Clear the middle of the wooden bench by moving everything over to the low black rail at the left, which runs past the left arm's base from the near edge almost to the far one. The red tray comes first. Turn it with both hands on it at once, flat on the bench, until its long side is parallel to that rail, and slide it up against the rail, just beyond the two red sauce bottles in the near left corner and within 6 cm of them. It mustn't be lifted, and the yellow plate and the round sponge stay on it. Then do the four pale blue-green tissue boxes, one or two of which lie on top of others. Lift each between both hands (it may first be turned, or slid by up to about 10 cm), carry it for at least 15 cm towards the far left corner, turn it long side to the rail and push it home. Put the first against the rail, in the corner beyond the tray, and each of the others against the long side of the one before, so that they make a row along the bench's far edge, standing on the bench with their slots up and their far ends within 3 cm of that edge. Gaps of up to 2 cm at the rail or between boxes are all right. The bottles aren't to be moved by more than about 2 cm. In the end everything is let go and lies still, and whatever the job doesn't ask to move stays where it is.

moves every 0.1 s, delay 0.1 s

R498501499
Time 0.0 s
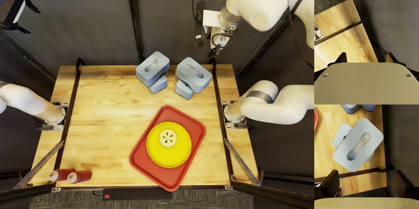C568 R563641376496598518488517402089 L372619392515596524537472588089

R494503497
R487507494499501501500
R481511490
R476515485498502501500
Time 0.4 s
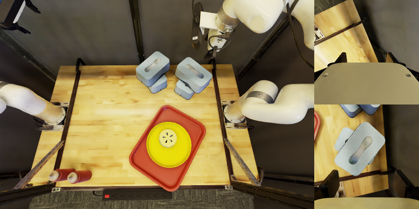C568 R559643374495598517487517402089 L372619392515596524537472588089

R472518480497502501500
R468522475497502501500
R466525469497503501500
R466528462496503500500
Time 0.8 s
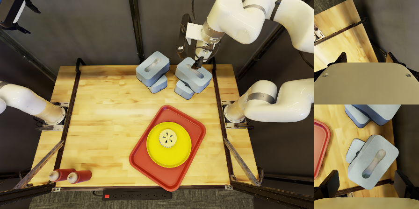C568 R546650365493599515481513403089 L372619392515596524537472588089

R467530456496503500500
R469533450496503500500
R473535444496503500500
R479537439496503499500
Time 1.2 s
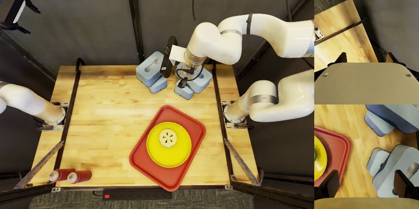C568 R531662345491599510474507404089 L372619392515596524537472588089

R485538435496504498500
R491539432497504498500
R498539431497504498500
R506539431497504497500
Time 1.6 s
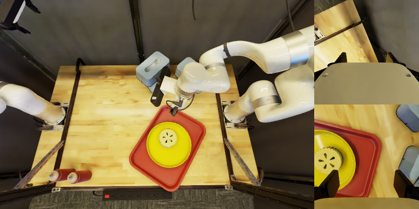C568 R524677316491600505467501406089 L372619392515596524537472588089

R513539433498504497500
R520538436498504497500
R526537440498504497500
R530535446499504497500
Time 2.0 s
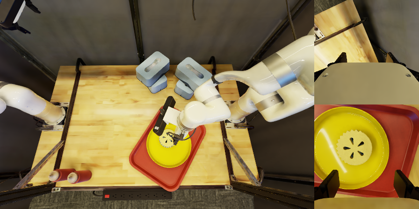C568 R529692287494600501459498409089 L372619392515596524537472588089

R533533451500504497500
R534531457500504497500
R535528463500503497500
R534525470501503497500
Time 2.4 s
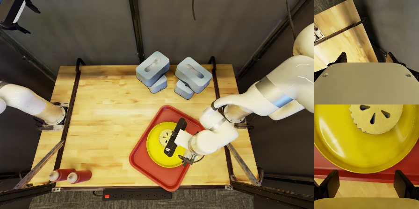C568 R542705266497600499452498413089 L372619392515596524537472588089

R530522476501502498500
R526518481500502499500
R522514486501502499500
R517511491
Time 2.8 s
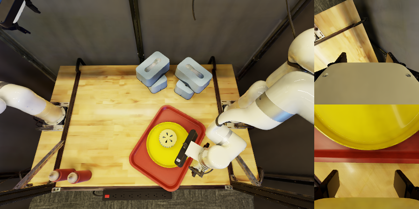C568 R554713256499600500447499415089 L372619392515596524537472588089

R509506495
R504503499
hold
hold
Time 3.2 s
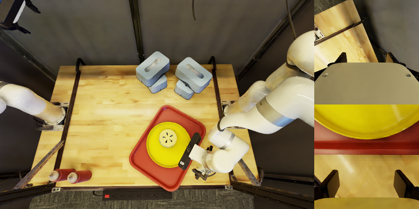C568 R557715254499600500447500415089 L372619392515596524537472588089

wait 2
L503501501
L511504505499500500500
L523509510497501499500
L535514513496502499500
L547519514495502499500
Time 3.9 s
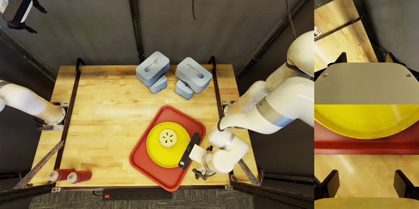C568 R557715254499600500447500415089 L380621394516596522537473589089

L560526511494502500500
L571533506493502501500
L580540497493503501500
L587547485493504502500
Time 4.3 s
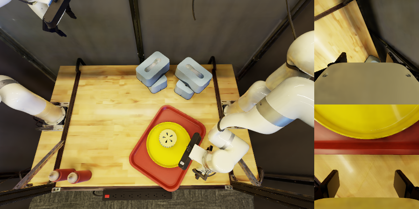C568 R557715254499600500447500415089 L412634397518598513539481590089

L590553470493504504500
L590559456494504505500
L586565442495504505500
L578569428495504505500
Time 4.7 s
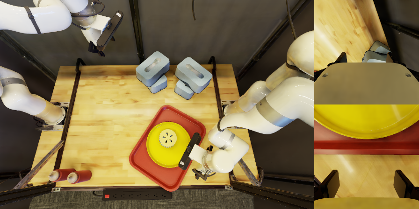C568 R557715254499600500447500415089 L446654382514599505543489590089

L567571417496505506500
L554571411497504506500
L540569409498504506500
L526565411499504505500
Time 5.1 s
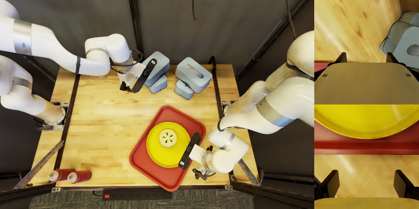C568 R557715254499600500447500415089 L474683346508600500548496588089

L515560418500504505500
L505553429500504505500
L500543443500503503500
L497531458
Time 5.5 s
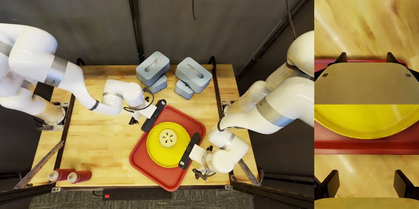C568 R557715254499600500447500415089 L480708310502600499552500585089

L497518477
L498507492
hold
hold
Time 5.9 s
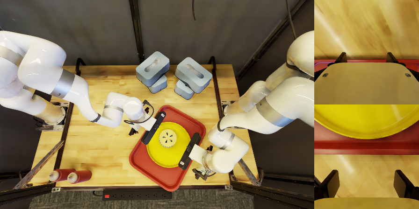C568 R557715254499600500447500415089 L479712304501600499553500585089

hold
hold
R499505500 L501505500500500501460
R499509501 L501509500500500501460
R499511502 L501511499500500500460
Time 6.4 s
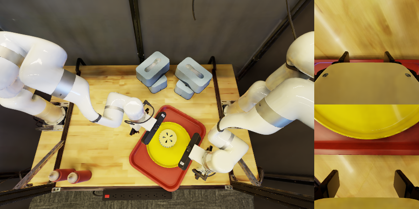C568 R557717254499600500447500415089 L479713304501600499553500585069

R499510502 L501510499500500500460
R500509501 L500509500500500501460
R499508501 L501508500500500500465
R499507501 L501507499500500500482
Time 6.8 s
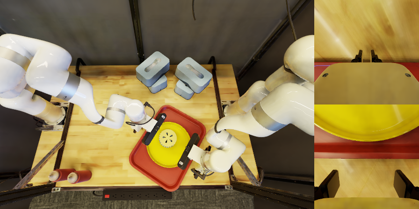C568 R557721254499600500447500415089 L480717303500600499553500585011

R499506501 L500507500
R499504501 L500505500
R498504501 L501503499
R498504501 L502503499
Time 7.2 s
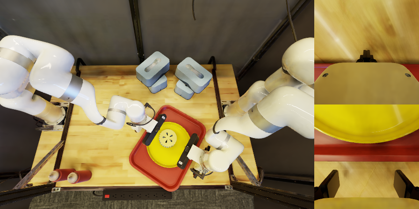C568 R557723254499600500447500415089 L480720303500600499553500585000

R498503502 L503504499
R497503502 L503503499
R497503501 L502503498
R498502501 L502502498
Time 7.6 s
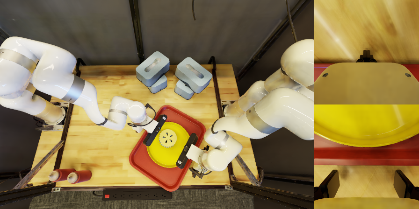C568 R556724255499600501447500415089 L481721303500600500553500585000

R498501501 L502502499
R498501501 L502502500
R498501501 L501501499
R497500501 L502500499
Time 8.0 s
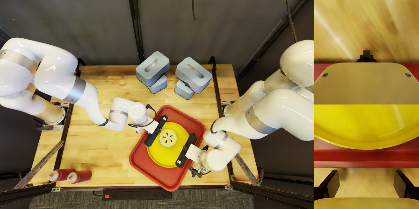C568 R555725255500600501447500415089 L481722302500600500553500585000

R497500501 L503500498
R498500501 L502500499
R498500501 L502500499
R497499501 L502499499
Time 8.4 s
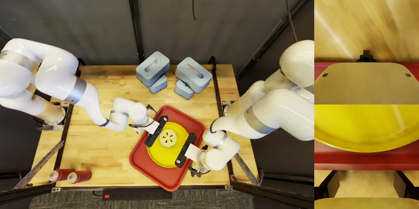C568 R555725256500600501447500415089 L482722302500600499553500585000

R498499500 L502499499
R498499500 L503499498
R497499500 L504498498
R497499500 L504498498
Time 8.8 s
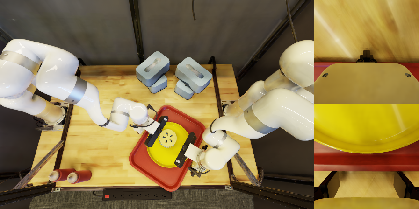C568 R554725256500600501448500415089 L482722302499600500553501585000

R497499500 L504498498
R497499500 L504498498
R497499500 L504498498
R497499500 L504498498
R497499500 L504498498
R497499500 L504498498
R497499500 L504498498
R497499500 L504498498
R493499504 L498498500
R488499508499499500500 L492497501500499499500
R486498509499498500500 L490497502500497499500
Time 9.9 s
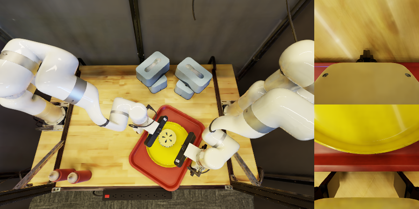C568 R553725257500600501448501414089 L480722302499600500552501585000

R487498509 L491496503500497498500
R486498509500499500500 L491495503
R486498508 L492495503500499499500
R486498507499499501500 L492495503500498499500
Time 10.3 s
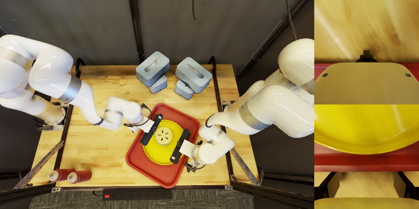C568 R549725262501600501451501413089 L474722304499600500549500587000

R487498508499498501500 L492496502500498498500
R486498508 L492496502499498498500
R486498508500499500500 L491495502499498499500
R485498508500498500500 L491495502500498499500
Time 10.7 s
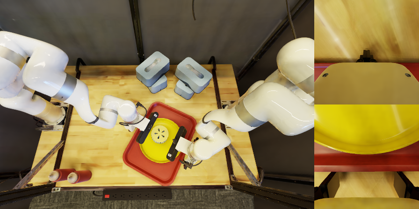C568 R545725265501600501454501411089 L469722305499600500547501589000

R485498508 L492496502500498498500
R485498507499499501500 L492496502500498498500
R485498508 L491496502500498499500
R485497508499499501500 L491496502500498499500
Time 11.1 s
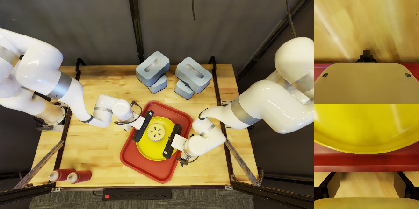C568 R540725269501600501457501410089 L463722306499600500544500590000

R485497508499498501500 L491496502500497499500
R484498507 L491496502
R484498507500499501500 L492496502500498498500
R485497507500498501500 L492496501
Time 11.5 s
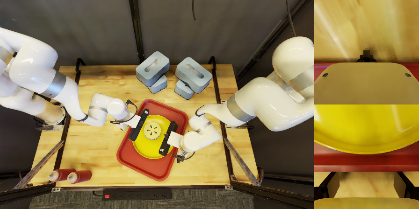C568 R536725273501600501460501408089 L457722308499600500540500592000

R484497507 L491496501499498499500
R483497507499499501500 L491496501
R484498507499498501500 L491496501500498498500
R484497507500498501500 L491496501500497498500
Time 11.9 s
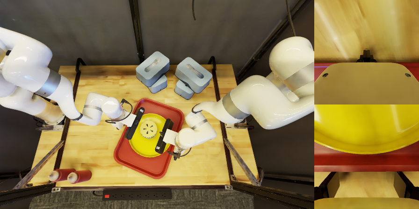C568 R531725277501600500464501407089 L451722309499600500537500593000

R484497507 L492497501
R483497506499499501500 L492497501500498499500
R483497507499498501500 L491496501
R482497507 L491497500500498499500
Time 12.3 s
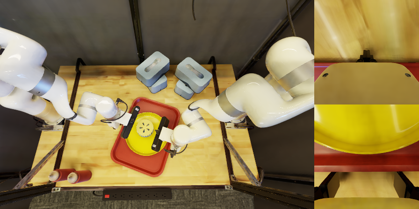C568 R527725280501600501467501406089 L446722309499600500534500594000

R482497506500498501500 L491497500500497499500
R482497507 L491496500
R482497506499499501500 L491496501500498498500
R483497506499498501500 L492497500500497498500
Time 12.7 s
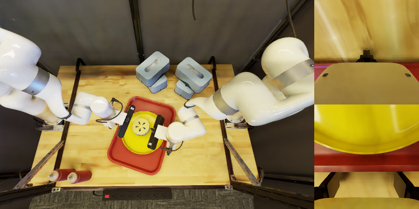C568 R522725283501600501470501405089 L440722310499600500531500595000

R482496506 L492497499
R482496506500498502500 L491497500500498499500
R481496507 L491497500
R481497506499498501500 L491497499499498498500
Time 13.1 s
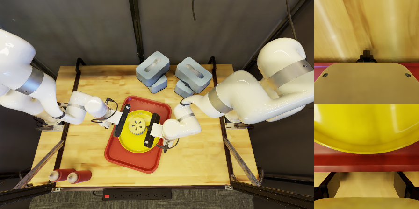C568 R517725286501600501473501404089 L434722310499600500527500596000

R482497506 L491497499499498498500
R481496506499499502500 L491496500500498499500
R481496506500498502500 L491496499500498499500
R481496506 L491497499500498498500
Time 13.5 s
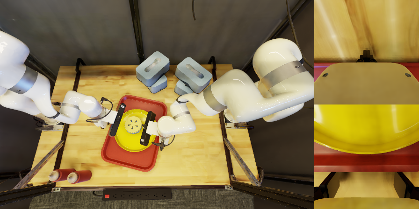C568 R512725289501600501476501403089 L429722310499600500524500597000

R481496506499498501500 L491497499500498498500
R481496506 L491497498500498499500
R482497505500499501500 L492497499500498499500
R481497506500498502500 L492497499500498498500
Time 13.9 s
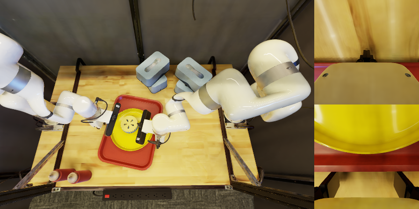C568 R506725291502600501479501402089 L423722310499600500521500598000

R481497506 L491497498500498498500
R481496505499498501500 L491497498499498499500
R481496505 L491497498499498499500
R480496505500499502500 L491497498500498499500
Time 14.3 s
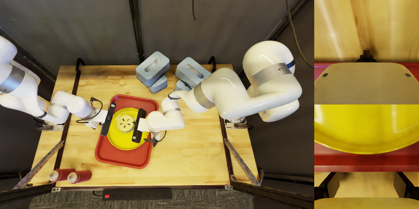C568 R501725294502600500483501401089 L416722310499600500517500599000

R481496506500498502500 L491497498500498498500
R481496505 L491497498500498499500
R480496504500498502500 L491497497
R481496505 L491497497500498499500
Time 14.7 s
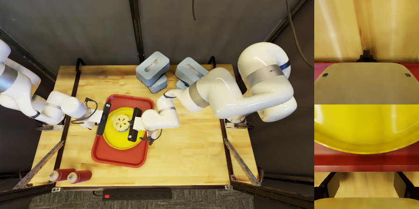C568 R496725296501600501486501401089 L411722309499600500514500599000

R481496505499498501500 L491497498
R480496505 L491498497500498500500
R480496504500499502500 L491498497
R481496504500498502500 L491497497500498500500
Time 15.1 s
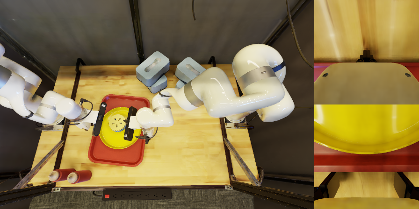C568 R490725298502600500489501401089 L405722308497600501511500599000

R481496505 L491497497500497501500
R480496504500498501500 L491497497499498502500
R480496504 L491497496499499502500
R480496504499499502500 L491497496500498502500
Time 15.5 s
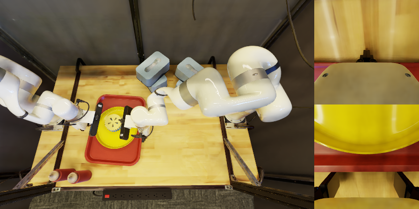C568 R485725300502600501492501400089 L399722307493600500508500600000

R481496504499498502500 L492497497500498502500
R481496504 L492497497500498502500
R481496503500499502500 L491497496500498502500
R481496503500498502500 L491498496500499503500
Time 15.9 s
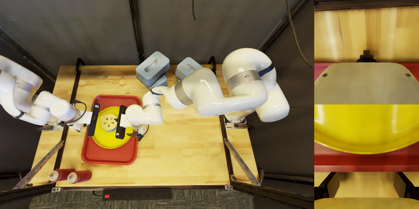C568 R479725301501600500495500400089 L393721306488599501505500600000

R481496504 L491498496500498503500
R481496504500498501500 L491498496500498502500
R481496504 L491498496499498502500
R480496503500499502500 L490498496499498502500
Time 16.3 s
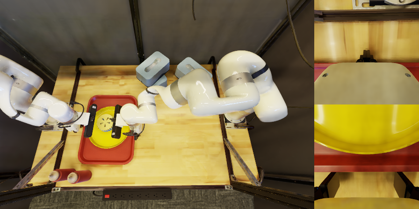C568 R474725303502600501498501400089 L387721305483598501502500600000

R480496503499498502500 L490498496500499502500
R480496503 L490498496500499502500
R481496502500499501500 L491498496500498502500
R489496502 L495499498
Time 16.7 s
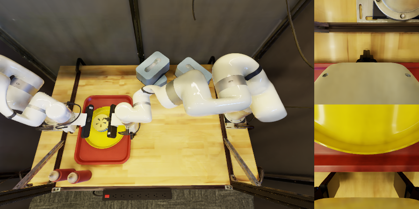C568 R468725304502600500501500400089 L381721304478598500499499600000

R496498501 L498500500
R499498501 L496500500
R500499501 L493500500
L493494500
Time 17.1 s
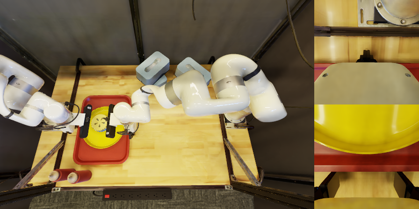C568 R466725304500600500501500400089 L379721304478598500499500600000

L496488500
L501487499
L501487499
L501486499
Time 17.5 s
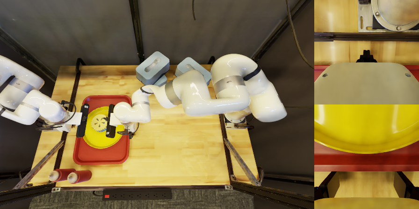C568 R467725304500600500501500400089 L377717304477597500499499600000

L503486499
L503485499
L502489499
R494499500 L503490499
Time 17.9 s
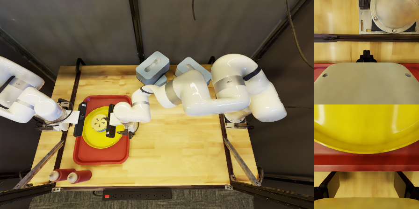C568 R466725304500600500501500400089 L377711304477597500499499600000

R488499500 L501489500
R485500500 L502487499
R485501499 L502487499
R490501499 L502492499
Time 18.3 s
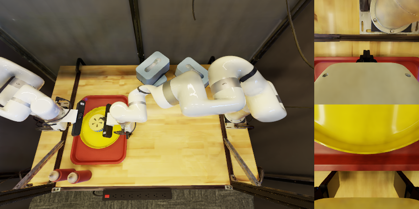C568 R462725304500600500501500400089 L377707304477597500499499600000

R490500500 L502491499
R487500500500500501500 L500489500
R484500500 L502487500
R486501499 L502487500
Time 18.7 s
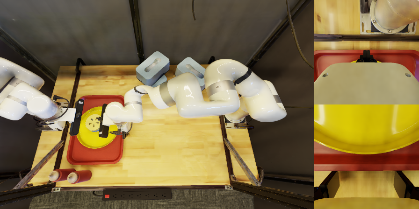C568 R457724304500600500501500400089 L377703304477597500499499600000

R485501500500500501500 L502486499
R487501500 L502489499
R492501500 L502494499
R494501499
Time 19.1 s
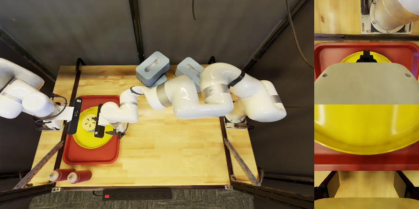C568 R452725304499600500501500400089 L377698304478598500499500600000

R500488500 L502489502
R505476500 L505479505
R514466500500503502500 L515474511
R522465500501507503500 L520473517
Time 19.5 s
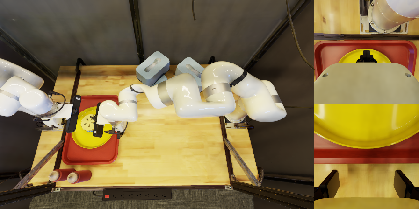C568 R453719304498600500500500400089 L379693306478597500499500600000

R533465500501508503500 L523473521
R539466499501509504500 L525472523
R543467500502510504500 L526472524
R544468500502510503500 L527472525
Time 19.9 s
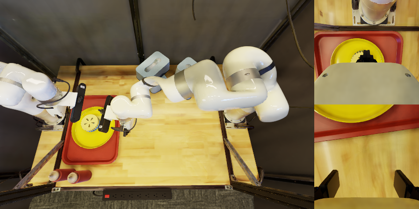C568 R466705305493600503485502401089 L388681315478598500499500600000

R541470500501509503500 L525473524
R537471500501508504500 L524475522
R533475500501507503500 L521478519
R529477500501506503500 L518481517
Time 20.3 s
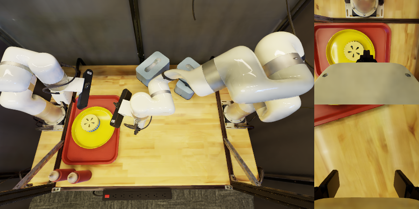C568 R482693305488599506471503404089 L399670325478598500499500600000

R517487500500504501500 L511490509
R505496499 L503497502
hold
hold
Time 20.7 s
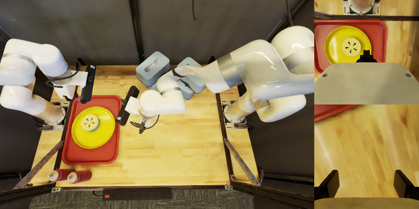C568 R488688305487599507467503406089 L402667328478598500499500600000

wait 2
L502499500499501500500
L508498501498502499500
L515496502497503499500
L522494504495505498500
L529493506494507497500
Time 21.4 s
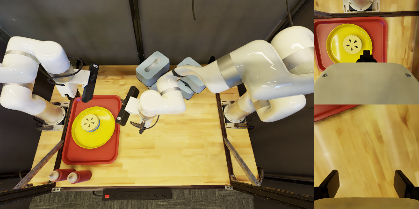C568 R488689305487599507467503406089 L407665329480598497503504600000

L535492509493508496500
L542493514492508495500
L547495519492509494500
L550497523493510493500
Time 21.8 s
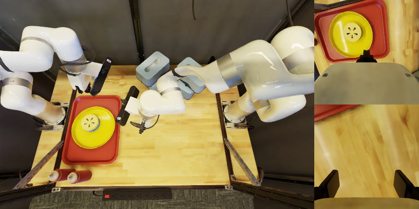C568 R488689305487599507467503406089 L423662334486598488518514597000

L552499528493510492500
L553502534493510491500
L553507541494510491500
L552510546495510490500
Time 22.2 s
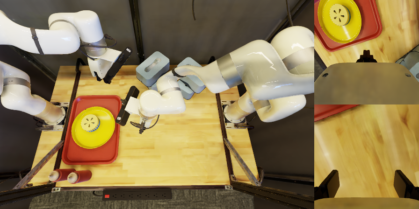C568 R488689305487599507467503406089 L445662347497598479537521591000

L549514550496509489500
L545517553498509489500
L540520554499508489500
L534522555499508490500
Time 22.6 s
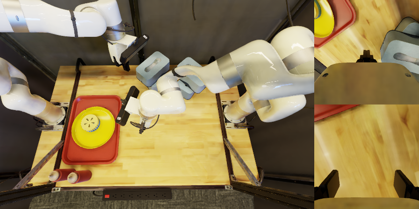C568 R488689305487599507467503406089 L465667368510596474554516583000

L528524554500507491500
L523523551501506491500
L517522546502505492500
L513520540502504493500
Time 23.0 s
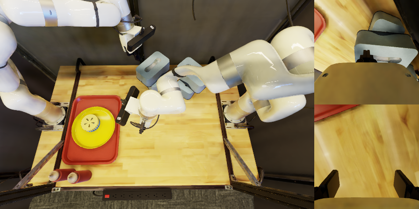C568 R488689305487599507467503406089 L477676391522594473565507576000

L509517531501503495500
L506513523501502497500
L504508514
L502504505
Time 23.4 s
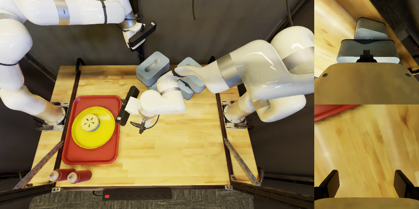C568 R488689305487599507467503406089 L480682403527593474569501573000

L500501501
hold
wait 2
R500499511501501501500
R502497539501506503500
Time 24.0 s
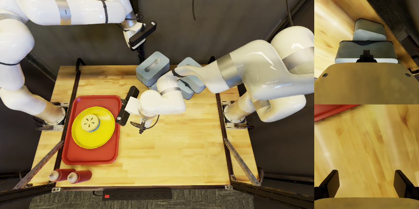C568 R488689306487599508467503406089 L480682403527593474569500573000

R508495572500512505500
R519493596501515505500
R533493605502517506500
R543494601503518506500
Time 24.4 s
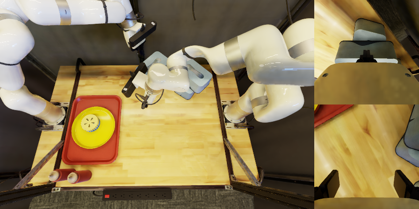C568 R493686339482598512450501413089 L480682403527593474569501573000

R548496587503517505500
R542497565503513504500
R529499537502508502500
R512500512500503501500
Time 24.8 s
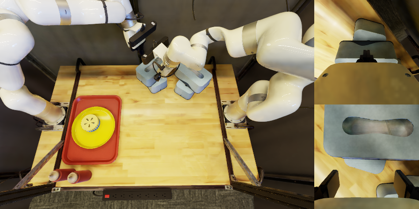C568 R510685372479596520432500426089 L480682403527593474569501573000

R502500501
hold
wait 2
R500505500 L501506500
R500511500 L501512499
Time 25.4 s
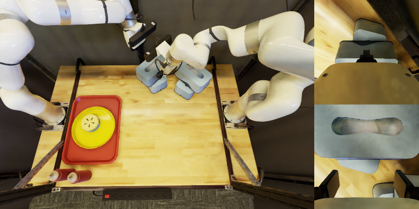C568 R511685373478595520431500427089 L480682404527593474569500573000

R501516500 L500516498
R501516500 L500516499
R501516500 L500515499
R501516500 L500515498
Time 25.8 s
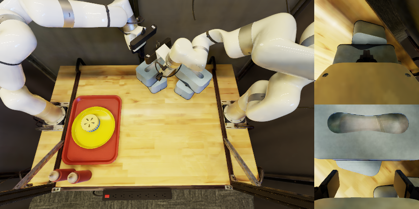C568 R511691373478595521431500427089 L481688404527593474569500573000

R501516501 L501515498
R500515501 L501515498
R498512503 L502512496
R497510504 L504509495
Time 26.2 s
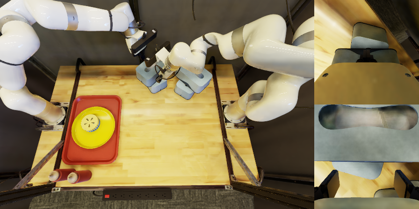C568 R510696374478595520431500427089 L481694403527593474569500573000

R497505503 L504505496
R499502502 L502502498
R498500502 L502500499
R499500502 L502500499
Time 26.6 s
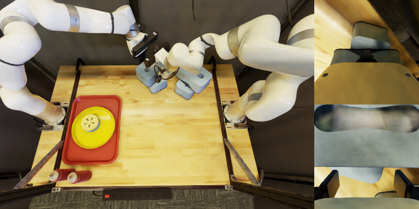C568 R509698375478595520431500427089 L482695402527593474569501573000

R499500502 L502500498
R498500502 L503499498
R498499502 L503499498
R498498502 L503500497
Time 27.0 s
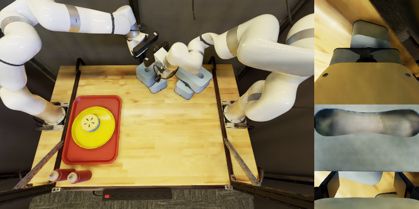C568 R509698376478595520431500427089 L483695401527593474569501573000

R497497502 L503500496
R496497502 L503500495
R495496503 L504500494
R495495503 L504500494
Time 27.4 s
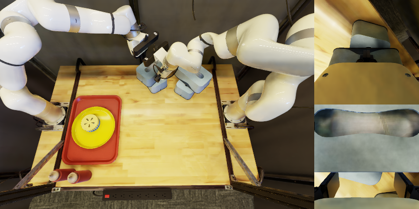C568 R509698376479596520431500427090 L483695401527593474568500573000

R495494503 L504498494
R495492503 L504497493
R495488503 L504493493
R494484503 L504489494
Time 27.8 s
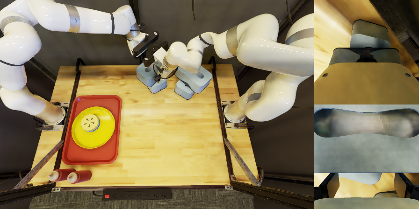C568 R509698376480596519432501427090 L483695401527593474568500573000

R494479504 L504485495
R494476504 L504483495
R493475504502500503500 L504482496
R493475504502500503500 L504482495
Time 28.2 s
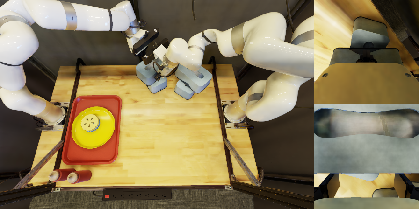C568 R509692376480596519432501427090 L483689401527593474568501573000

R494482504 L504489495
R493489504 L504495496
R494492504 L504498495
R494492504 L504499495
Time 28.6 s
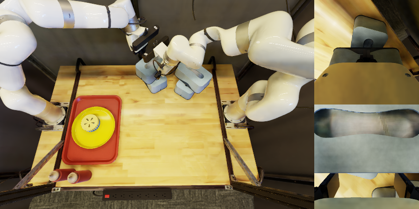C568 R509689376480596520432501427090 L483686401527593474568501573000

R494492504 L504499495
R494492504 L504499495
R494492504 L504499495
R494492503 L504499495
R486485504501499503500 L494492495500500499500
R479478504502498503500 L485485495500498499500
R476477505503498504500 L482482495
R477479504503498504500 L483484495500498499500
R477480504502497504500 L483484495
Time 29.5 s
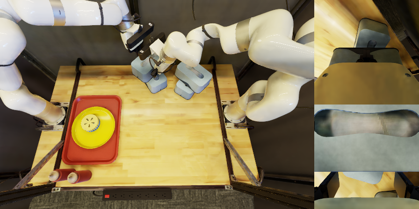C568 R503683376477595521433501425090 L476680400528593475566500575000

R476479504502497504500 L481483495500498500500
R479483503502498503500 L485486495500498500500
R482487503502498502500 L489490495500498500500
R484489503502497502500 L490493495499498500500
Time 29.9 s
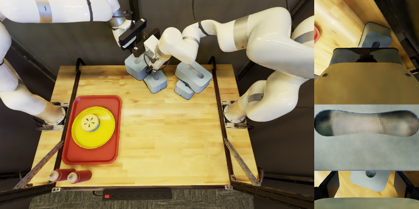C568 R496678377474594522436501423090 L468675400529593477563500578000

R484489504501497503500 L490493496
R484491503501498503500 L490495496500498499500
R484493503501498502500 L489497496500497499500
R484493503501497501500 L488497495500498500500
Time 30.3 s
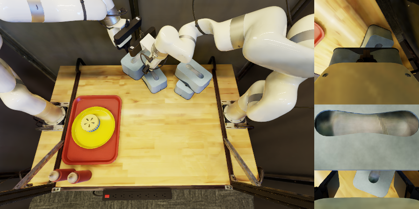C568 R491677377472593522439500421090 L463673399530593477560500580000

R484493504501497501500 L489497496500498500500
R484496504500497502500 L489499496500497499500
R484498503500497502500 L489501495500497499500
R484498503501497501500 L489502495500497500500
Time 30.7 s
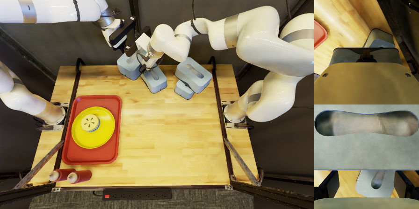C568 R486677378471593521443500418090 L457674399531593479557500582000

R485498503501497501500 L490502496500497500500
R485499504500497502500 L490503496500497500500
R485500504500497502500 L490504496500497500500
R485501504501497501500 L490504496500497499500
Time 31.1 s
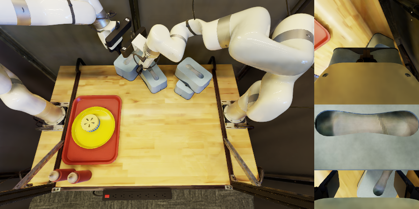C568 R482678379470593519447500415090 L452675398532593480552500585000

R485501503501496502500 L490504496500497499500
R485501503501496502500 L490505495500497500500
R486500503500497501500 L491504496500497500500
R485501503500497501500 L490504496500497500500
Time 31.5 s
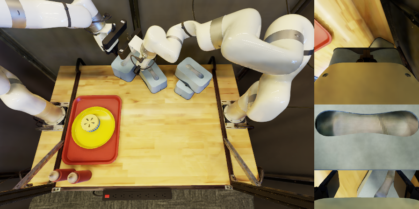C568 R478681379469593518452500412090 L446678397533593482548500588000

R484501504501497502500 L490505497500497499500
R485502504501497502500 L490505496500497499500
R485501503500496501500 L490505496500497500500
R485501503500496501500 L490505496500497500500
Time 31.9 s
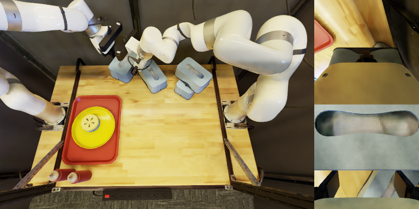C568 R473684380468593516456500410090 L441681396534593484543500590000

R485501504501497502500 L491505497500497500500
R485501503501497502500 L491504497500497500500
R485501503501497502500 L491505496500497499500
R484501503500497502500 L490505496500497499500
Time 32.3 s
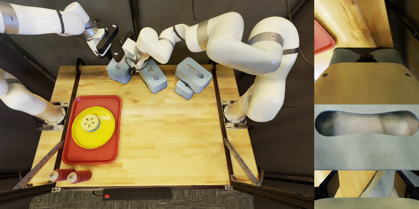C568 R469687381467593514461500408090 L436683396534593486539500592000

R484501503500496501500 L490505496500497500500
R484501503501496501500 L490505497500497500500
R484500503501497502500 L491505497500497499500
R484500503500497502500 L491505497500497499500
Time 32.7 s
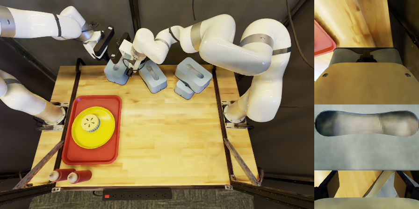C568 R465690382467593512466500406090 L431686395535593487534500594000

R484501503500497502500 L490505497500497500500
R484501503501497502500 L490504497500497500500
R484501503501496502500 L490504497500497500500
R484501503501496501500 L490505497500497500500
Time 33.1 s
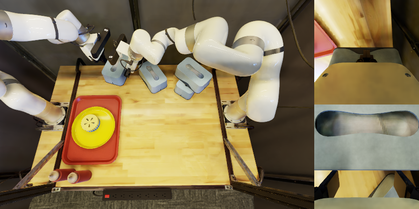C568 R460692383465593511471500404090 L426689394536593489529500596000

R484501503501497501500 L491505498500497499500
R484501503500497502500 L491505498500497499500
R484501502500496502500 L491505497500496500500
R483500503501496501500 L490504497501496500500
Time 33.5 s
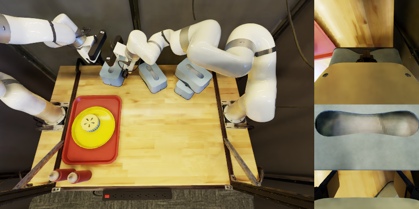C568 R455695383465593508476500403090 L421692393537593490524501597000

R483500503501497501500 L490504498501497500500
R483501502501497502500 L490505498500497500500
R484501502500496502500 L491505497500497499500
R484501502500496502500 L491505497500497499500
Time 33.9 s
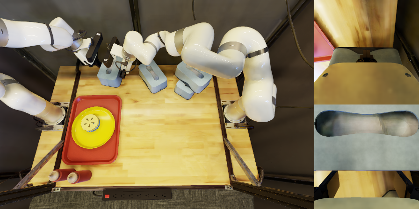C568 R451698384465593507481500402090 L416695392537593493519500598000

R483500502501497502500 L491505498500497500500
R483501502501497502500 L490505498500497500500
R483501502501496502500 L490505498500497499500
R483501502500496501500 L491505498501496499500
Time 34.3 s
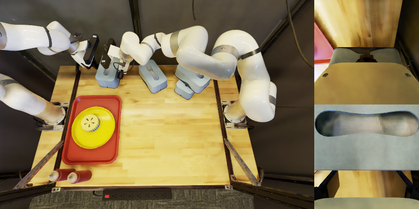C568 R446701385464593505486500401090 L410698391537593494514501599000

R483500502500497501500 L491504499501496500500
R483500502501497502500 L491504499500497500500
R483501501501496502500 L491505498500497500500
R483501501501496502500 L490505498500497500500
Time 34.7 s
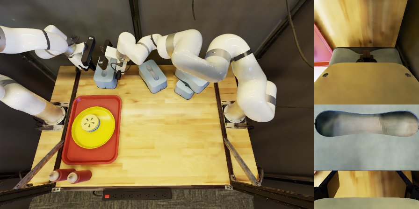C568 R441704386465593503491500400090 L406701390537593497508500600000

R483501501500496502500 L490505498500497499500
R483501501500496502500 L491505498501497499500
R484501502501497502500 L491505499501497500500
R485503501501497502500 L491506499500497500500
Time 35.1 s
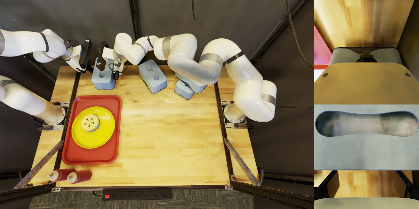C568 R437707387464593501497500400090 L400704389538593499503500600000

R486504501501497501500 L491507499500497500500
R490500500 L496504499
R493503500 L499506500
R494507500500499502500 L499510500
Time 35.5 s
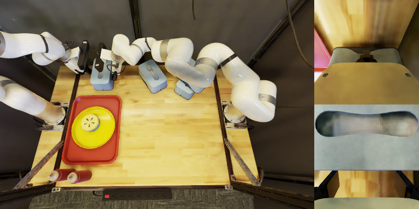C568 R433711388464593500500500400090 L397707389538593500499500600000

R495505499 L500508499
R497501500 L501505500
R497500500 L501504501
R498502500 L501504500
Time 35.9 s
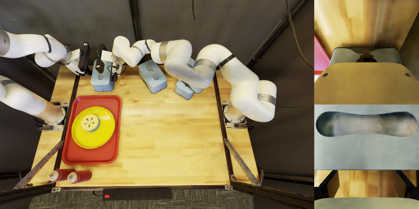C568 R433713388463593500500500400090 L396710388538593500499500600000

R498502500 L501504500
R499502500 L501504500
R499503500 L501504501
R500504500 L501504500
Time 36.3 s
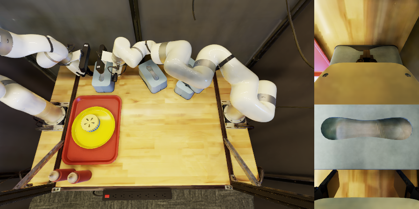C568 R432714388462593500500500400090 L396712388538593500500500600000

R500505500 L501504500
R502506500 L499504500
R503506500 L498504499
R507499499500500499500 L498500500
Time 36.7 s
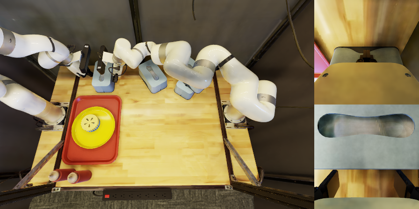C568 R433716388462593500500500400090 L396713388538593500500500600000

R509492500 L499495500
R510488501500499499500 L500493500
R511489501500500498500 L499493500
R509491500 L499494500
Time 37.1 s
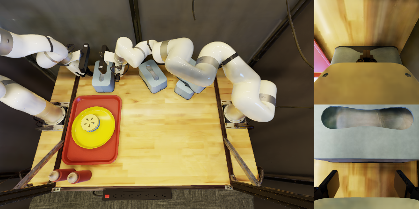C568 R436714388464593500501500400090 L396712388538593500500500600000

R510491500 L500493501
R512491500500500498500 L500493500
R512490501 L499492500
R511490501 L499492500
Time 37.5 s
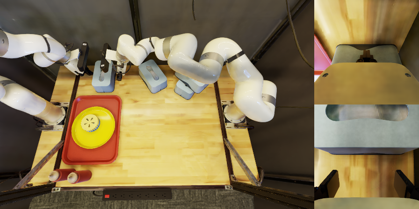C568 R441711388466594500501500400090 L395709388538593500500500600000

R512491501500500499500 L500493501
R512491500 L500493501
R508494500500500499500 L500495500
R508494500 L500495500500499500528
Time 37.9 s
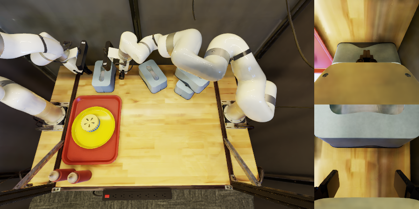C568 R446707388467594500501500400090 L395706388538593500500500600000

R510493500500500498500 L500494500500499501528
R512491501 L501492501500500501522
R512490501 L502492500500500501506
R512491501500500499500 L502492501
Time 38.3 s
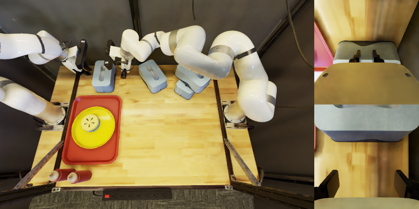C568 R450704388469595500501500400090 L395704388536593500499501600027

R512491500500500498500 L502492501501501501500
R512491500 L501492501
R508494500 L501495501
R508494501500500499500 L502496501500500501536
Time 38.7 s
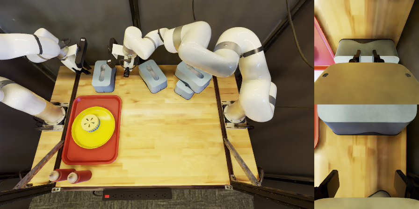C568 R454701388470596500501500400090 L396701388535594500499500600027

R511493500 L504494500500500502536
R511490501501500499500 L505493501500500502525
R512491500501500498500 L504493501500500502507
R512491500 L504493501
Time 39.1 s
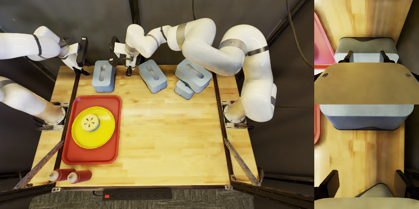C568 R459698388472596500501500400090 L397699388532595500499500600062

R512491501500500499500 L505493501
R512491501 L505494501500500502500
R508494501 L503496501
R508494500500500499500 L504496501501501501527
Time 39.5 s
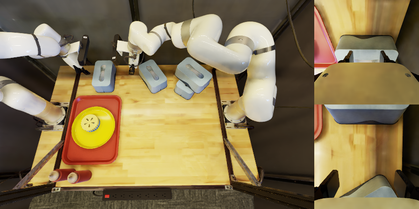C568 R463695388474596500501500400090 L398696388530595500499500600062

R511493500500500498500 L505496500500500501527
R512490501 L506495500500500501519
R512490501500500499500 L506495500500500501505
R512491500 L506495501500500502500
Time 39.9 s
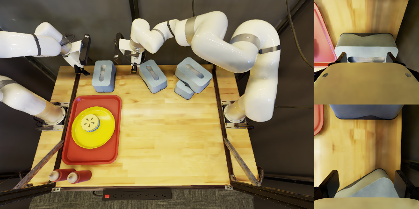C568 R468692388476597500501500400090 L400695388529596500499500600088

R511491500500500498500 L506494501
R512492500 L506495500500501501500
R507494501 L504497501
R508494501 L504497501500500501500
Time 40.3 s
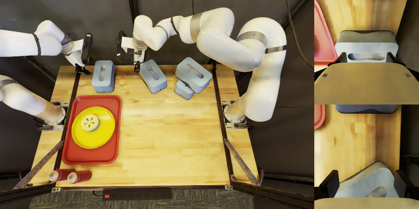C568 R472689388478597500501500400090 L402693388527596500499500600088

R511493500500500499500 L505496500
R512491500500500498500 L506495500501500502500
R512491500 L506496500
R512491501 L507495501500501501500
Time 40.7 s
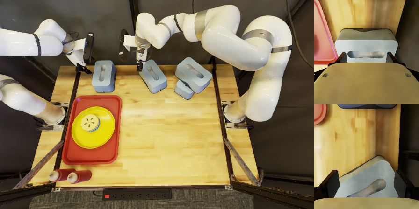C568 R477686388479598500501500400090 L404692388524597501499500600088

R512491501500500498500 L506495501500501502500
R512491500 L506495501
R506493501 L504497500
R508494501 L504497500500500501500
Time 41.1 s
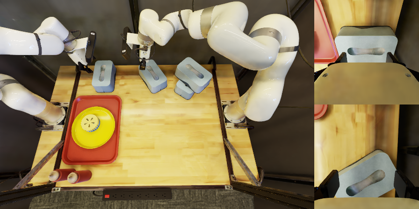C568 R481683388481598500501500400090 L407690388523597501499500600088

R510494500500500499500 L505497500499500502500
R510492500 L505496501
R509493500501500499500 L505497501500500501500
R509494500 L505497500
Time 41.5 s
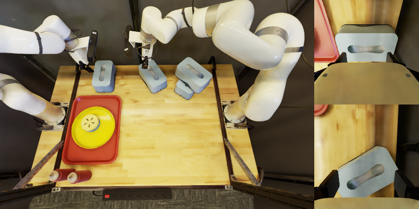C568 R485680388482598500501500400090 L408688388521598500499500600088

R507494500500500499500 L504497500500500501500
R507495501 L503497500
R505496501 L503498500
R505496500500500499500 L503498500500500501500
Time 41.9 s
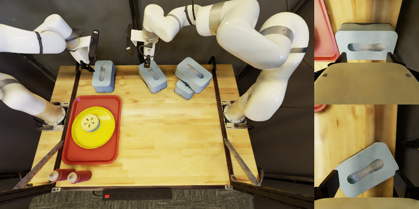C568 R488678388483599500501500400090 L410687388520598500499500600088

R505497500 L502498500
R504496501 L502498501
R505497501 L502499500500500501500
R504497500 L502499500
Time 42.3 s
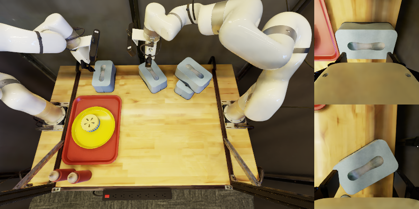C568 R490677388484599500501500400090 L410687388519598500499500600088

R504497500 L502499500
R503498500500500499500 L502499500
R503498500 L502499500
R502498500
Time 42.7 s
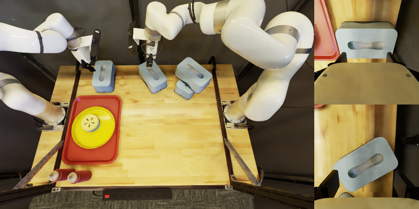C568 R491676388485599500500500400090 L411686388518598500499500600088

R503498500 L501499500500500501500
R503498501 L501499500
R502498501 L502499500
R502499500 L502499500
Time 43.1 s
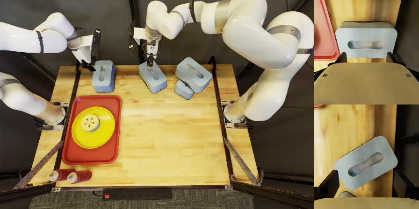C568 R492676388485599500501500400090 L412686388517598500499500600088

R503499500
R503498500
R502498500500500499500 L501499500
R502498500 L502499500500500501500
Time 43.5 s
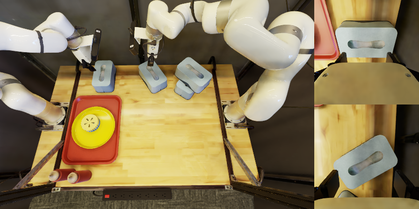C568 R493675388486599500500500400090 L412686388517599500499500600088

R502498501
R502499501
hold
hold
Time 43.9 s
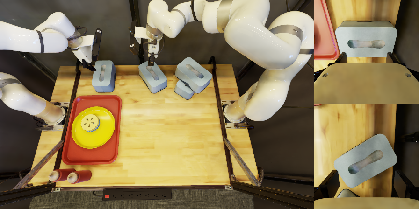C568 R494675389486599500501500400090 L412685388516599500499500600088

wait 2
L505503500500500501500
L510506500500500503500
L511509500500501503500
L511509501500501502500
L511509500500500503500
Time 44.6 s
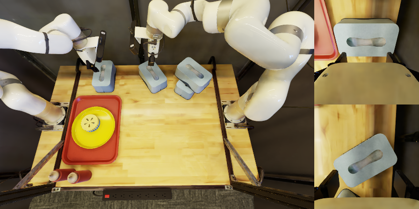C568 R494675389486599500501500400090 L416688388513599500499500600088

L511508500
L511508501500500502500
L511508501500500503500
L512509500500500503500
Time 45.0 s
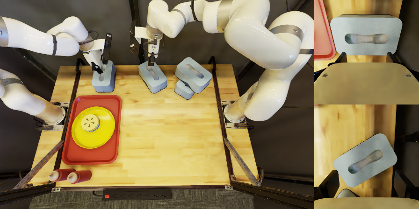C568 R494675389486599500501500400090 L421691388509600500499500600088

L512509500
L511508501500501502500
L510508501500500503500
L511509500499500503500
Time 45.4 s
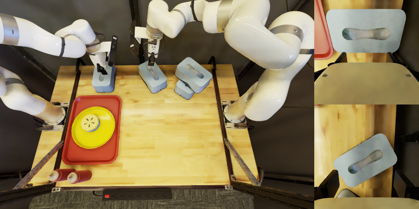C568 R494675389486599500501500400090 L426695389506600501499499600088

L511509500499501503500
L511509501500500503500
L511509500
L511509500500500502500
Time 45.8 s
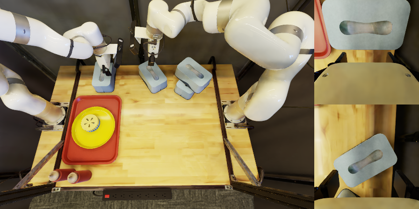C568 R494675389486599500501500400090 L430699389502600500499500600088

L510509501500500503500
L509511500500500503500
L508512500500500503500
L506513500
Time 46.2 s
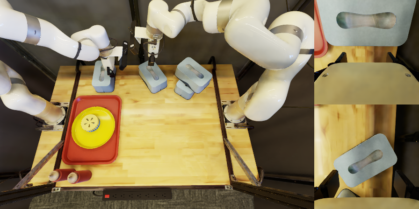C568 R494675389486599500501500400090 L434703388498600500499500600088

L504513500500501502500
L503514500500500503500
L502514500
L500514500
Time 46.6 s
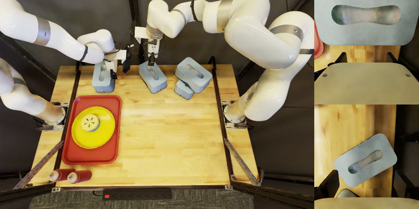C568 R494675389486599500501500400090 L436709389495600500499500600088

L499515500
L498515500
L494514499
L491512499
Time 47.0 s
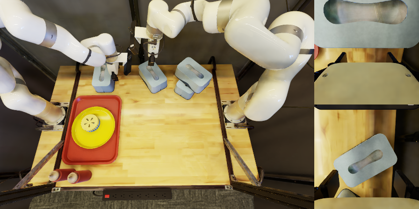C568 R494675389486599500501500400090 L436714389495600500499499600088

L488507499
L486503499
L486500500
L485500500
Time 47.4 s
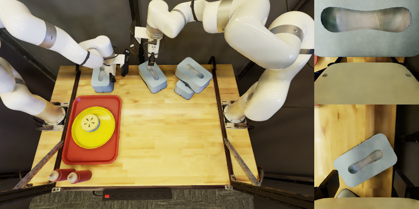C568 R494675389486599500501500400090 L430716389494600500499500600088

L485500500
L485500499
L486500499
L486500499
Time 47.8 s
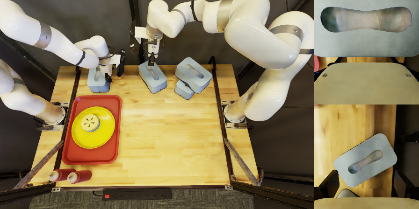C568 R494675389486599500501500400090 L425716389494600500499500600088

L486500500
L486500500
L486500499
L485500499
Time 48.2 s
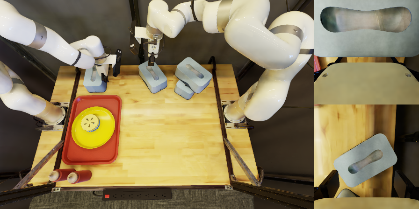C568 R494675389486599500501500400090 L419717389494600500499500600088

L485500500
L486500500
L486499499
L486499499
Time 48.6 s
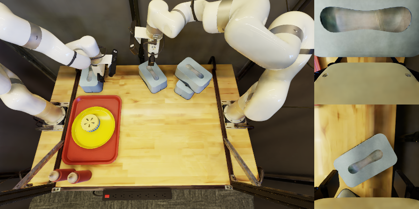C568 R494675389486599500501500400090 L413717388494600500499500600088

L486500500
L486500500
L485500499
L485500499
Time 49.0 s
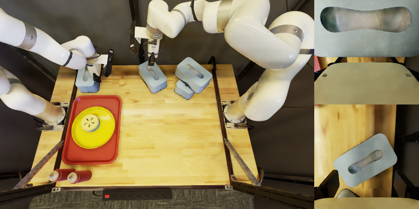C568 R494675389486599500501500400090 L407716388494600500499500600088

L491500499
L495500500
L496500500
R500497500 L498494500
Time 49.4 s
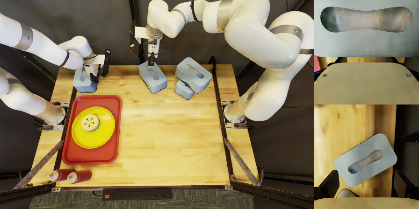C568 R494675389486599500501500400090 L403717388494600500499500600088

R500494500 L501488500
R499492500 L503485501
R499492500 L503485501
R499493500 L503485501
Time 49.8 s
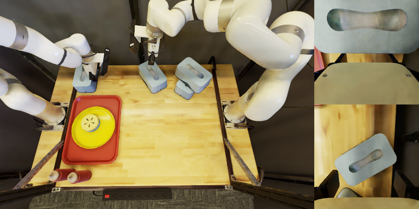C568 R494672388486599500501500400090 L403712388494600500499500600088

R500493500 L505486501500500500483
R501492500500499500500 L506486501501499499483
R500492501 L507486501502498498487
R500492501500499500500 L506486500
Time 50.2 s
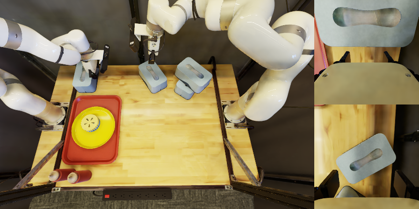C568 R494670388486599500501500400090 L405706388494600500498499600073

R500492500 L506486500501499499500
R500492501501499501500 L507486501501498498500
R500495501 L505491500
R502496500500499500500 L506492500501499499467
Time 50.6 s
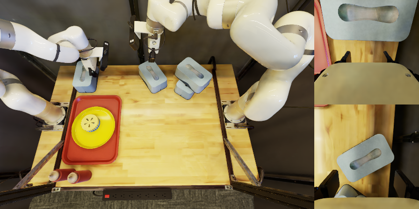C568 R494667389486599500503500400090 L408701388496600501495499600072

R503495500 L509491499501498499467
R503493500500498500500 L511490499502497498477
R503493500 L511490499502497498494
R503494500500499501500 L511490499501498498500
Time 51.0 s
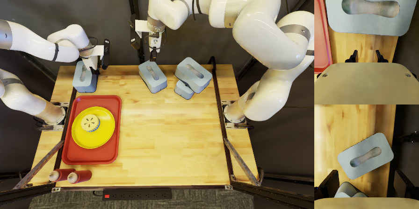C568 R496665388487599499506500400090 L411698387498600503491497600041

R503494500 L511489499501498498500
R504494500500499500500 L511489499502498498500
R502496500 L507493499
R502496501500499500500 L507494499501498499469
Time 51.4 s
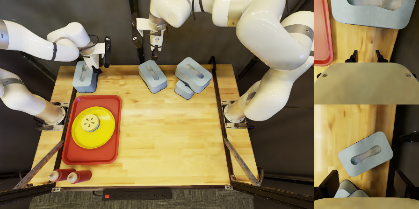C568 R497663388486599499507500400090 L415694386500600505488495599040

R504495500500498500500 L510493499501497498469
R505494500 L512491499501498498478
R505495500500499501500 L511490498501498498494
R505495500500498500500 L512490499502498498500
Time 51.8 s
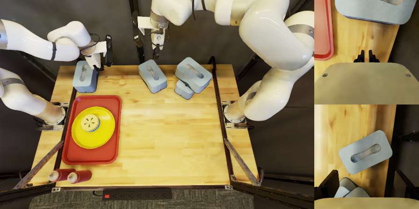C568 R499661389486599499509500400090 L419691386502600506485495599009

R505495500 L512491499502498498500
R504495500500499501500 L511491498501498498500
R503497500 L507494499
R503497500500499500500 L508494499501498499493
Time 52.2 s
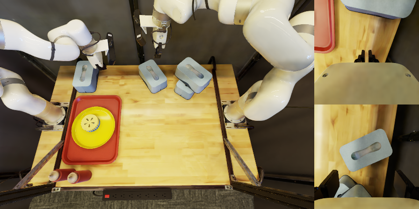C568 R501659389486599499512500401090 L424688385504600508481493598007

R504496500 L510492498501497498493
R505495500500498500500 L512491499501498498500
R505495500 L512491499502498498500
R505495500 L511491499502498498500
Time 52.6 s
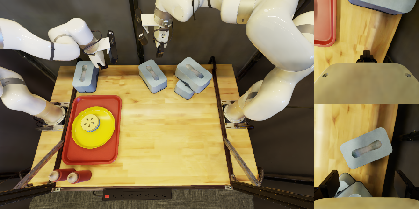C568 R503658389486599498514500401090 L428684384506599509477492597000

R505495500500498500500 L511491498501498498500
R505496500 L512490498501498498500
R503497500 L508494499
R504497500500499500500 L507494499501498499500
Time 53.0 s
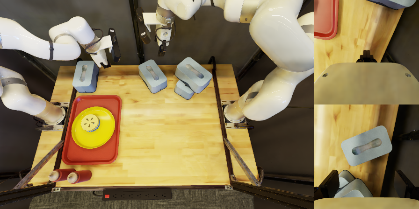C568 R505656389486599498516500401090 L432681383509599511474491596000

R505496500 L509493498501497499500
R505496500500499501500 L512491499501498498500
R505496500500498501500 L512491499501498498500
R505496500 L511491498502498498500
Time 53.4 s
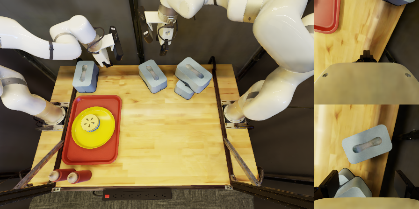C568 R507655389486599498518501402090 L437678383510599513470490595000

R505495499499499500500 L511491498502498498500
R505495499499498500500 L512491499501498498500
R503496501 L508494500
R503496500 L507494499501498499500
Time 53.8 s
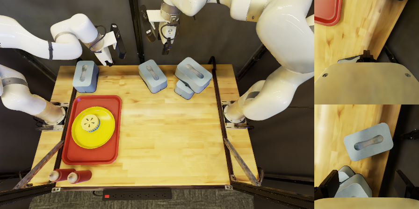C568 R510653389486599497520500402090 L441674382512598515467489594000

R504496500500499500500 L510492498501497499500
R505496500500498500500 L512491498501498498500
R505496500 L511492498501498498500
R505495500500499500500 L511492498502498498500
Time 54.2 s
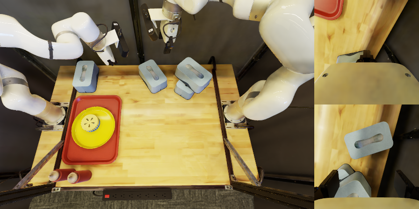C568 R511651389486599497522500402090 L445671381514598517463489592000

R505495500500498500500 L512491499502498498500
R505495500 L512491499501498498500
R503497500 L507494499
L502492500501497498500
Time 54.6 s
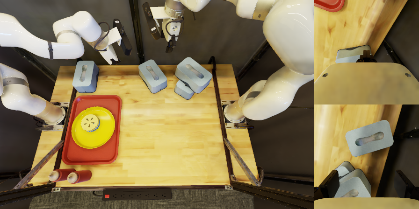C568 R514650389487599497524500403090 L450668380516597519460488591000

L501488500502495497500
R500500500500499501500 L501486500503495497500
L500489500503495497500
L500492500502497497500
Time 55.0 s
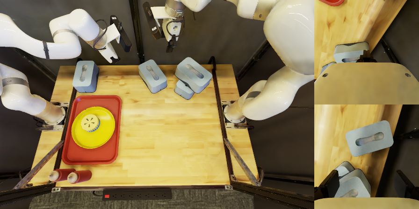C568 R514650389486599496525500403090 L450663381518595524453487587000

L500493500502497497500
L500492500502495497500
L500492499502495496500
L500492500503495496500
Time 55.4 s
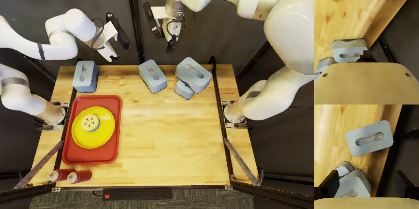C568 R514650389486599496525500403090 L450660381521594528447487584000

L500493500502496497500
L500496499501498498500
L500496500502497498500
L500496500502497498500
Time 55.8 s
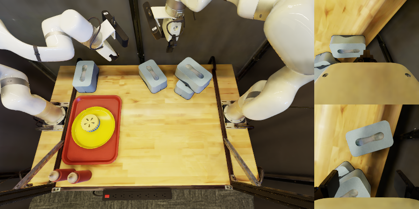C568 R514650389486599497525500403090 L450658381523592532441487580000

L500495500501498498500
L500496500501497498500
L500496500501497498500
L500497500501498499500
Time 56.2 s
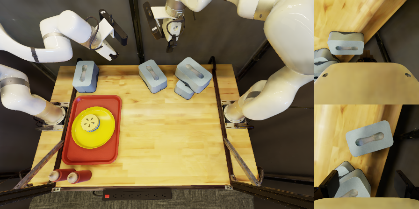C568 R514650389486599497525500403090 L450656381524591535437487577000

L500496500501498499500
L500497499501498498500
L500497500
L500498500
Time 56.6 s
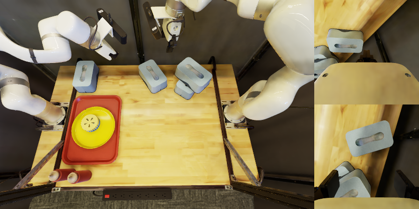C568 R514650389486599497525500403090 L450655381525590537435487575000

L500498500501499499500
L500497500501498499500
L500497500501498499500
L501497500
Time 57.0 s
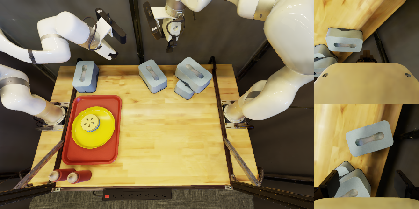C568 R514650389486599497525500403090 L450654381525589538433487573000

L500497500501499498500
L500497500501498498500
L500497500501498499500
L500498500
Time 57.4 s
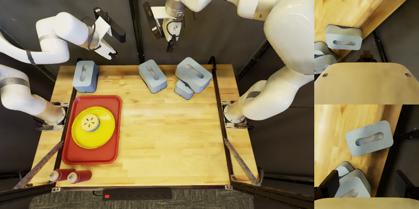C568 R514650389486599497525500403090 L450653381525588540431488571000

hold
hold
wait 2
R498506501500499500500
R493522504499496501500
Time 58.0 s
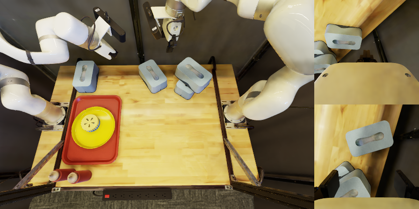C568 R514650389486599497525500403090 L450652381526588540430488571000

R490545507497492502500
R491564510496490502500
R495576511496489502500
R500582511497490501500
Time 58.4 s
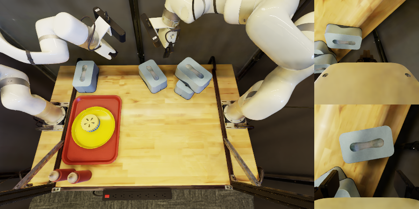C568 R509668393480598492538500408090 L450652381526588540430488571000

R508581509498492500500
R513572506499493500500
R514557504499495500500
R511536501
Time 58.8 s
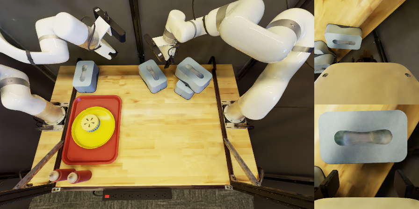C568 R511698398479597489550501413090 L450652381526588540430488571000

R506515500
R501503500
hold
hold
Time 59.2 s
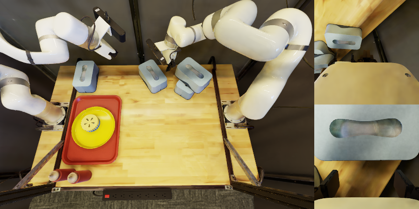C568 R513704398479597488551500414090 L450652381526588540430488571000

hold
L502501501501499499500
L506506504502498499500
L512514507502497499500
L519522509502496499500
L523528509503496499500
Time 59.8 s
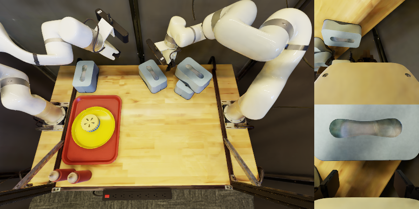C568 R513704398479597488551500414090 L454656383526586544427487567000

L526535507503496498500
L528542504501497497500
L528548499499498497500
L526552494498499498500
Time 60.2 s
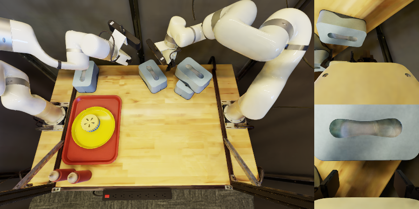C568 R513704398479597488551500414090 L466670386528583549423489562000

L523554489497500498500
L518553486496501498500
L513549484495501499500
L509543485495501499500
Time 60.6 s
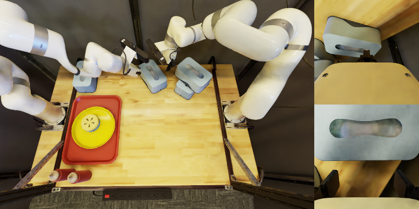C568 R513704398479597488551500414090 L475691381532583545422496562000

L505533487496501499500
L501520492
L501507497
L501501499
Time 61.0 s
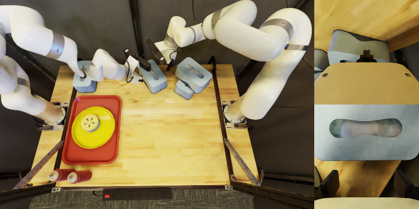C568 R513704398479597488551500414090 L477702376533585541422500563000

L501500500
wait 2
R500506500 L500507500
R501512500 L500513500
R502515499 L499515500
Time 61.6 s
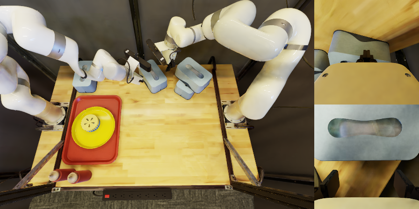C568 R513706399479597488551500414090 L477704376533585541423500563000

R501515499 L499514499
R501515499 L499515500
R501515499 L499515500
R500515499 L500514500
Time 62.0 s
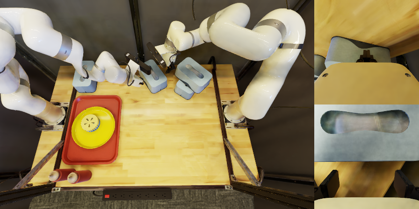C568 R513712399479597488551500414090 L477711376533585541423500563000

R500515499 L501514500
R498512497 L503511502
R495509496 L505509504
R496504497 L504504503
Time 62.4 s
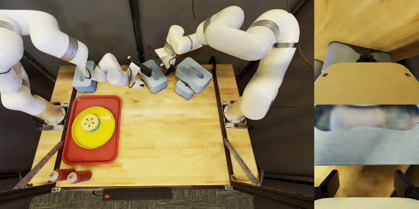C568 R512717398480597488551500414090 L478715376533585541423500563000

R498501499 L502501501
R498500499 L502500501
R497500499 L502500501
R497500499 L502500501
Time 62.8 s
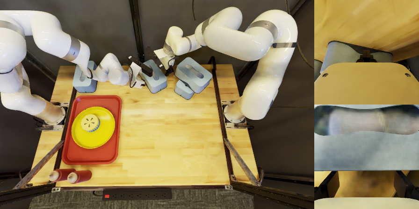C568 R511718397480597488551500414090 L479715377533585541423500563000

R498499499 L503499502
R498499499 L503499502
R497499499 L502499502
R496499498 L503498502
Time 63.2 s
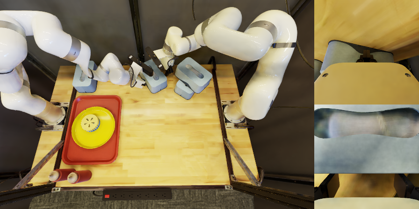C568 R511718397480597488551500414090 L479715377533585541423500563000

R496498498 L504496502
R495498498 L505496503
R495498497 L505495503
R495496497 L505493503
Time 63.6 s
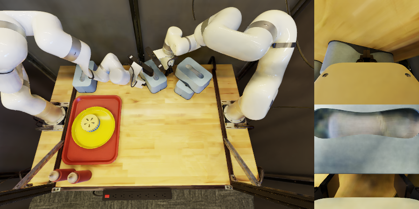C568 R511718397480597488550499413090 L479716378532586540423499563000

R495495497 L506492503
R495491497 L506487503
R494487498 L505483503
R494483498 L505479504
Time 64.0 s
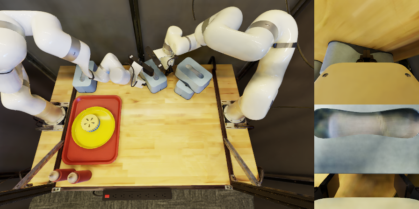C568 R511716397480597487550499413090 L479714377532586540423499564000

R495480498 L506476504
R495479499 L506475504
R495480499 L505475504
R495487498 L505482504
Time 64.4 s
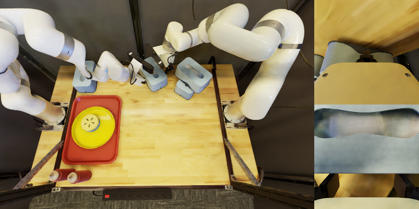C568 R511710397480597487550499413090 L479708377532586540423499564000

R495493498 L506489503
R495497498 L506492503
R495497498 L506492503
R495497498 L506492503
R495497498 L506492503
R495497498 L506492503
R495497498 L506492503
R489497497500499503500 L500492503498500500500
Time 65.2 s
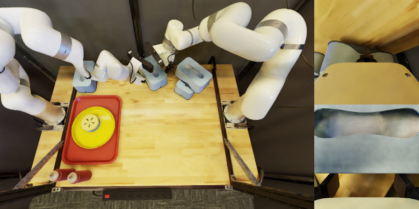C568 R511708397480597487550499413090 L479706377532586540423499563000

R483497497498499505500 L493491503496500502500
R481497497497499505500 L491491503496500502500
R482498497497500506500 L492491503496501502500
R482498496497501507500 L492491504495501502500
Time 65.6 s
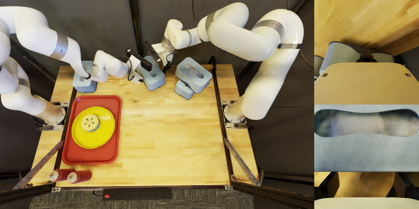C568 R506708397474595484550499414090 L475706377527590534423499564000

R483498496497501506500 L492491504495503502500
R483498496498501505500 L492491504496504502500
R482498496498502504500 L492492505497505501500
R483498495498502504500 L492492505498506501500
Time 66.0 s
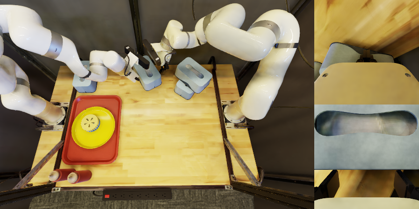C568 R501708396466592481547499412090 L469705378523594526427499569000

R483497495499502504500 L492492505499507500500
R483497495499502503500 L492492505499507500500
R483497495500502502500 L492493505499507500500
R483498496500502502500 L493493505499508499500
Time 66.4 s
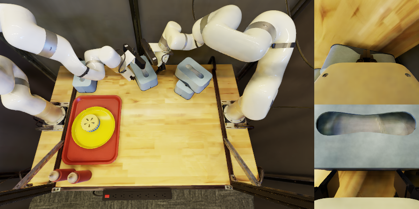C568 R495708395462590481543499410090 L463705379522595520436499577000

R483497495499502502500 L493493505500508499500
R483497496500503502500 L493493506500508498500
R483496496501502502500 L493493506500509498500
R483496496500502502500 L493493506501510499500
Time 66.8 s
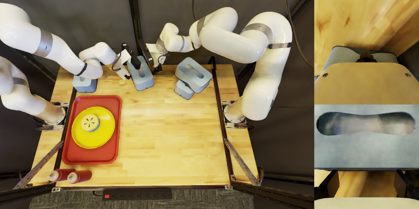C568 R490708394460590482539500408090 L457705380524596515447500585000

R483496496500503501500 L493493506501509498500
R483496495500503501500 L493493506501508498500
R482495496501502501500 L493493506501508498500
R482496496501502501500 L492493505501508498500
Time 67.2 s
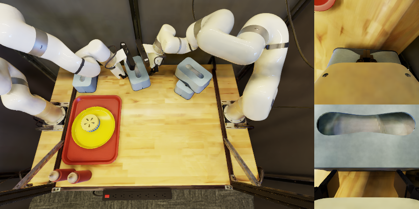C568 R486709393458590484534499406090 L452705381526596511460500592000

R482496496500502502500 L492493505501506499500
R482495496500503501500 L492494506501504499500
R482495496501503501500 L492494506501504498500
R481495496501502502500 L492494505501505498500
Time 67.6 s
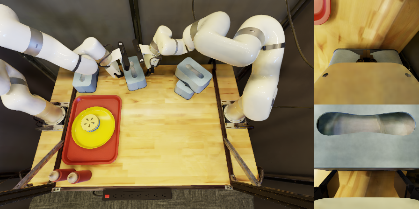C568 R480709393458590486529499404090 L446705383526596508469500595000

R482495496500502501500 L492494505501504498500
R481495496501503501500 L492494505501503498500
R481495496501503501500 L492494505501503499500
R481495496501502501500 L492494505501504499500
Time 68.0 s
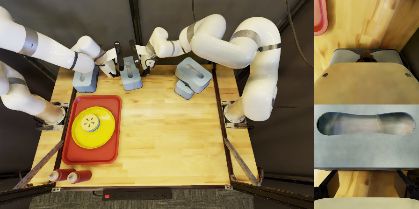C568 R475709392457590489524499403090 L440705383527596507475501597000

R481494497501502502500 L492494506501504498500
R481494496501502502500 L492494505501503498500
R481494496501503501500 L492494505501503499500
R481494496501503501500 L491494506501503499500
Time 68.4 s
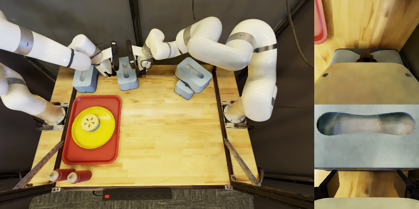C568 R470709391457590491519499402090 L435705384528596505481501598000

R481494496501502502500 L491494506501503498500
R481494496500502502500 L491495505501503498500
R481494496500503501500 L491495505501503499500
R481494496501503501500 L491495505501503499500
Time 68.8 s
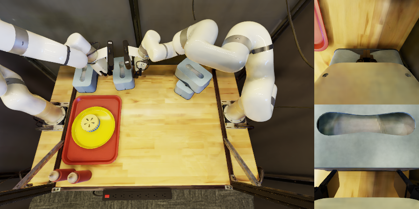C568 R464709390456590493513499401090 L429705385528596503486501599000

R481495497501502502500 L491496505501503499500
R481495496501502501500 L491496505501503499500
R481494496501503501500 L491496505501504499500
R481494496501503502500 L491496505501504499500
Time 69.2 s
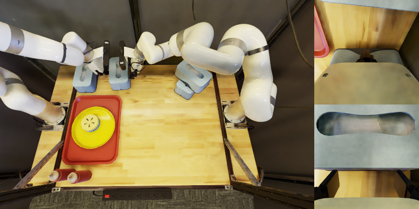C568 R459709389456590496508499400090 L423705386528596502491501600000

R482494497501503502500 L490496505501503499500
R482494497501502501500 L490497504501503499500
R482496497501502501500 L491499504501503499500
R483498497501503502500 L490500504500503499500
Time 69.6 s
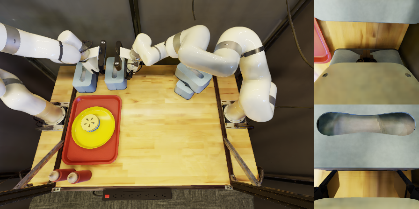C568 R453709389456590498503499400090 L418705388529596501497500600000

R488497498 L495499503
R493501499 L500503502
R494506499 L500508502
R495505498 L500508501
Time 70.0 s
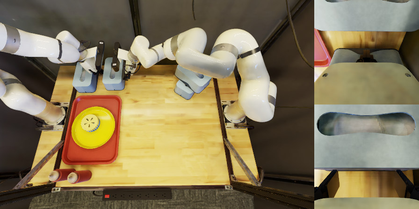C568 R451711388455589500501500400090 L415707388529596500499501600000

R496503498 L501505501
R497501499 L501504501
R497502499 L501504501
R498502499 L501503501
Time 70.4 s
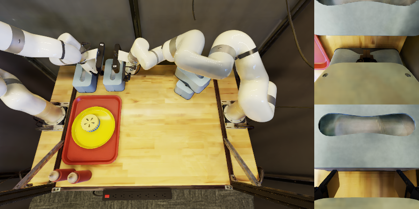C568 R450714388455589500501500400090 L415710388529596500499501600000

R498502500 L501503501
R499503500 L501504501
R500504500 L500504500
R501504500 L499504499
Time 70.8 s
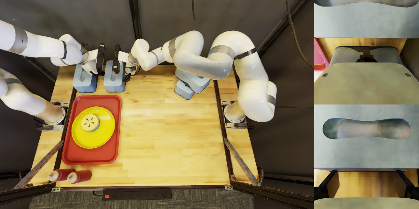C568 R450715388455589500501501400090 L414712388530596500499500600000

R503505500 L497505499
R503505499 L496498499
R502504499 L496490499
R501502499 L496485501
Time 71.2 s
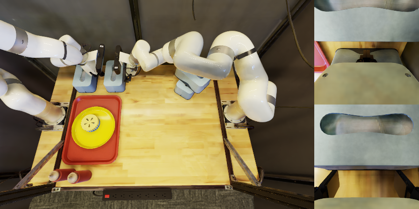C568 R451717388454589500501501400090 L413711388529596500499501600000

R501502500 L496487501
R500502500 L498487500
R499502500 L499486500
R499502500 L499485501
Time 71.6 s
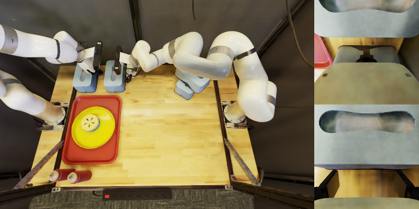C568 R451717388454589500501501400090 L412706388529596500499501600000

R499502500 L499485501
R493501499 L500487501
R487500499 L501488501
R485500500 L501488501
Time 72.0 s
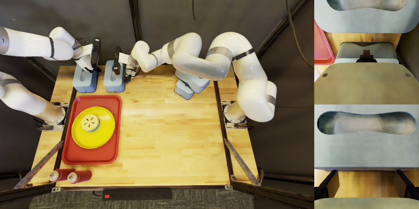C568 R449718388455589500501500400090 L412701388529596500499501600000

R485500500 L500488501
R485500500 L500488501
R490500499 L501492501
R490500500 L501491501
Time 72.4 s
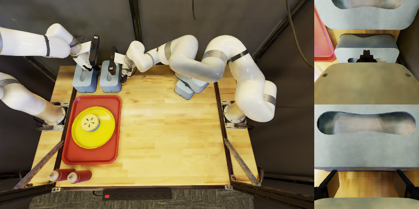C568 R443718388454589500501500400090 L412696388530596500499501600000

R487500499 L500490500
R485500500 L501487502
R485500500 L500488501
R485500500 L500487501
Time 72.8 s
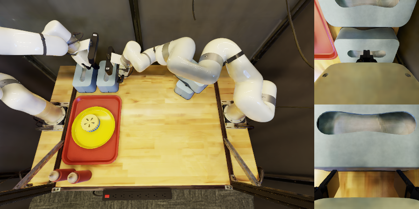C568 R438718388455589500501500400090 L412692388529596500499501600000

R488500499 L501490501
R492500499 L501495501
R494500500
R499487500 L500488500
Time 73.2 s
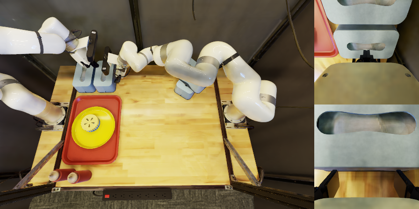C568 R434718388454589500501500400090 L412689388530595500499500600000

R505473500 L500477500
R515463501500500497500 L504466503502497498500
R525463502500500493500 L506463501502493497500
R532463502500500490500 L516463499503492496500
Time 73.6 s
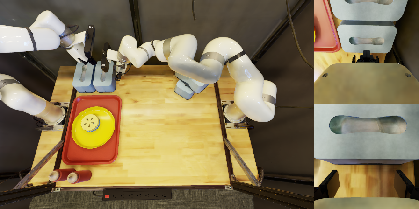C568 R439709388459591499501500400090 L412679388530595501495501600000

R537464501501500489500 L525465497503491496500
R538464502501500490500 L530469495502490496500
R539464501500501490500 L533472495502491496500
R537467502500501490500 L531475495502492497500
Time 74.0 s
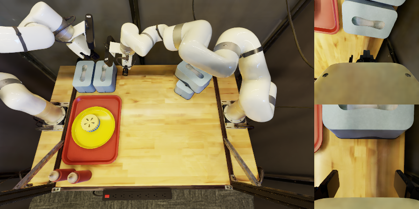C568 R456695388475597500501500400090 L423666386535593509479499598000

R533469501501500491500 L529477495502492497500
R528474502501500492500 L525480495502493497500
R525477501500500493500 L522483496501494497500
R513487501500500497500 L512491498
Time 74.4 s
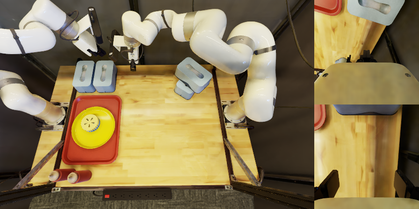C568 R470685388490599500501500400090 L434657384537591515467498594000

R502494501 L503498500
hold
hold
hold
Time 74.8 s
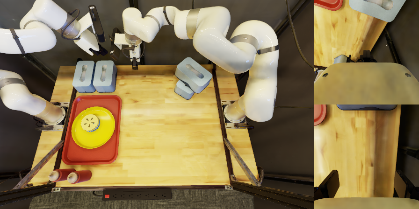C568 R472682388491600500501500400090 L436655383538591516466498594000

R502499502
R507498505500498500500
R515497510499496500500
R523496514499496500500
R530495517499495500500
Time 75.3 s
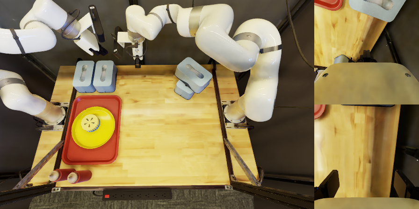C568 R476682391491600499505499400090 L436655383538591516466498594000

R537494517498493500500
R543493519498492500500
R549493518498492500500
R553494516497491501500
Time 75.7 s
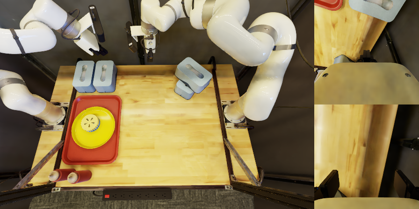C568 R493679399492600495518497402090 L436655383538591516466498594000

R557495513497490501500
R559496510497490501500
R560497506497490502500
R561499502498490503500
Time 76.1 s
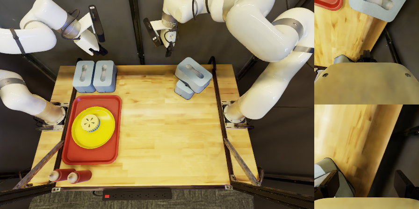C568 R517678405491599489534493406090 L436655383538591516466498594000

R560501497498490504500
R558503493498490504500
R555504490498491504500
R550505487498491505500
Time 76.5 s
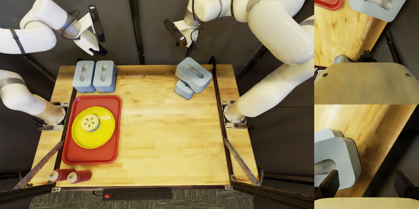C568 R543679404488598485550493414090 L436655383538591516466498594000

R546506484499491505500
R542507483500493505500
R536507483500494505500
R530508484500494504500
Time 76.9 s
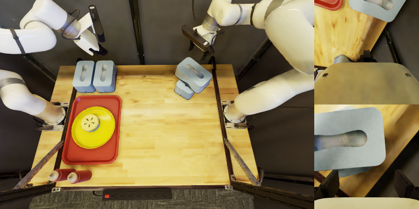C568 R561682398482597482562497422090 L436655383538591516466498594000

R525507485500495503500
R519506488500496503500
R513504491500497502500
R507503494
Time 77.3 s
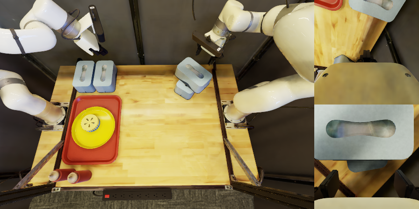C568 R571684392479596480569500427090 L436655383538591516466498594000

R502501498
hold
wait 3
L503499501
L510497503500499501500
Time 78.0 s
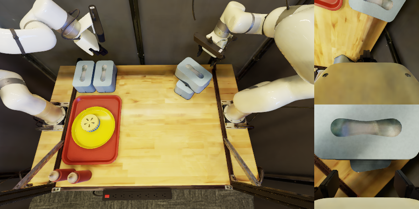C568 R572685391479596480569500427090 L437655384538591516466498594000

L520494505500498501500
L530493507500497501500
L540493509500495501500
L550494509500495501500
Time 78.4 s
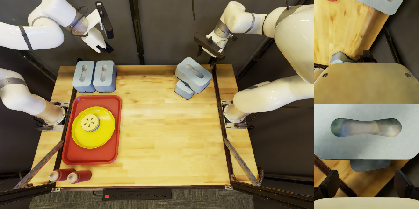C568 R572685391479596480569500427090 L449652386536592518460497592000

L558497508501495501500
L565501506501494501500
L571506503501493500500
L575512498502493499500
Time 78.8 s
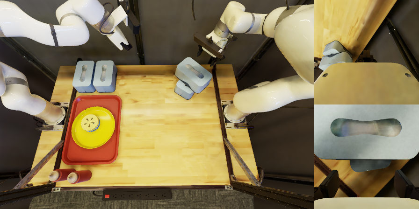C568 R572685391479596480569500427090 L471652389533592523452496588000

L578518492502493498500
L577524486502493497500
L575529481502494497500
L570532476502494497500
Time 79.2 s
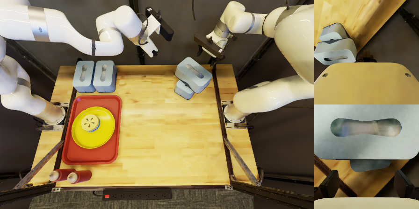C568 R572685391479596480569500427090 L504659384534589530442495581000

L563535472502494496500
L555535470501495496500
L547534471501496496500
L539531473501497496500
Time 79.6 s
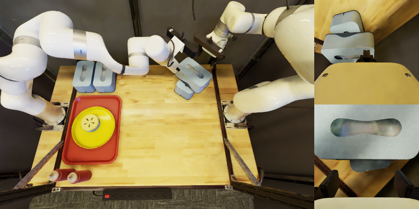C568 R572685391479596480569500427090 L529673372536586535434497575000

L530526476501498496500
L521519482501498497500
L511512489
L504504496
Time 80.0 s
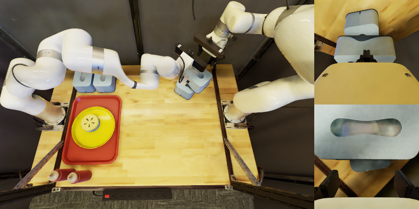C568 R572685391479596480569500427090 L540682363539584537431500573000

hold
hold
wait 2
R500506500 L500506500
R500512500 L500512500
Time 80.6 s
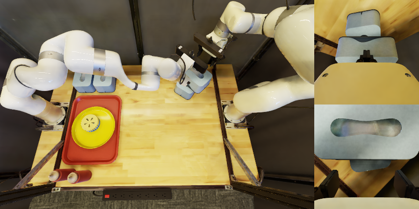C568 R572685392479596480569500427090 L541683362539584537431500573000

R501515497 L499517500
R500515497 L500516501
R500516498 L500515501
R500515498 L500515500
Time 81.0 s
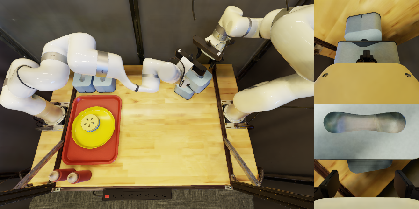C568 R572691392479596481569501427090 L541688362539584537431500573000

R500515497 L500515501
R499515497 L500516502
R497512494 L502513503
R496509493 L504509504
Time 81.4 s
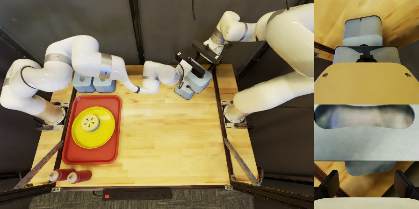C568 R571696391479596481569500427090 L541694363539584537431500573000

R497505495 L504504503
R498502497 L502502502
R498500498 L502500501
R499500498 L501500501
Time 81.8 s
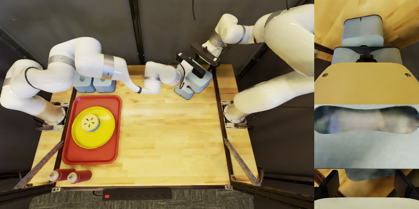C568 R570698390479596480569500427090 L543696364539584537431500573000

R499500498 L501500502
R498500498 L501500503
R498501498 L501500503
R499501498 L501500503
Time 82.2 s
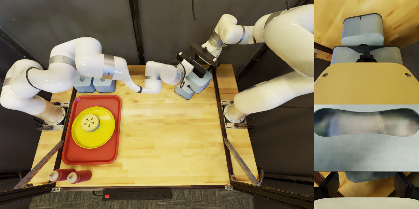C568 R570698389479596480569500427090 L543695365539584537431500573000

R500501497 L501499503
R499501497 L501499504
R499501496 L501498504
R499501496 L501498505
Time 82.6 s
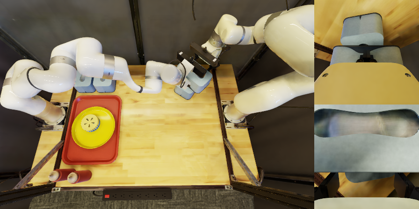C568 R570698389479596481568501427090 L543696365539584537431500573000

R498499496 L501496505
R498498496 L501495505
R498494496 L501491505
R498491496 L501486505
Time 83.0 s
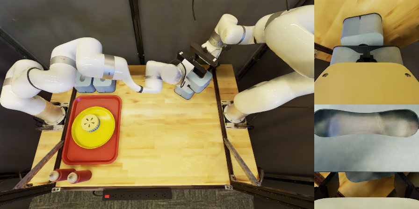C568 R570697389479596481568500427090 L543696365538585537432499573000

R499487497 L501480505
R499485496 L502477505
R499484497 L502476505
R499484497 L502476505
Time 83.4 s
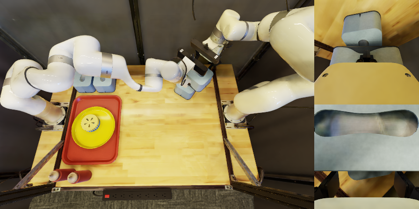C568 R569691389479596481568500427090 L543690365538585537432499573000

R499491497 L502483506
R499499497 L502490506
R499502496 L502493505
R499501496 L502493505
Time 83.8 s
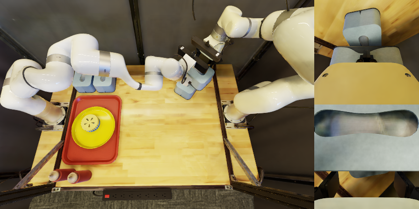C568 R569688389479596481568501427090 L543687365538585537432499573000

R499501496 L502494505
R499501496 L502494505
R499501496 L502494505
R499502496 L502494505
R492495497499500500500 L493487506499501499500
R484487498499501500500 L483480507499502500500
R480484500500502501500 L480475508499501501500
R481486499 L481478507498501501500
R482486499499501500500 L483480506498501501500
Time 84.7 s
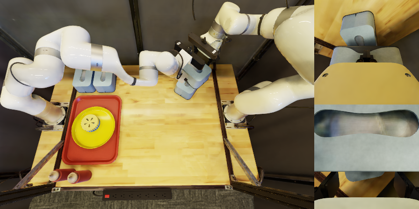C568 R564683390478596481566501425090 L536681366537586534434499575000

R482487499 L483481507499501501500
R484490499500501500500 L486484506499501500500
R486493499 L488487506499501500500
R487494498500501500500 L489489505499502500500
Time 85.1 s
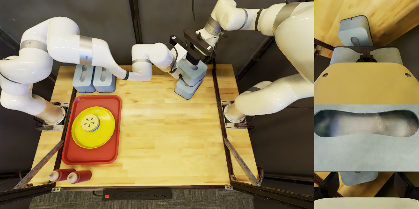C568 R557678390477596482564500423090 L529676367536588531435500576000

R487494498 L489489505
R487495498500501500500 L488490505500501500500
R486497498 L488492506500502500500
R486498498499501500500 L488493506500502499500
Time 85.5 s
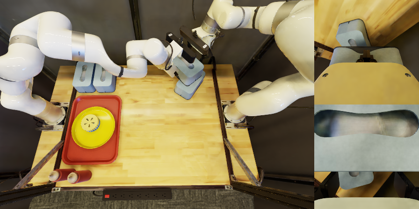C568 R553676390477596483562500421090 L524674368535589529438499578000

R486498498499502500500 L488493506500502499500
R486499498500502501500 L487494505500502499500
R486501498500502501500 L488496505500502499500
R486502497500502500500 L488497505500503499500
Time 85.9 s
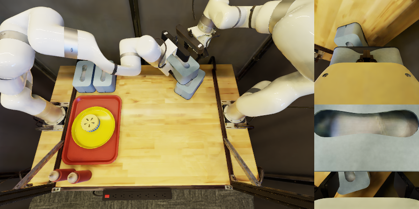C568 R548676391476596483559501419090 L518673369536589527441499581000

R486502497500502500500 L488497505
R486503497499502500500 L488498505500502499500
R486505498499502500500 L489499505500503499500
R486505498500502500500 L489500505500503499500
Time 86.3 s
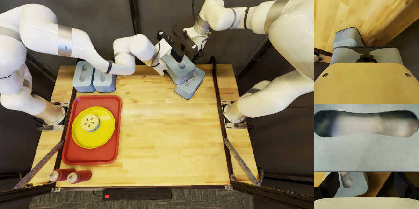C568 R543677390476596484555500416090 L512675371537589525444500583000

R487505497500502500500 L489500505500503499500
R487504497500502501500 L489500505500503499500
R487504497500502501500 L490500505
R487505497499502500500 L490500505500502499500
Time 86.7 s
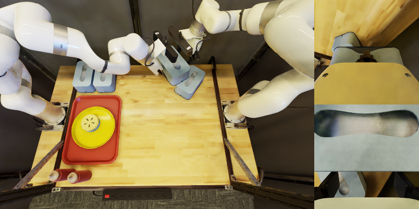C568 R538679390475596486551501414090 L507677372538590523448500586000

R486506497499502500500 L490501505500503499500
R486506497500502500500 L490501505500503499500
R486505497500502500500 L490500504500503500500
R486504498500502500500 L490499505500502500500
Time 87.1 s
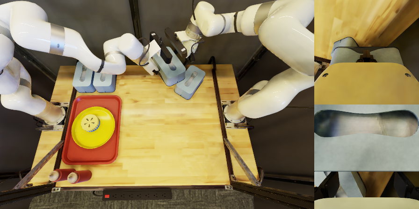C568 R534682390475596486547500412090 L501680373538590521453500588000

R486505497500502501500 L491500505500503499500
R486505497500502501500 L491500505500503499500
R486505497500503500500 L491500505500502500500
R486504498 L491499505500503500500
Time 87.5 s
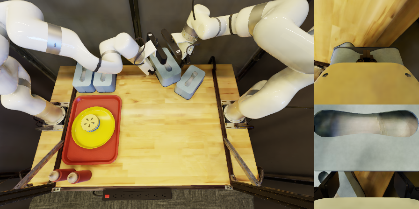C568 R529684390474596488543500410090 L496682375537591518457500590000

R486504498500502500500 L491499504500503499500
R485504498500503500500 L491499505500502499500
R485504498500502501500 L491500504500503500500
R486504498500502501500 L492500505500503500500
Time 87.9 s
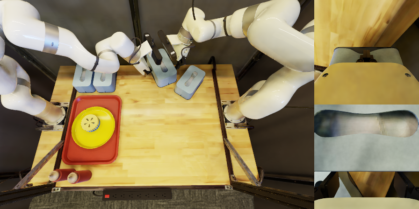C568 R524687390473596489538500408090 L491685376536592516461500592000

R486504498500502500500 L492500505500502499500
R485504498500502500500 L491500505500503499500
R484504498500502501500 L491499505500503500500
R484504498500502501500 L492499505500502499500
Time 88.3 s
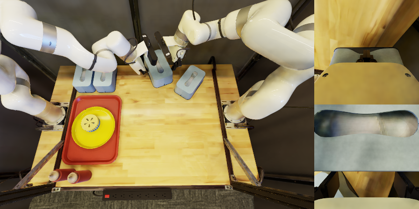C568 R520689390473596490534499406090 L485687377535593513465500594000

R485503498501502500500 L492500505500503499500
R485503498501502500500 L492500505
R484503498500502501500 L492499505501502499500
R484503498500502501500 L492499505501503499500
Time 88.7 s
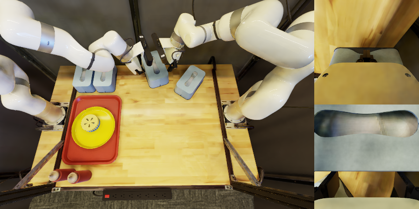C568 R515692390473596491530500405090 L480690379535593511469500595000

R484503498500502501500 L492500505500503498500
R484503498501502501500 L492500505500503498500
R484503498501502500500 L492499505501503499500
R484502498500502500500 L493499505501503499500
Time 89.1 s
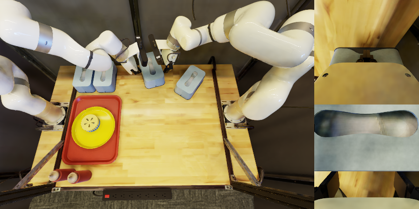C568 R510695389472596492525500403090 L475692380535593509474501597000

R484503499500502501500 L493500505501502498500
R483503499501502501500 L493500506501502498500
R483502498501502501500 L492500505501503499500
R483502499501502501500 L492500505501503499500
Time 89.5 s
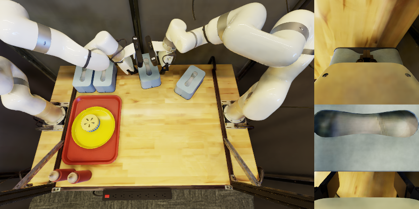C568 R505697389472596493521499402090 L470695381535593507478500598000

R483502499501502501500 L493500505501503498500
R483502499500502501500 L493500505501503498500
R483502499500502501500 L493500505501503499500
R483502499501502501500 L493500506501503499500
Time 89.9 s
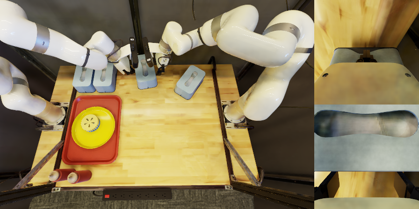C568 R501700389472596494516499401090 L465697383536593506483500599000

R483501499501502501500 L493500506500502498500
R482501499501502501500 L493500505500502498500
R482501499501502501500 L493500505501503499500
R482501499501502501500 L493500505501503499500
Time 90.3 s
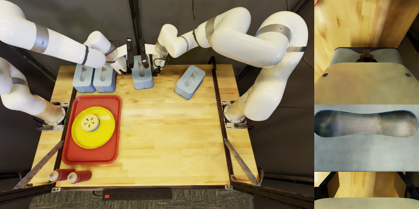C568 R496702389472596496512499401090 L460700384536593504488501599000

R482501499501502502500 L493500506501503498500
R482501499501502502500 L493500505501503498500
R482501498501503501500 L492500505501502499500
R482501499 L492501506501503499500
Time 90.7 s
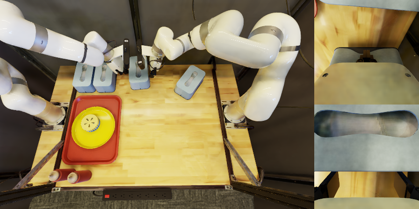C568 R491705388472596497507499400090 L454702386537593502492501600000

R482501499501502501500 L493501505501503499500
R487499499 L497499504
R488500499501500502500 L498500503501502499500
R486502500501501502500 L495502505501503499500
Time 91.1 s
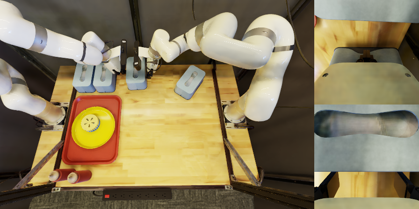C568 R487707388472596499503500400090 L451704387537593501496501600000

R485503499500502501500 L493504505
R488505499 L495507503500501499500
R491508499 L498509502
R494506499 L500507502
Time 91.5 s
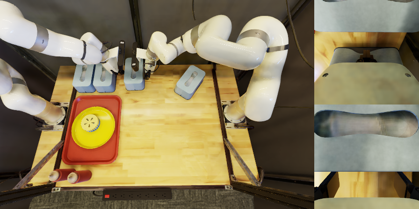C568 R484711389471596499501499400090 L447708388537593500499501600000

R496503499 L501504501
R497503499 L502503501
R497504499 L502503501
R498504499 L502503501
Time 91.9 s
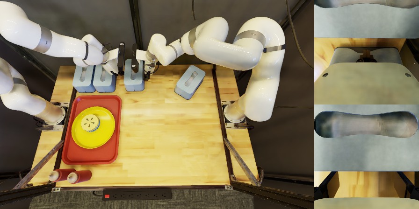C568 R483713388471596499501500400090 L447710388538593500498501600000

R498503499 L502503501
R499503499 L501504500
R499504499 L500504500
R500505499 L500504500
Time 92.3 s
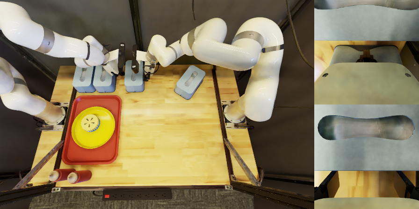C568 R483714389471596499501500400090 L447712389538593500498500600000

R502505499 L499504500
R503505498 L497505499
R503505498 L496498499
R502503499 L495490499
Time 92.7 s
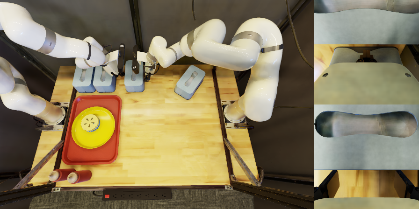C568 R484716389470596500501500400090 L446713388538592500499500600000

R501502499 L496485501
R501502499 L497487500
R501503499 L498488500
R500502499 L498487500
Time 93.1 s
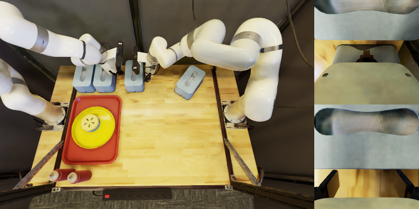C568 R484717388470596500502500400090 L445708388538593500499500600000

R500502499 L498485500
R500502499 L499485500
R500502499 L499490501
R494501499 L499490501
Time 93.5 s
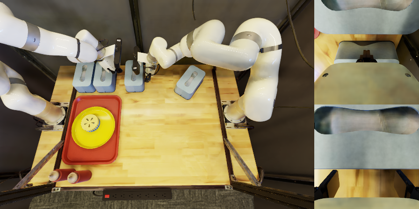C568 R484717388471596500501500400090 L444702388538593500499500600000

R488500499 L500487500
R489500499 L501488500
R490501499 L500488500
R489501499 L500486500
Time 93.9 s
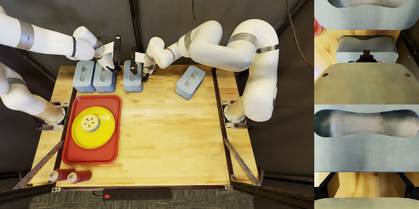C568 R480717388471596500501500400090 L444698388538593500499500600000

R491500499 L500488501
R491500499 L500488501
R489501499 L500486500
R490501499 L501487501
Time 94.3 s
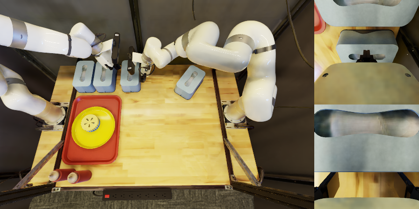C568 R476718388471596499501500400090 L444693388538593500499501600000

R491500499 L501488501
R490500498 L500487500
R490500499 L501487501
R492501499 L501489501
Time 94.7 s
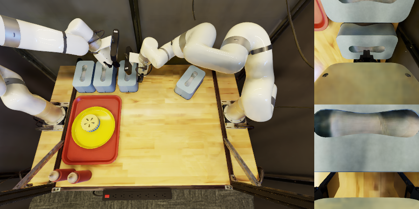C568 R472717388471596499501500400090 L444688388538593500499501600000

R492501499 L500489501
R491500499 L500488501
R490500499 L501487501
R491500499 L500492500
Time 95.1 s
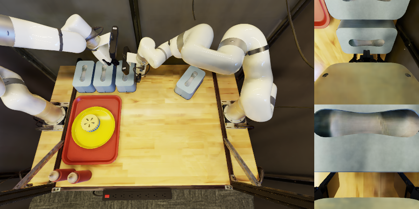C568 R469717388471596499501500400090 L444683388538593500499501600000

R493501499 L500496501
R503490498 L503489500
R512480497 L507478500
R521472496 L520471502501501502500
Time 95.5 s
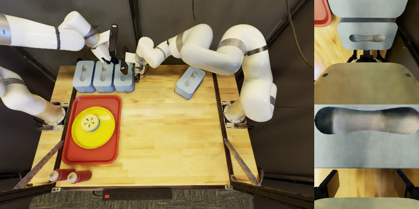C568 R468715388471596499502500400090 L444679388537593500498501600000

R529471495 L529471502501501506500
R536469492 L536470502501500508500
R539468491 L540469503501500508500
R540468490 L542469503500501508500
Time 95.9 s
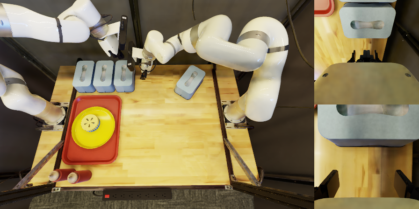C568 R483702385471596499502500400090 L458666388526597500498500600000

R540468490 L542469504500501509500
R534472491 L537473504501500507500
R528476493 L532478503501500505500
R524480494 L526482502500501505500
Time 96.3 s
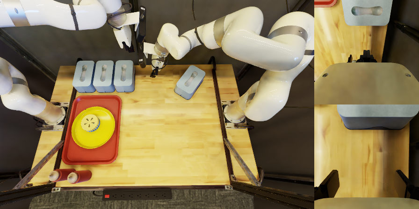C568 R496692382471596499502500400090 L471656388515599500499500600000

R521482495 L524484503500501505500
R512490497 L515491502
R504496499 L507498501
R501500500
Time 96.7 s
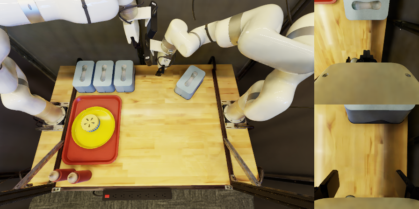C568 R503686380470596499501500400090 L478651389509600500500500600000

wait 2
R506500499500502499500
R520499499500505498500
R538498497499508498500
R555499494498512497500
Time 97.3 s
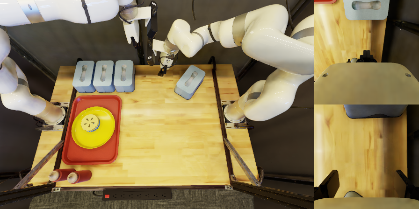C568 R509686380472596501496499400090 L478651389509600500500500600000

R567502490498515495500
R574507486499517495500
R578513482499517495500
R578520478498517495500
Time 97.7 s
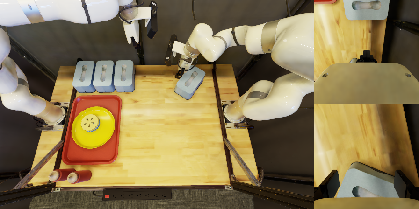C568 R537689375480598504472498404090 L478651389509600500499500600000

R571524477499517495500
R562527477500516495500
R551526480500514496500
R538521485499510497500
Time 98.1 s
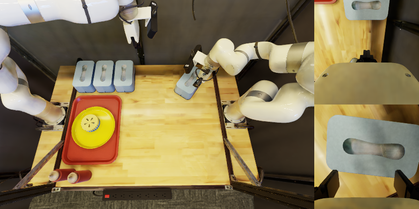C568 R565699366489599506448500414090 L478651389509600500500500600000

R521513491500505499500
R507505496
hold
hold
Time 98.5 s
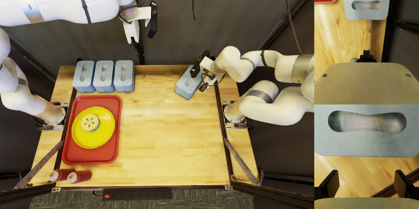C568 R573704363491599506442500418090 L478651389509600500500500600000

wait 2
L506503499499501499500
L521511497497505495500
L541523493495509491500
L556535491493511488500
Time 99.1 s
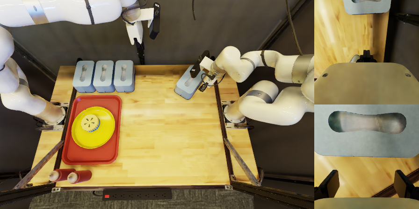C568 R573704363491599506443500418090 L485654387515599496505503600000

L565544491492512485500
L568551493493512483500
L566556496495510482500
L559560501496506482500
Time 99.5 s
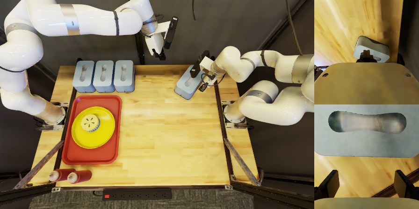C568 R573704363491599506443500418090 L514671384538591482526509596000

L549560505498503484500
L537558508500502487500
L526552508501500490500
L517542509502499494500
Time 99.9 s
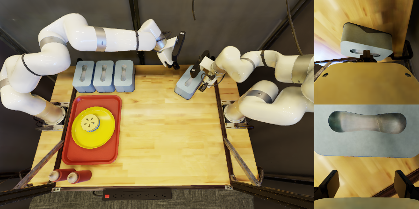C568 R573704363491599506443500418090 L534694386558579478532503595000

L509525504501499497500
L503509502
hold
hold
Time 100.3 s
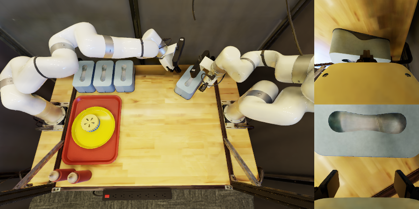C568 R573704363491599506443500418090 L537703388561576480531500595000

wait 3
R500506500 L501505500
R500512500 L501511500
R502516498 L499516499
R502516498 L499516499
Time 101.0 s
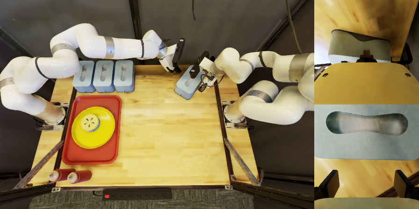C568 R573706363491599507443501418090 L538705388562576480531500595000

R502516498 L500516500
R502516498 L500516500
R501516499 L500515499
R501516499 L501514498
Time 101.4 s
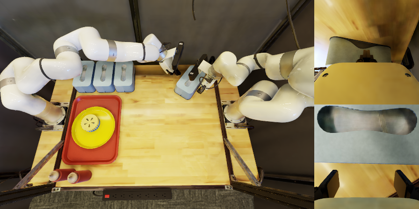C568 R572712364490599508443501418090 L538712388562576480531500595000

R499513500 L503512497
R497510501 L505510496
R497505502 L504505497
R499502500 L502502498
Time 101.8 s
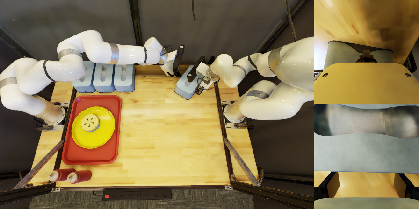C568 R571717364491599507443501418090 L539716387562576480531500595000

R499500501 L502500499
R499500501 L501501499
R498500502 L501501498
R498499502 L502500498
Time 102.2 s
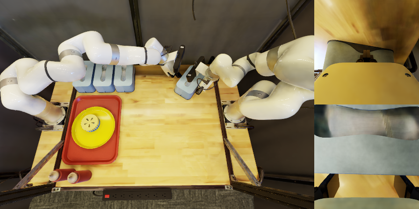C568 R571717364491599507443500418090 L540716386562576480531500595000

R497499502 L502500496
R497498503 L502500496
R496497504 L503500494
R495497504 L503500493
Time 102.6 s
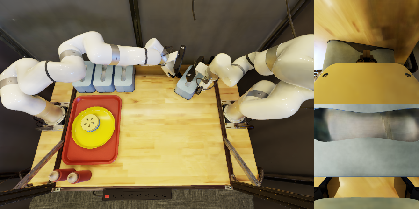C568 R571717365492600506443500418090 L540716386562576480530500595000

R494496505 L503499492
R493495506 L504499491
R493493506 L504497491
R493492506 L504496491
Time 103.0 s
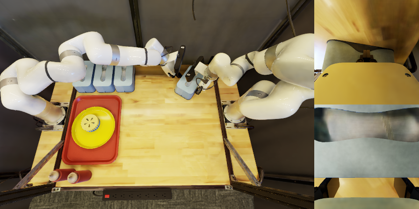C568 R571717364493600505443500418090 L540716386562576481530500596000

R493488507 L503492492
R493484507 L503488492
R493480507 L503484493
R493478507 L503481493
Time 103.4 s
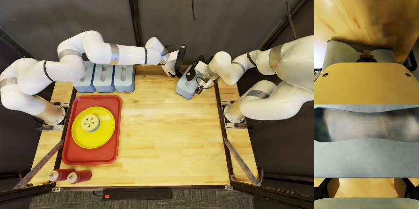C568 R571714364494600504443500418090 L540713385561577481530500595000

R493477507502501502500 L503480493
R493476507502501502500 L503480494
R492483508502500503500 L503488494
R492490508502500503500 L503495494
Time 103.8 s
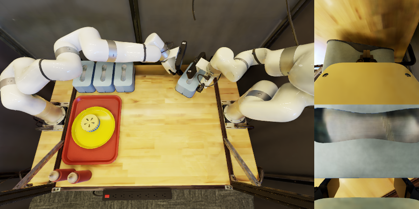C568 R571708364494600504443500418090 L541706385561576481530500595000

R493493506 L503498493
R493493506 L503498493
R493493506 L503498493
R493493506 L503498493
R493493506 L503498493
R493493506 L503498493
R488493507 L498497494500504500500
R482492508 L492497496500506500500
R481493509 L491497497500507499500
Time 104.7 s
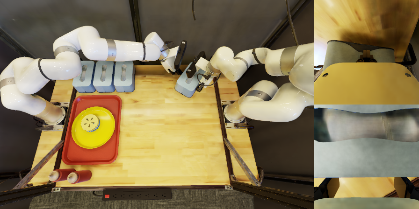C568 R569707364493600504442500418090 L539706386561577479533500594000

R483494509 L493497496500508500500
R482494509502499502500 L492497496500508501500
R481494510502498502500 L491496496500508500500
R481494510501496501500 L490496496500504500500
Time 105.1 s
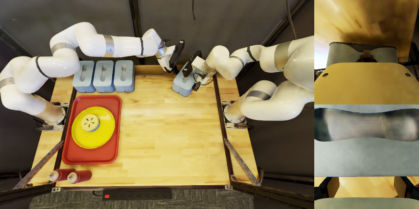C568 R564707366493600505443500418090 L534706387558577473543500590000

R481494511501496501500 L489496496500501501500
R480494510501497502500 L489496496501501501500
R481494510501497502500 L489495497501502501500
R481494511502496502500 L489495496
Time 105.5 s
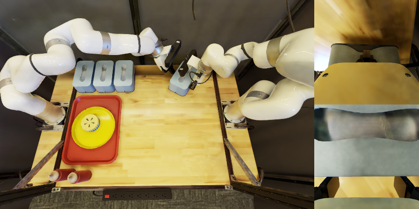C568 R559707368493600504448500415090 L528706387555578472545500589000

R481494511502496502500 L489495497501501501500
R481495510501496502500 L489496496501499502500
R481495510501496503500 L489496496501498503500
R481495510502496503500 L489496496501497503500
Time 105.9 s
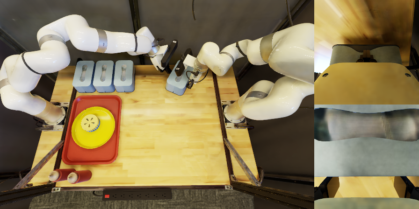C568 R554707370492600504454500411090 L522706388553581474544500590000

R481495510502496502500 L490495497501497502500
R481495510501495502500 L489495496502498502500
R481495510501496502500 L490495497502498502500
R481495510502496503500 L490495497501497502500
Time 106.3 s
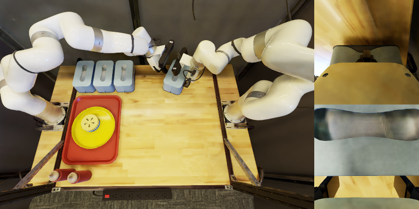C568 R549707373491600504460500409090 L516706388550583478540500592000

R480495511502495504500 L489495497501496502500
R480495510502496504500 L489494497501496502500
R481495510502496504500 L490494497501497502500
R481495510502496504500 L490495497501497502500
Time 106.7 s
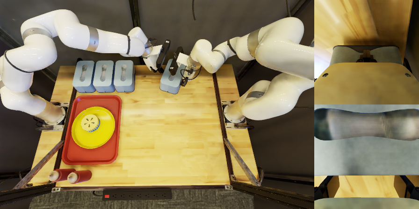C568 R544708375488599504466500406090 L510706388548586482533501594000

R481495509502496504500 L490496497501496502500
R480494509502496503500 L490496497501496501500
R480495510501496503500 L490495497501497501500
R480495510501495503500 L489495497501496501500
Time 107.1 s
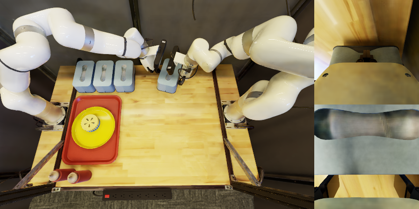C568 R539708377485599504472499404090 L504706388546588486527501596000

R480495510502496503500 L489495498501496501500
R480495510502496503500 L489495498501496501500
R480494510501496503500 L490495498501496500500
R480494509501495503500 L490496498500497500500
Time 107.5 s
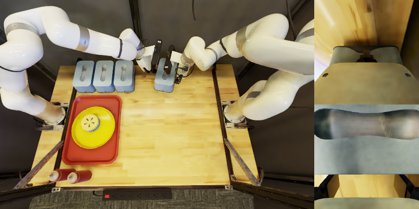C568 R534708380482598503478499402090 L498705389545589490520500598000

R480495510502495503500 L490496498500496500500
R480495510501496503500 L490495499501496500500
R480495509501496503500 L490495499501496500500
R479495509501496502500 L490495499500496500500
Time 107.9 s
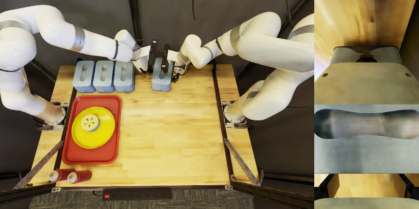C568 R528708382480598502485499401090 L492706389544589493514500599000

R480495509501496502500 L490495499500496501500
R480495509501496503500 L490495500501496501500
R480496509501495504500 L490496499501496500500
R480496509501495504500 L490496499500496501500
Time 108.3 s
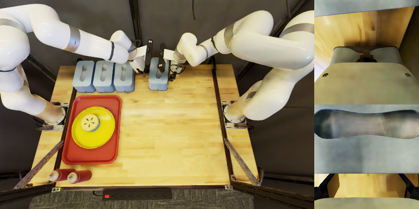C568 R523708385478598501492499400090 L486706389543590496507501600000

R481496508501496503500 L490496500500496501500
R481496508501496503500 L490496500501496500500
R483498507501496503500 L492498500501497501500
R486500506501497503500 L494500500501498501500
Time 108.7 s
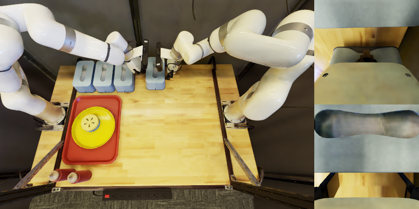C568 R517709387475597499500499400090 L480706388540592499500500600000

R490503504501499503500 L497503500500499501500
R493506503 L500506500
R496506502 L502506500
R497504501 L502504500
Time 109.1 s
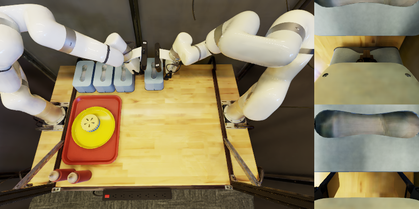C568 R515711388473596499501500400090 L479708389539592500499501600000

R498503501 L502503499
R498503501 L502503499
R498503501 L502504499
R498503501 L501504500
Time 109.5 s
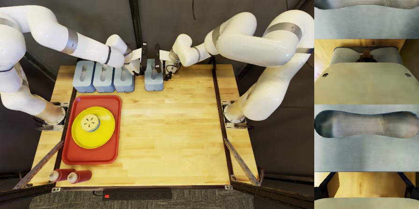C568 R515714388473596500501500400090 L479711388539592500499501600000

R499504501 L501504500
R500505500 L500504500
R501505500 L498505499
R503505499 L497505499
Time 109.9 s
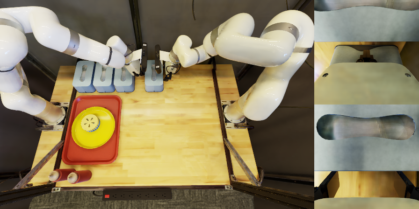C568 R515715388472596500501500400090 L479712389540592500499500600000

R503504499 L495498499
R502504499 L495491500
R501503500 L496486501
R501503500 L496488500
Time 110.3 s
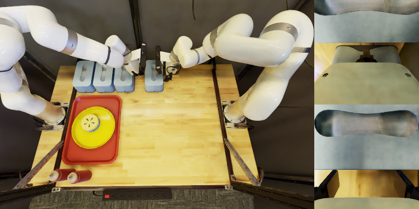C568 R516716388472596500501500400090 L477710389539592500500500600000

R500503500 L497488499
R500503500 L498487499
R500503500 L498485500
R499502500 L498486501
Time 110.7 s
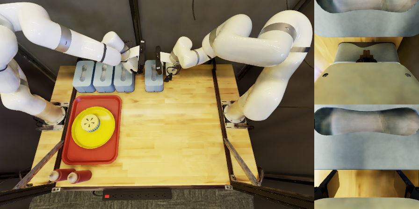C568 R516717388472596500501500400090 L476705388539592500500500600000

R493501500 L495490500
R488501500500500499500 L491494500
R486501500 L489496499
R486500500500499498500 L489496499
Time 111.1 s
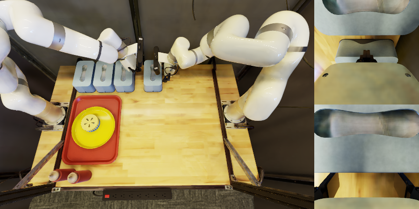C568 R513718388473596500500500400090 L474701389540592500500500600000

R486500500 L488496499
R489500501 L492498500
R490501500500500498500 L492498500
R488500500 L489497499
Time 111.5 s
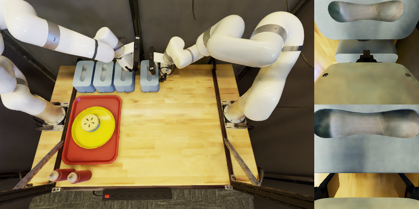C568 R508717388475597500501500400090 L470699389540592500500500600000

R485500500500500498500 L488495499
R485500500 L488495499
R485500500500500498500 L489496500
R489500500 L491497500
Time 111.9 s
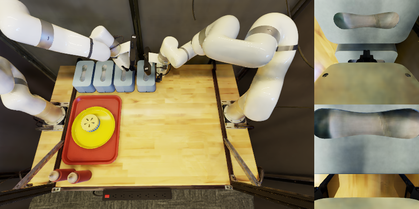C568 R502717388478598500500500400090 L465697389540592500500500600000

R492500501 L495499499
R494501501
R497495500 L500498499500500501514
R501489500 L500496500500500501507
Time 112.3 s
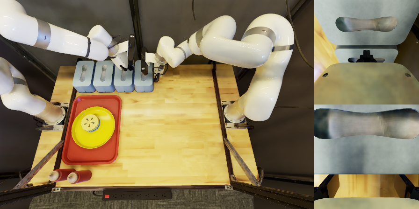C568 R499717388479598500501500400090 L463697388539592500499500600001

R501485501 L500494500500500500505
R502485501 L500494500
R502489501 L500496500
R503489501 L500496500500500500540
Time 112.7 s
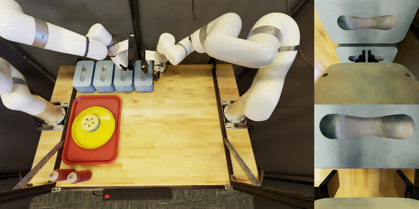C568 R499712388479598500501500400090 L464695388539592500499500600005

R505488500 L499495500500500500540
R504486501 L500494500500500500537
R505486501 L500495500500500500518
R505486501 L500495500500500500507
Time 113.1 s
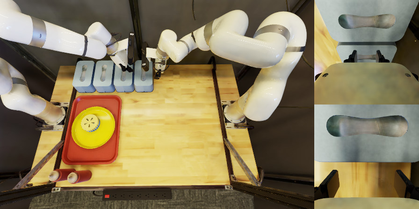C568 R501707388479598500501500400090 L464693388539592500499500600048

R505486501 L500494500
R503491501 L500496501
R505493501 L500496501500500500538
R510492501 L499496500500500500538
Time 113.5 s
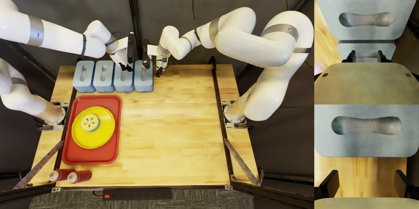C568 R503702388479598500501500400090 L464691388539592500499500600057

R511489501 L500494500500500500527
R510489501 L500494500500500500509
R510490501 L500494500
R511490501 L500495500
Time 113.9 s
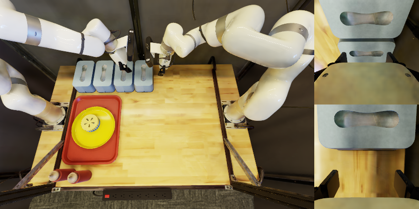C568 R508698388479598500501500400090 L464688388539592500499500600088

R511490500 L500495500
R507493500 L500496500
R506494501 L500496500
R509494501 L499496500
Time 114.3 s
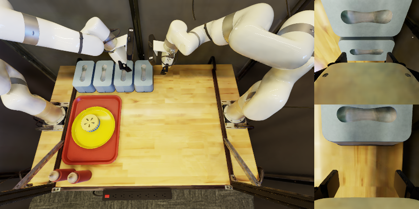C568 R511695388479598500501500400090 L464687388539592500499500600088

R509493501 L500496500
R508494500 L500496500
R507494500 L500497500
R507495501 L500497500
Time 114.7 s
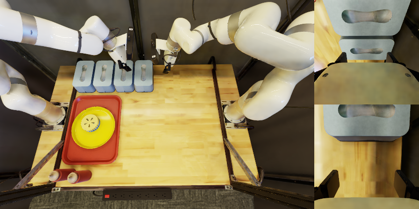C568 R514693388479598500501500400090 L464685388539592500499500600088

R506495501 L499497500
R505496500 L499497501
R503498500
R504498501 L500499500
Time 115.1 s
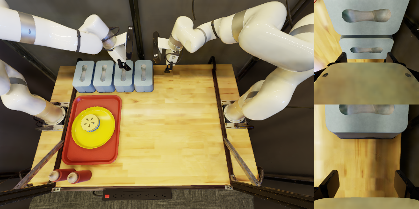C568 R516691388479598500501500400090 L463684388539592500499500600088

R504498501 L500498499
R504497501 L500498500
R504497500 L500498500
R503497500
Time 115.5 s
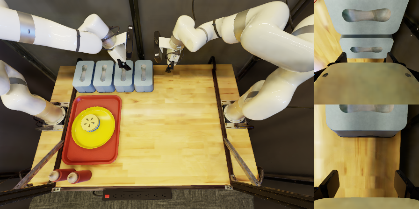C568 R518690388479598500501500400090 L464683388539592500499500600088

R503498500 L500499500
R503499501 L500499500
R503499501
R503498500 L500498500
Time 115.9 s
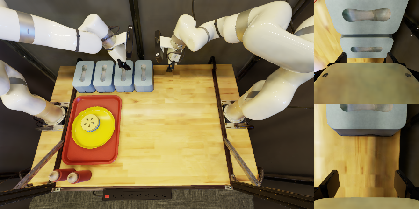C568 R519689388479598500501500400090 L464683388539592500499500600088

R503498500
R502498501
R502499501 L500499500
R503499500
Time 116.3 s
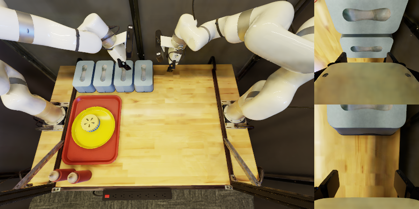C568 R519688388479598500501500400090 L464683388539592500499500600088

R503499500 L500498500
R503498500
R502498501
R502498501 L500499500
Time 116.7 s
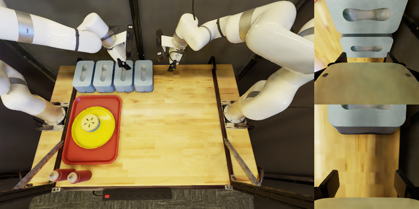C568 R520688388479598500501500400090 L464682388539592500499500600088

hold
hold
hold
hold
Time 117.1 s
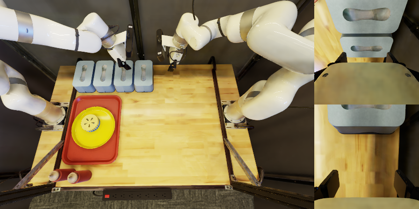C568 R521687388479598500501500400090 L464682388539592500499500600088

hold
hold
hold
hold
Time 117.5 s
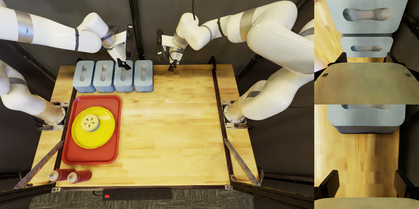C568 R521687388479598500501500400090 L464682388539592500499500600088

hold
hold
hold
hold
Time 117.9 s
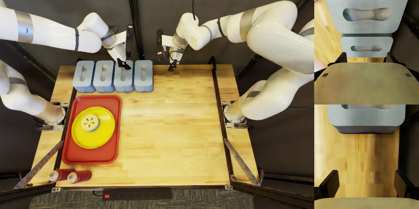C568 R521687388479598500501500400090 L464682388539592500499500600088

hold
hold
hold
hold
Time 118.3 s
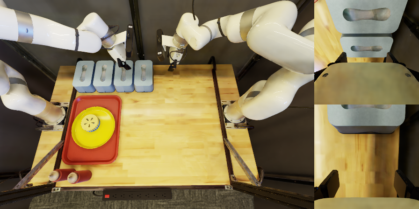C568 R521687388479598500501500400090 L464682388539592500499500600088

done
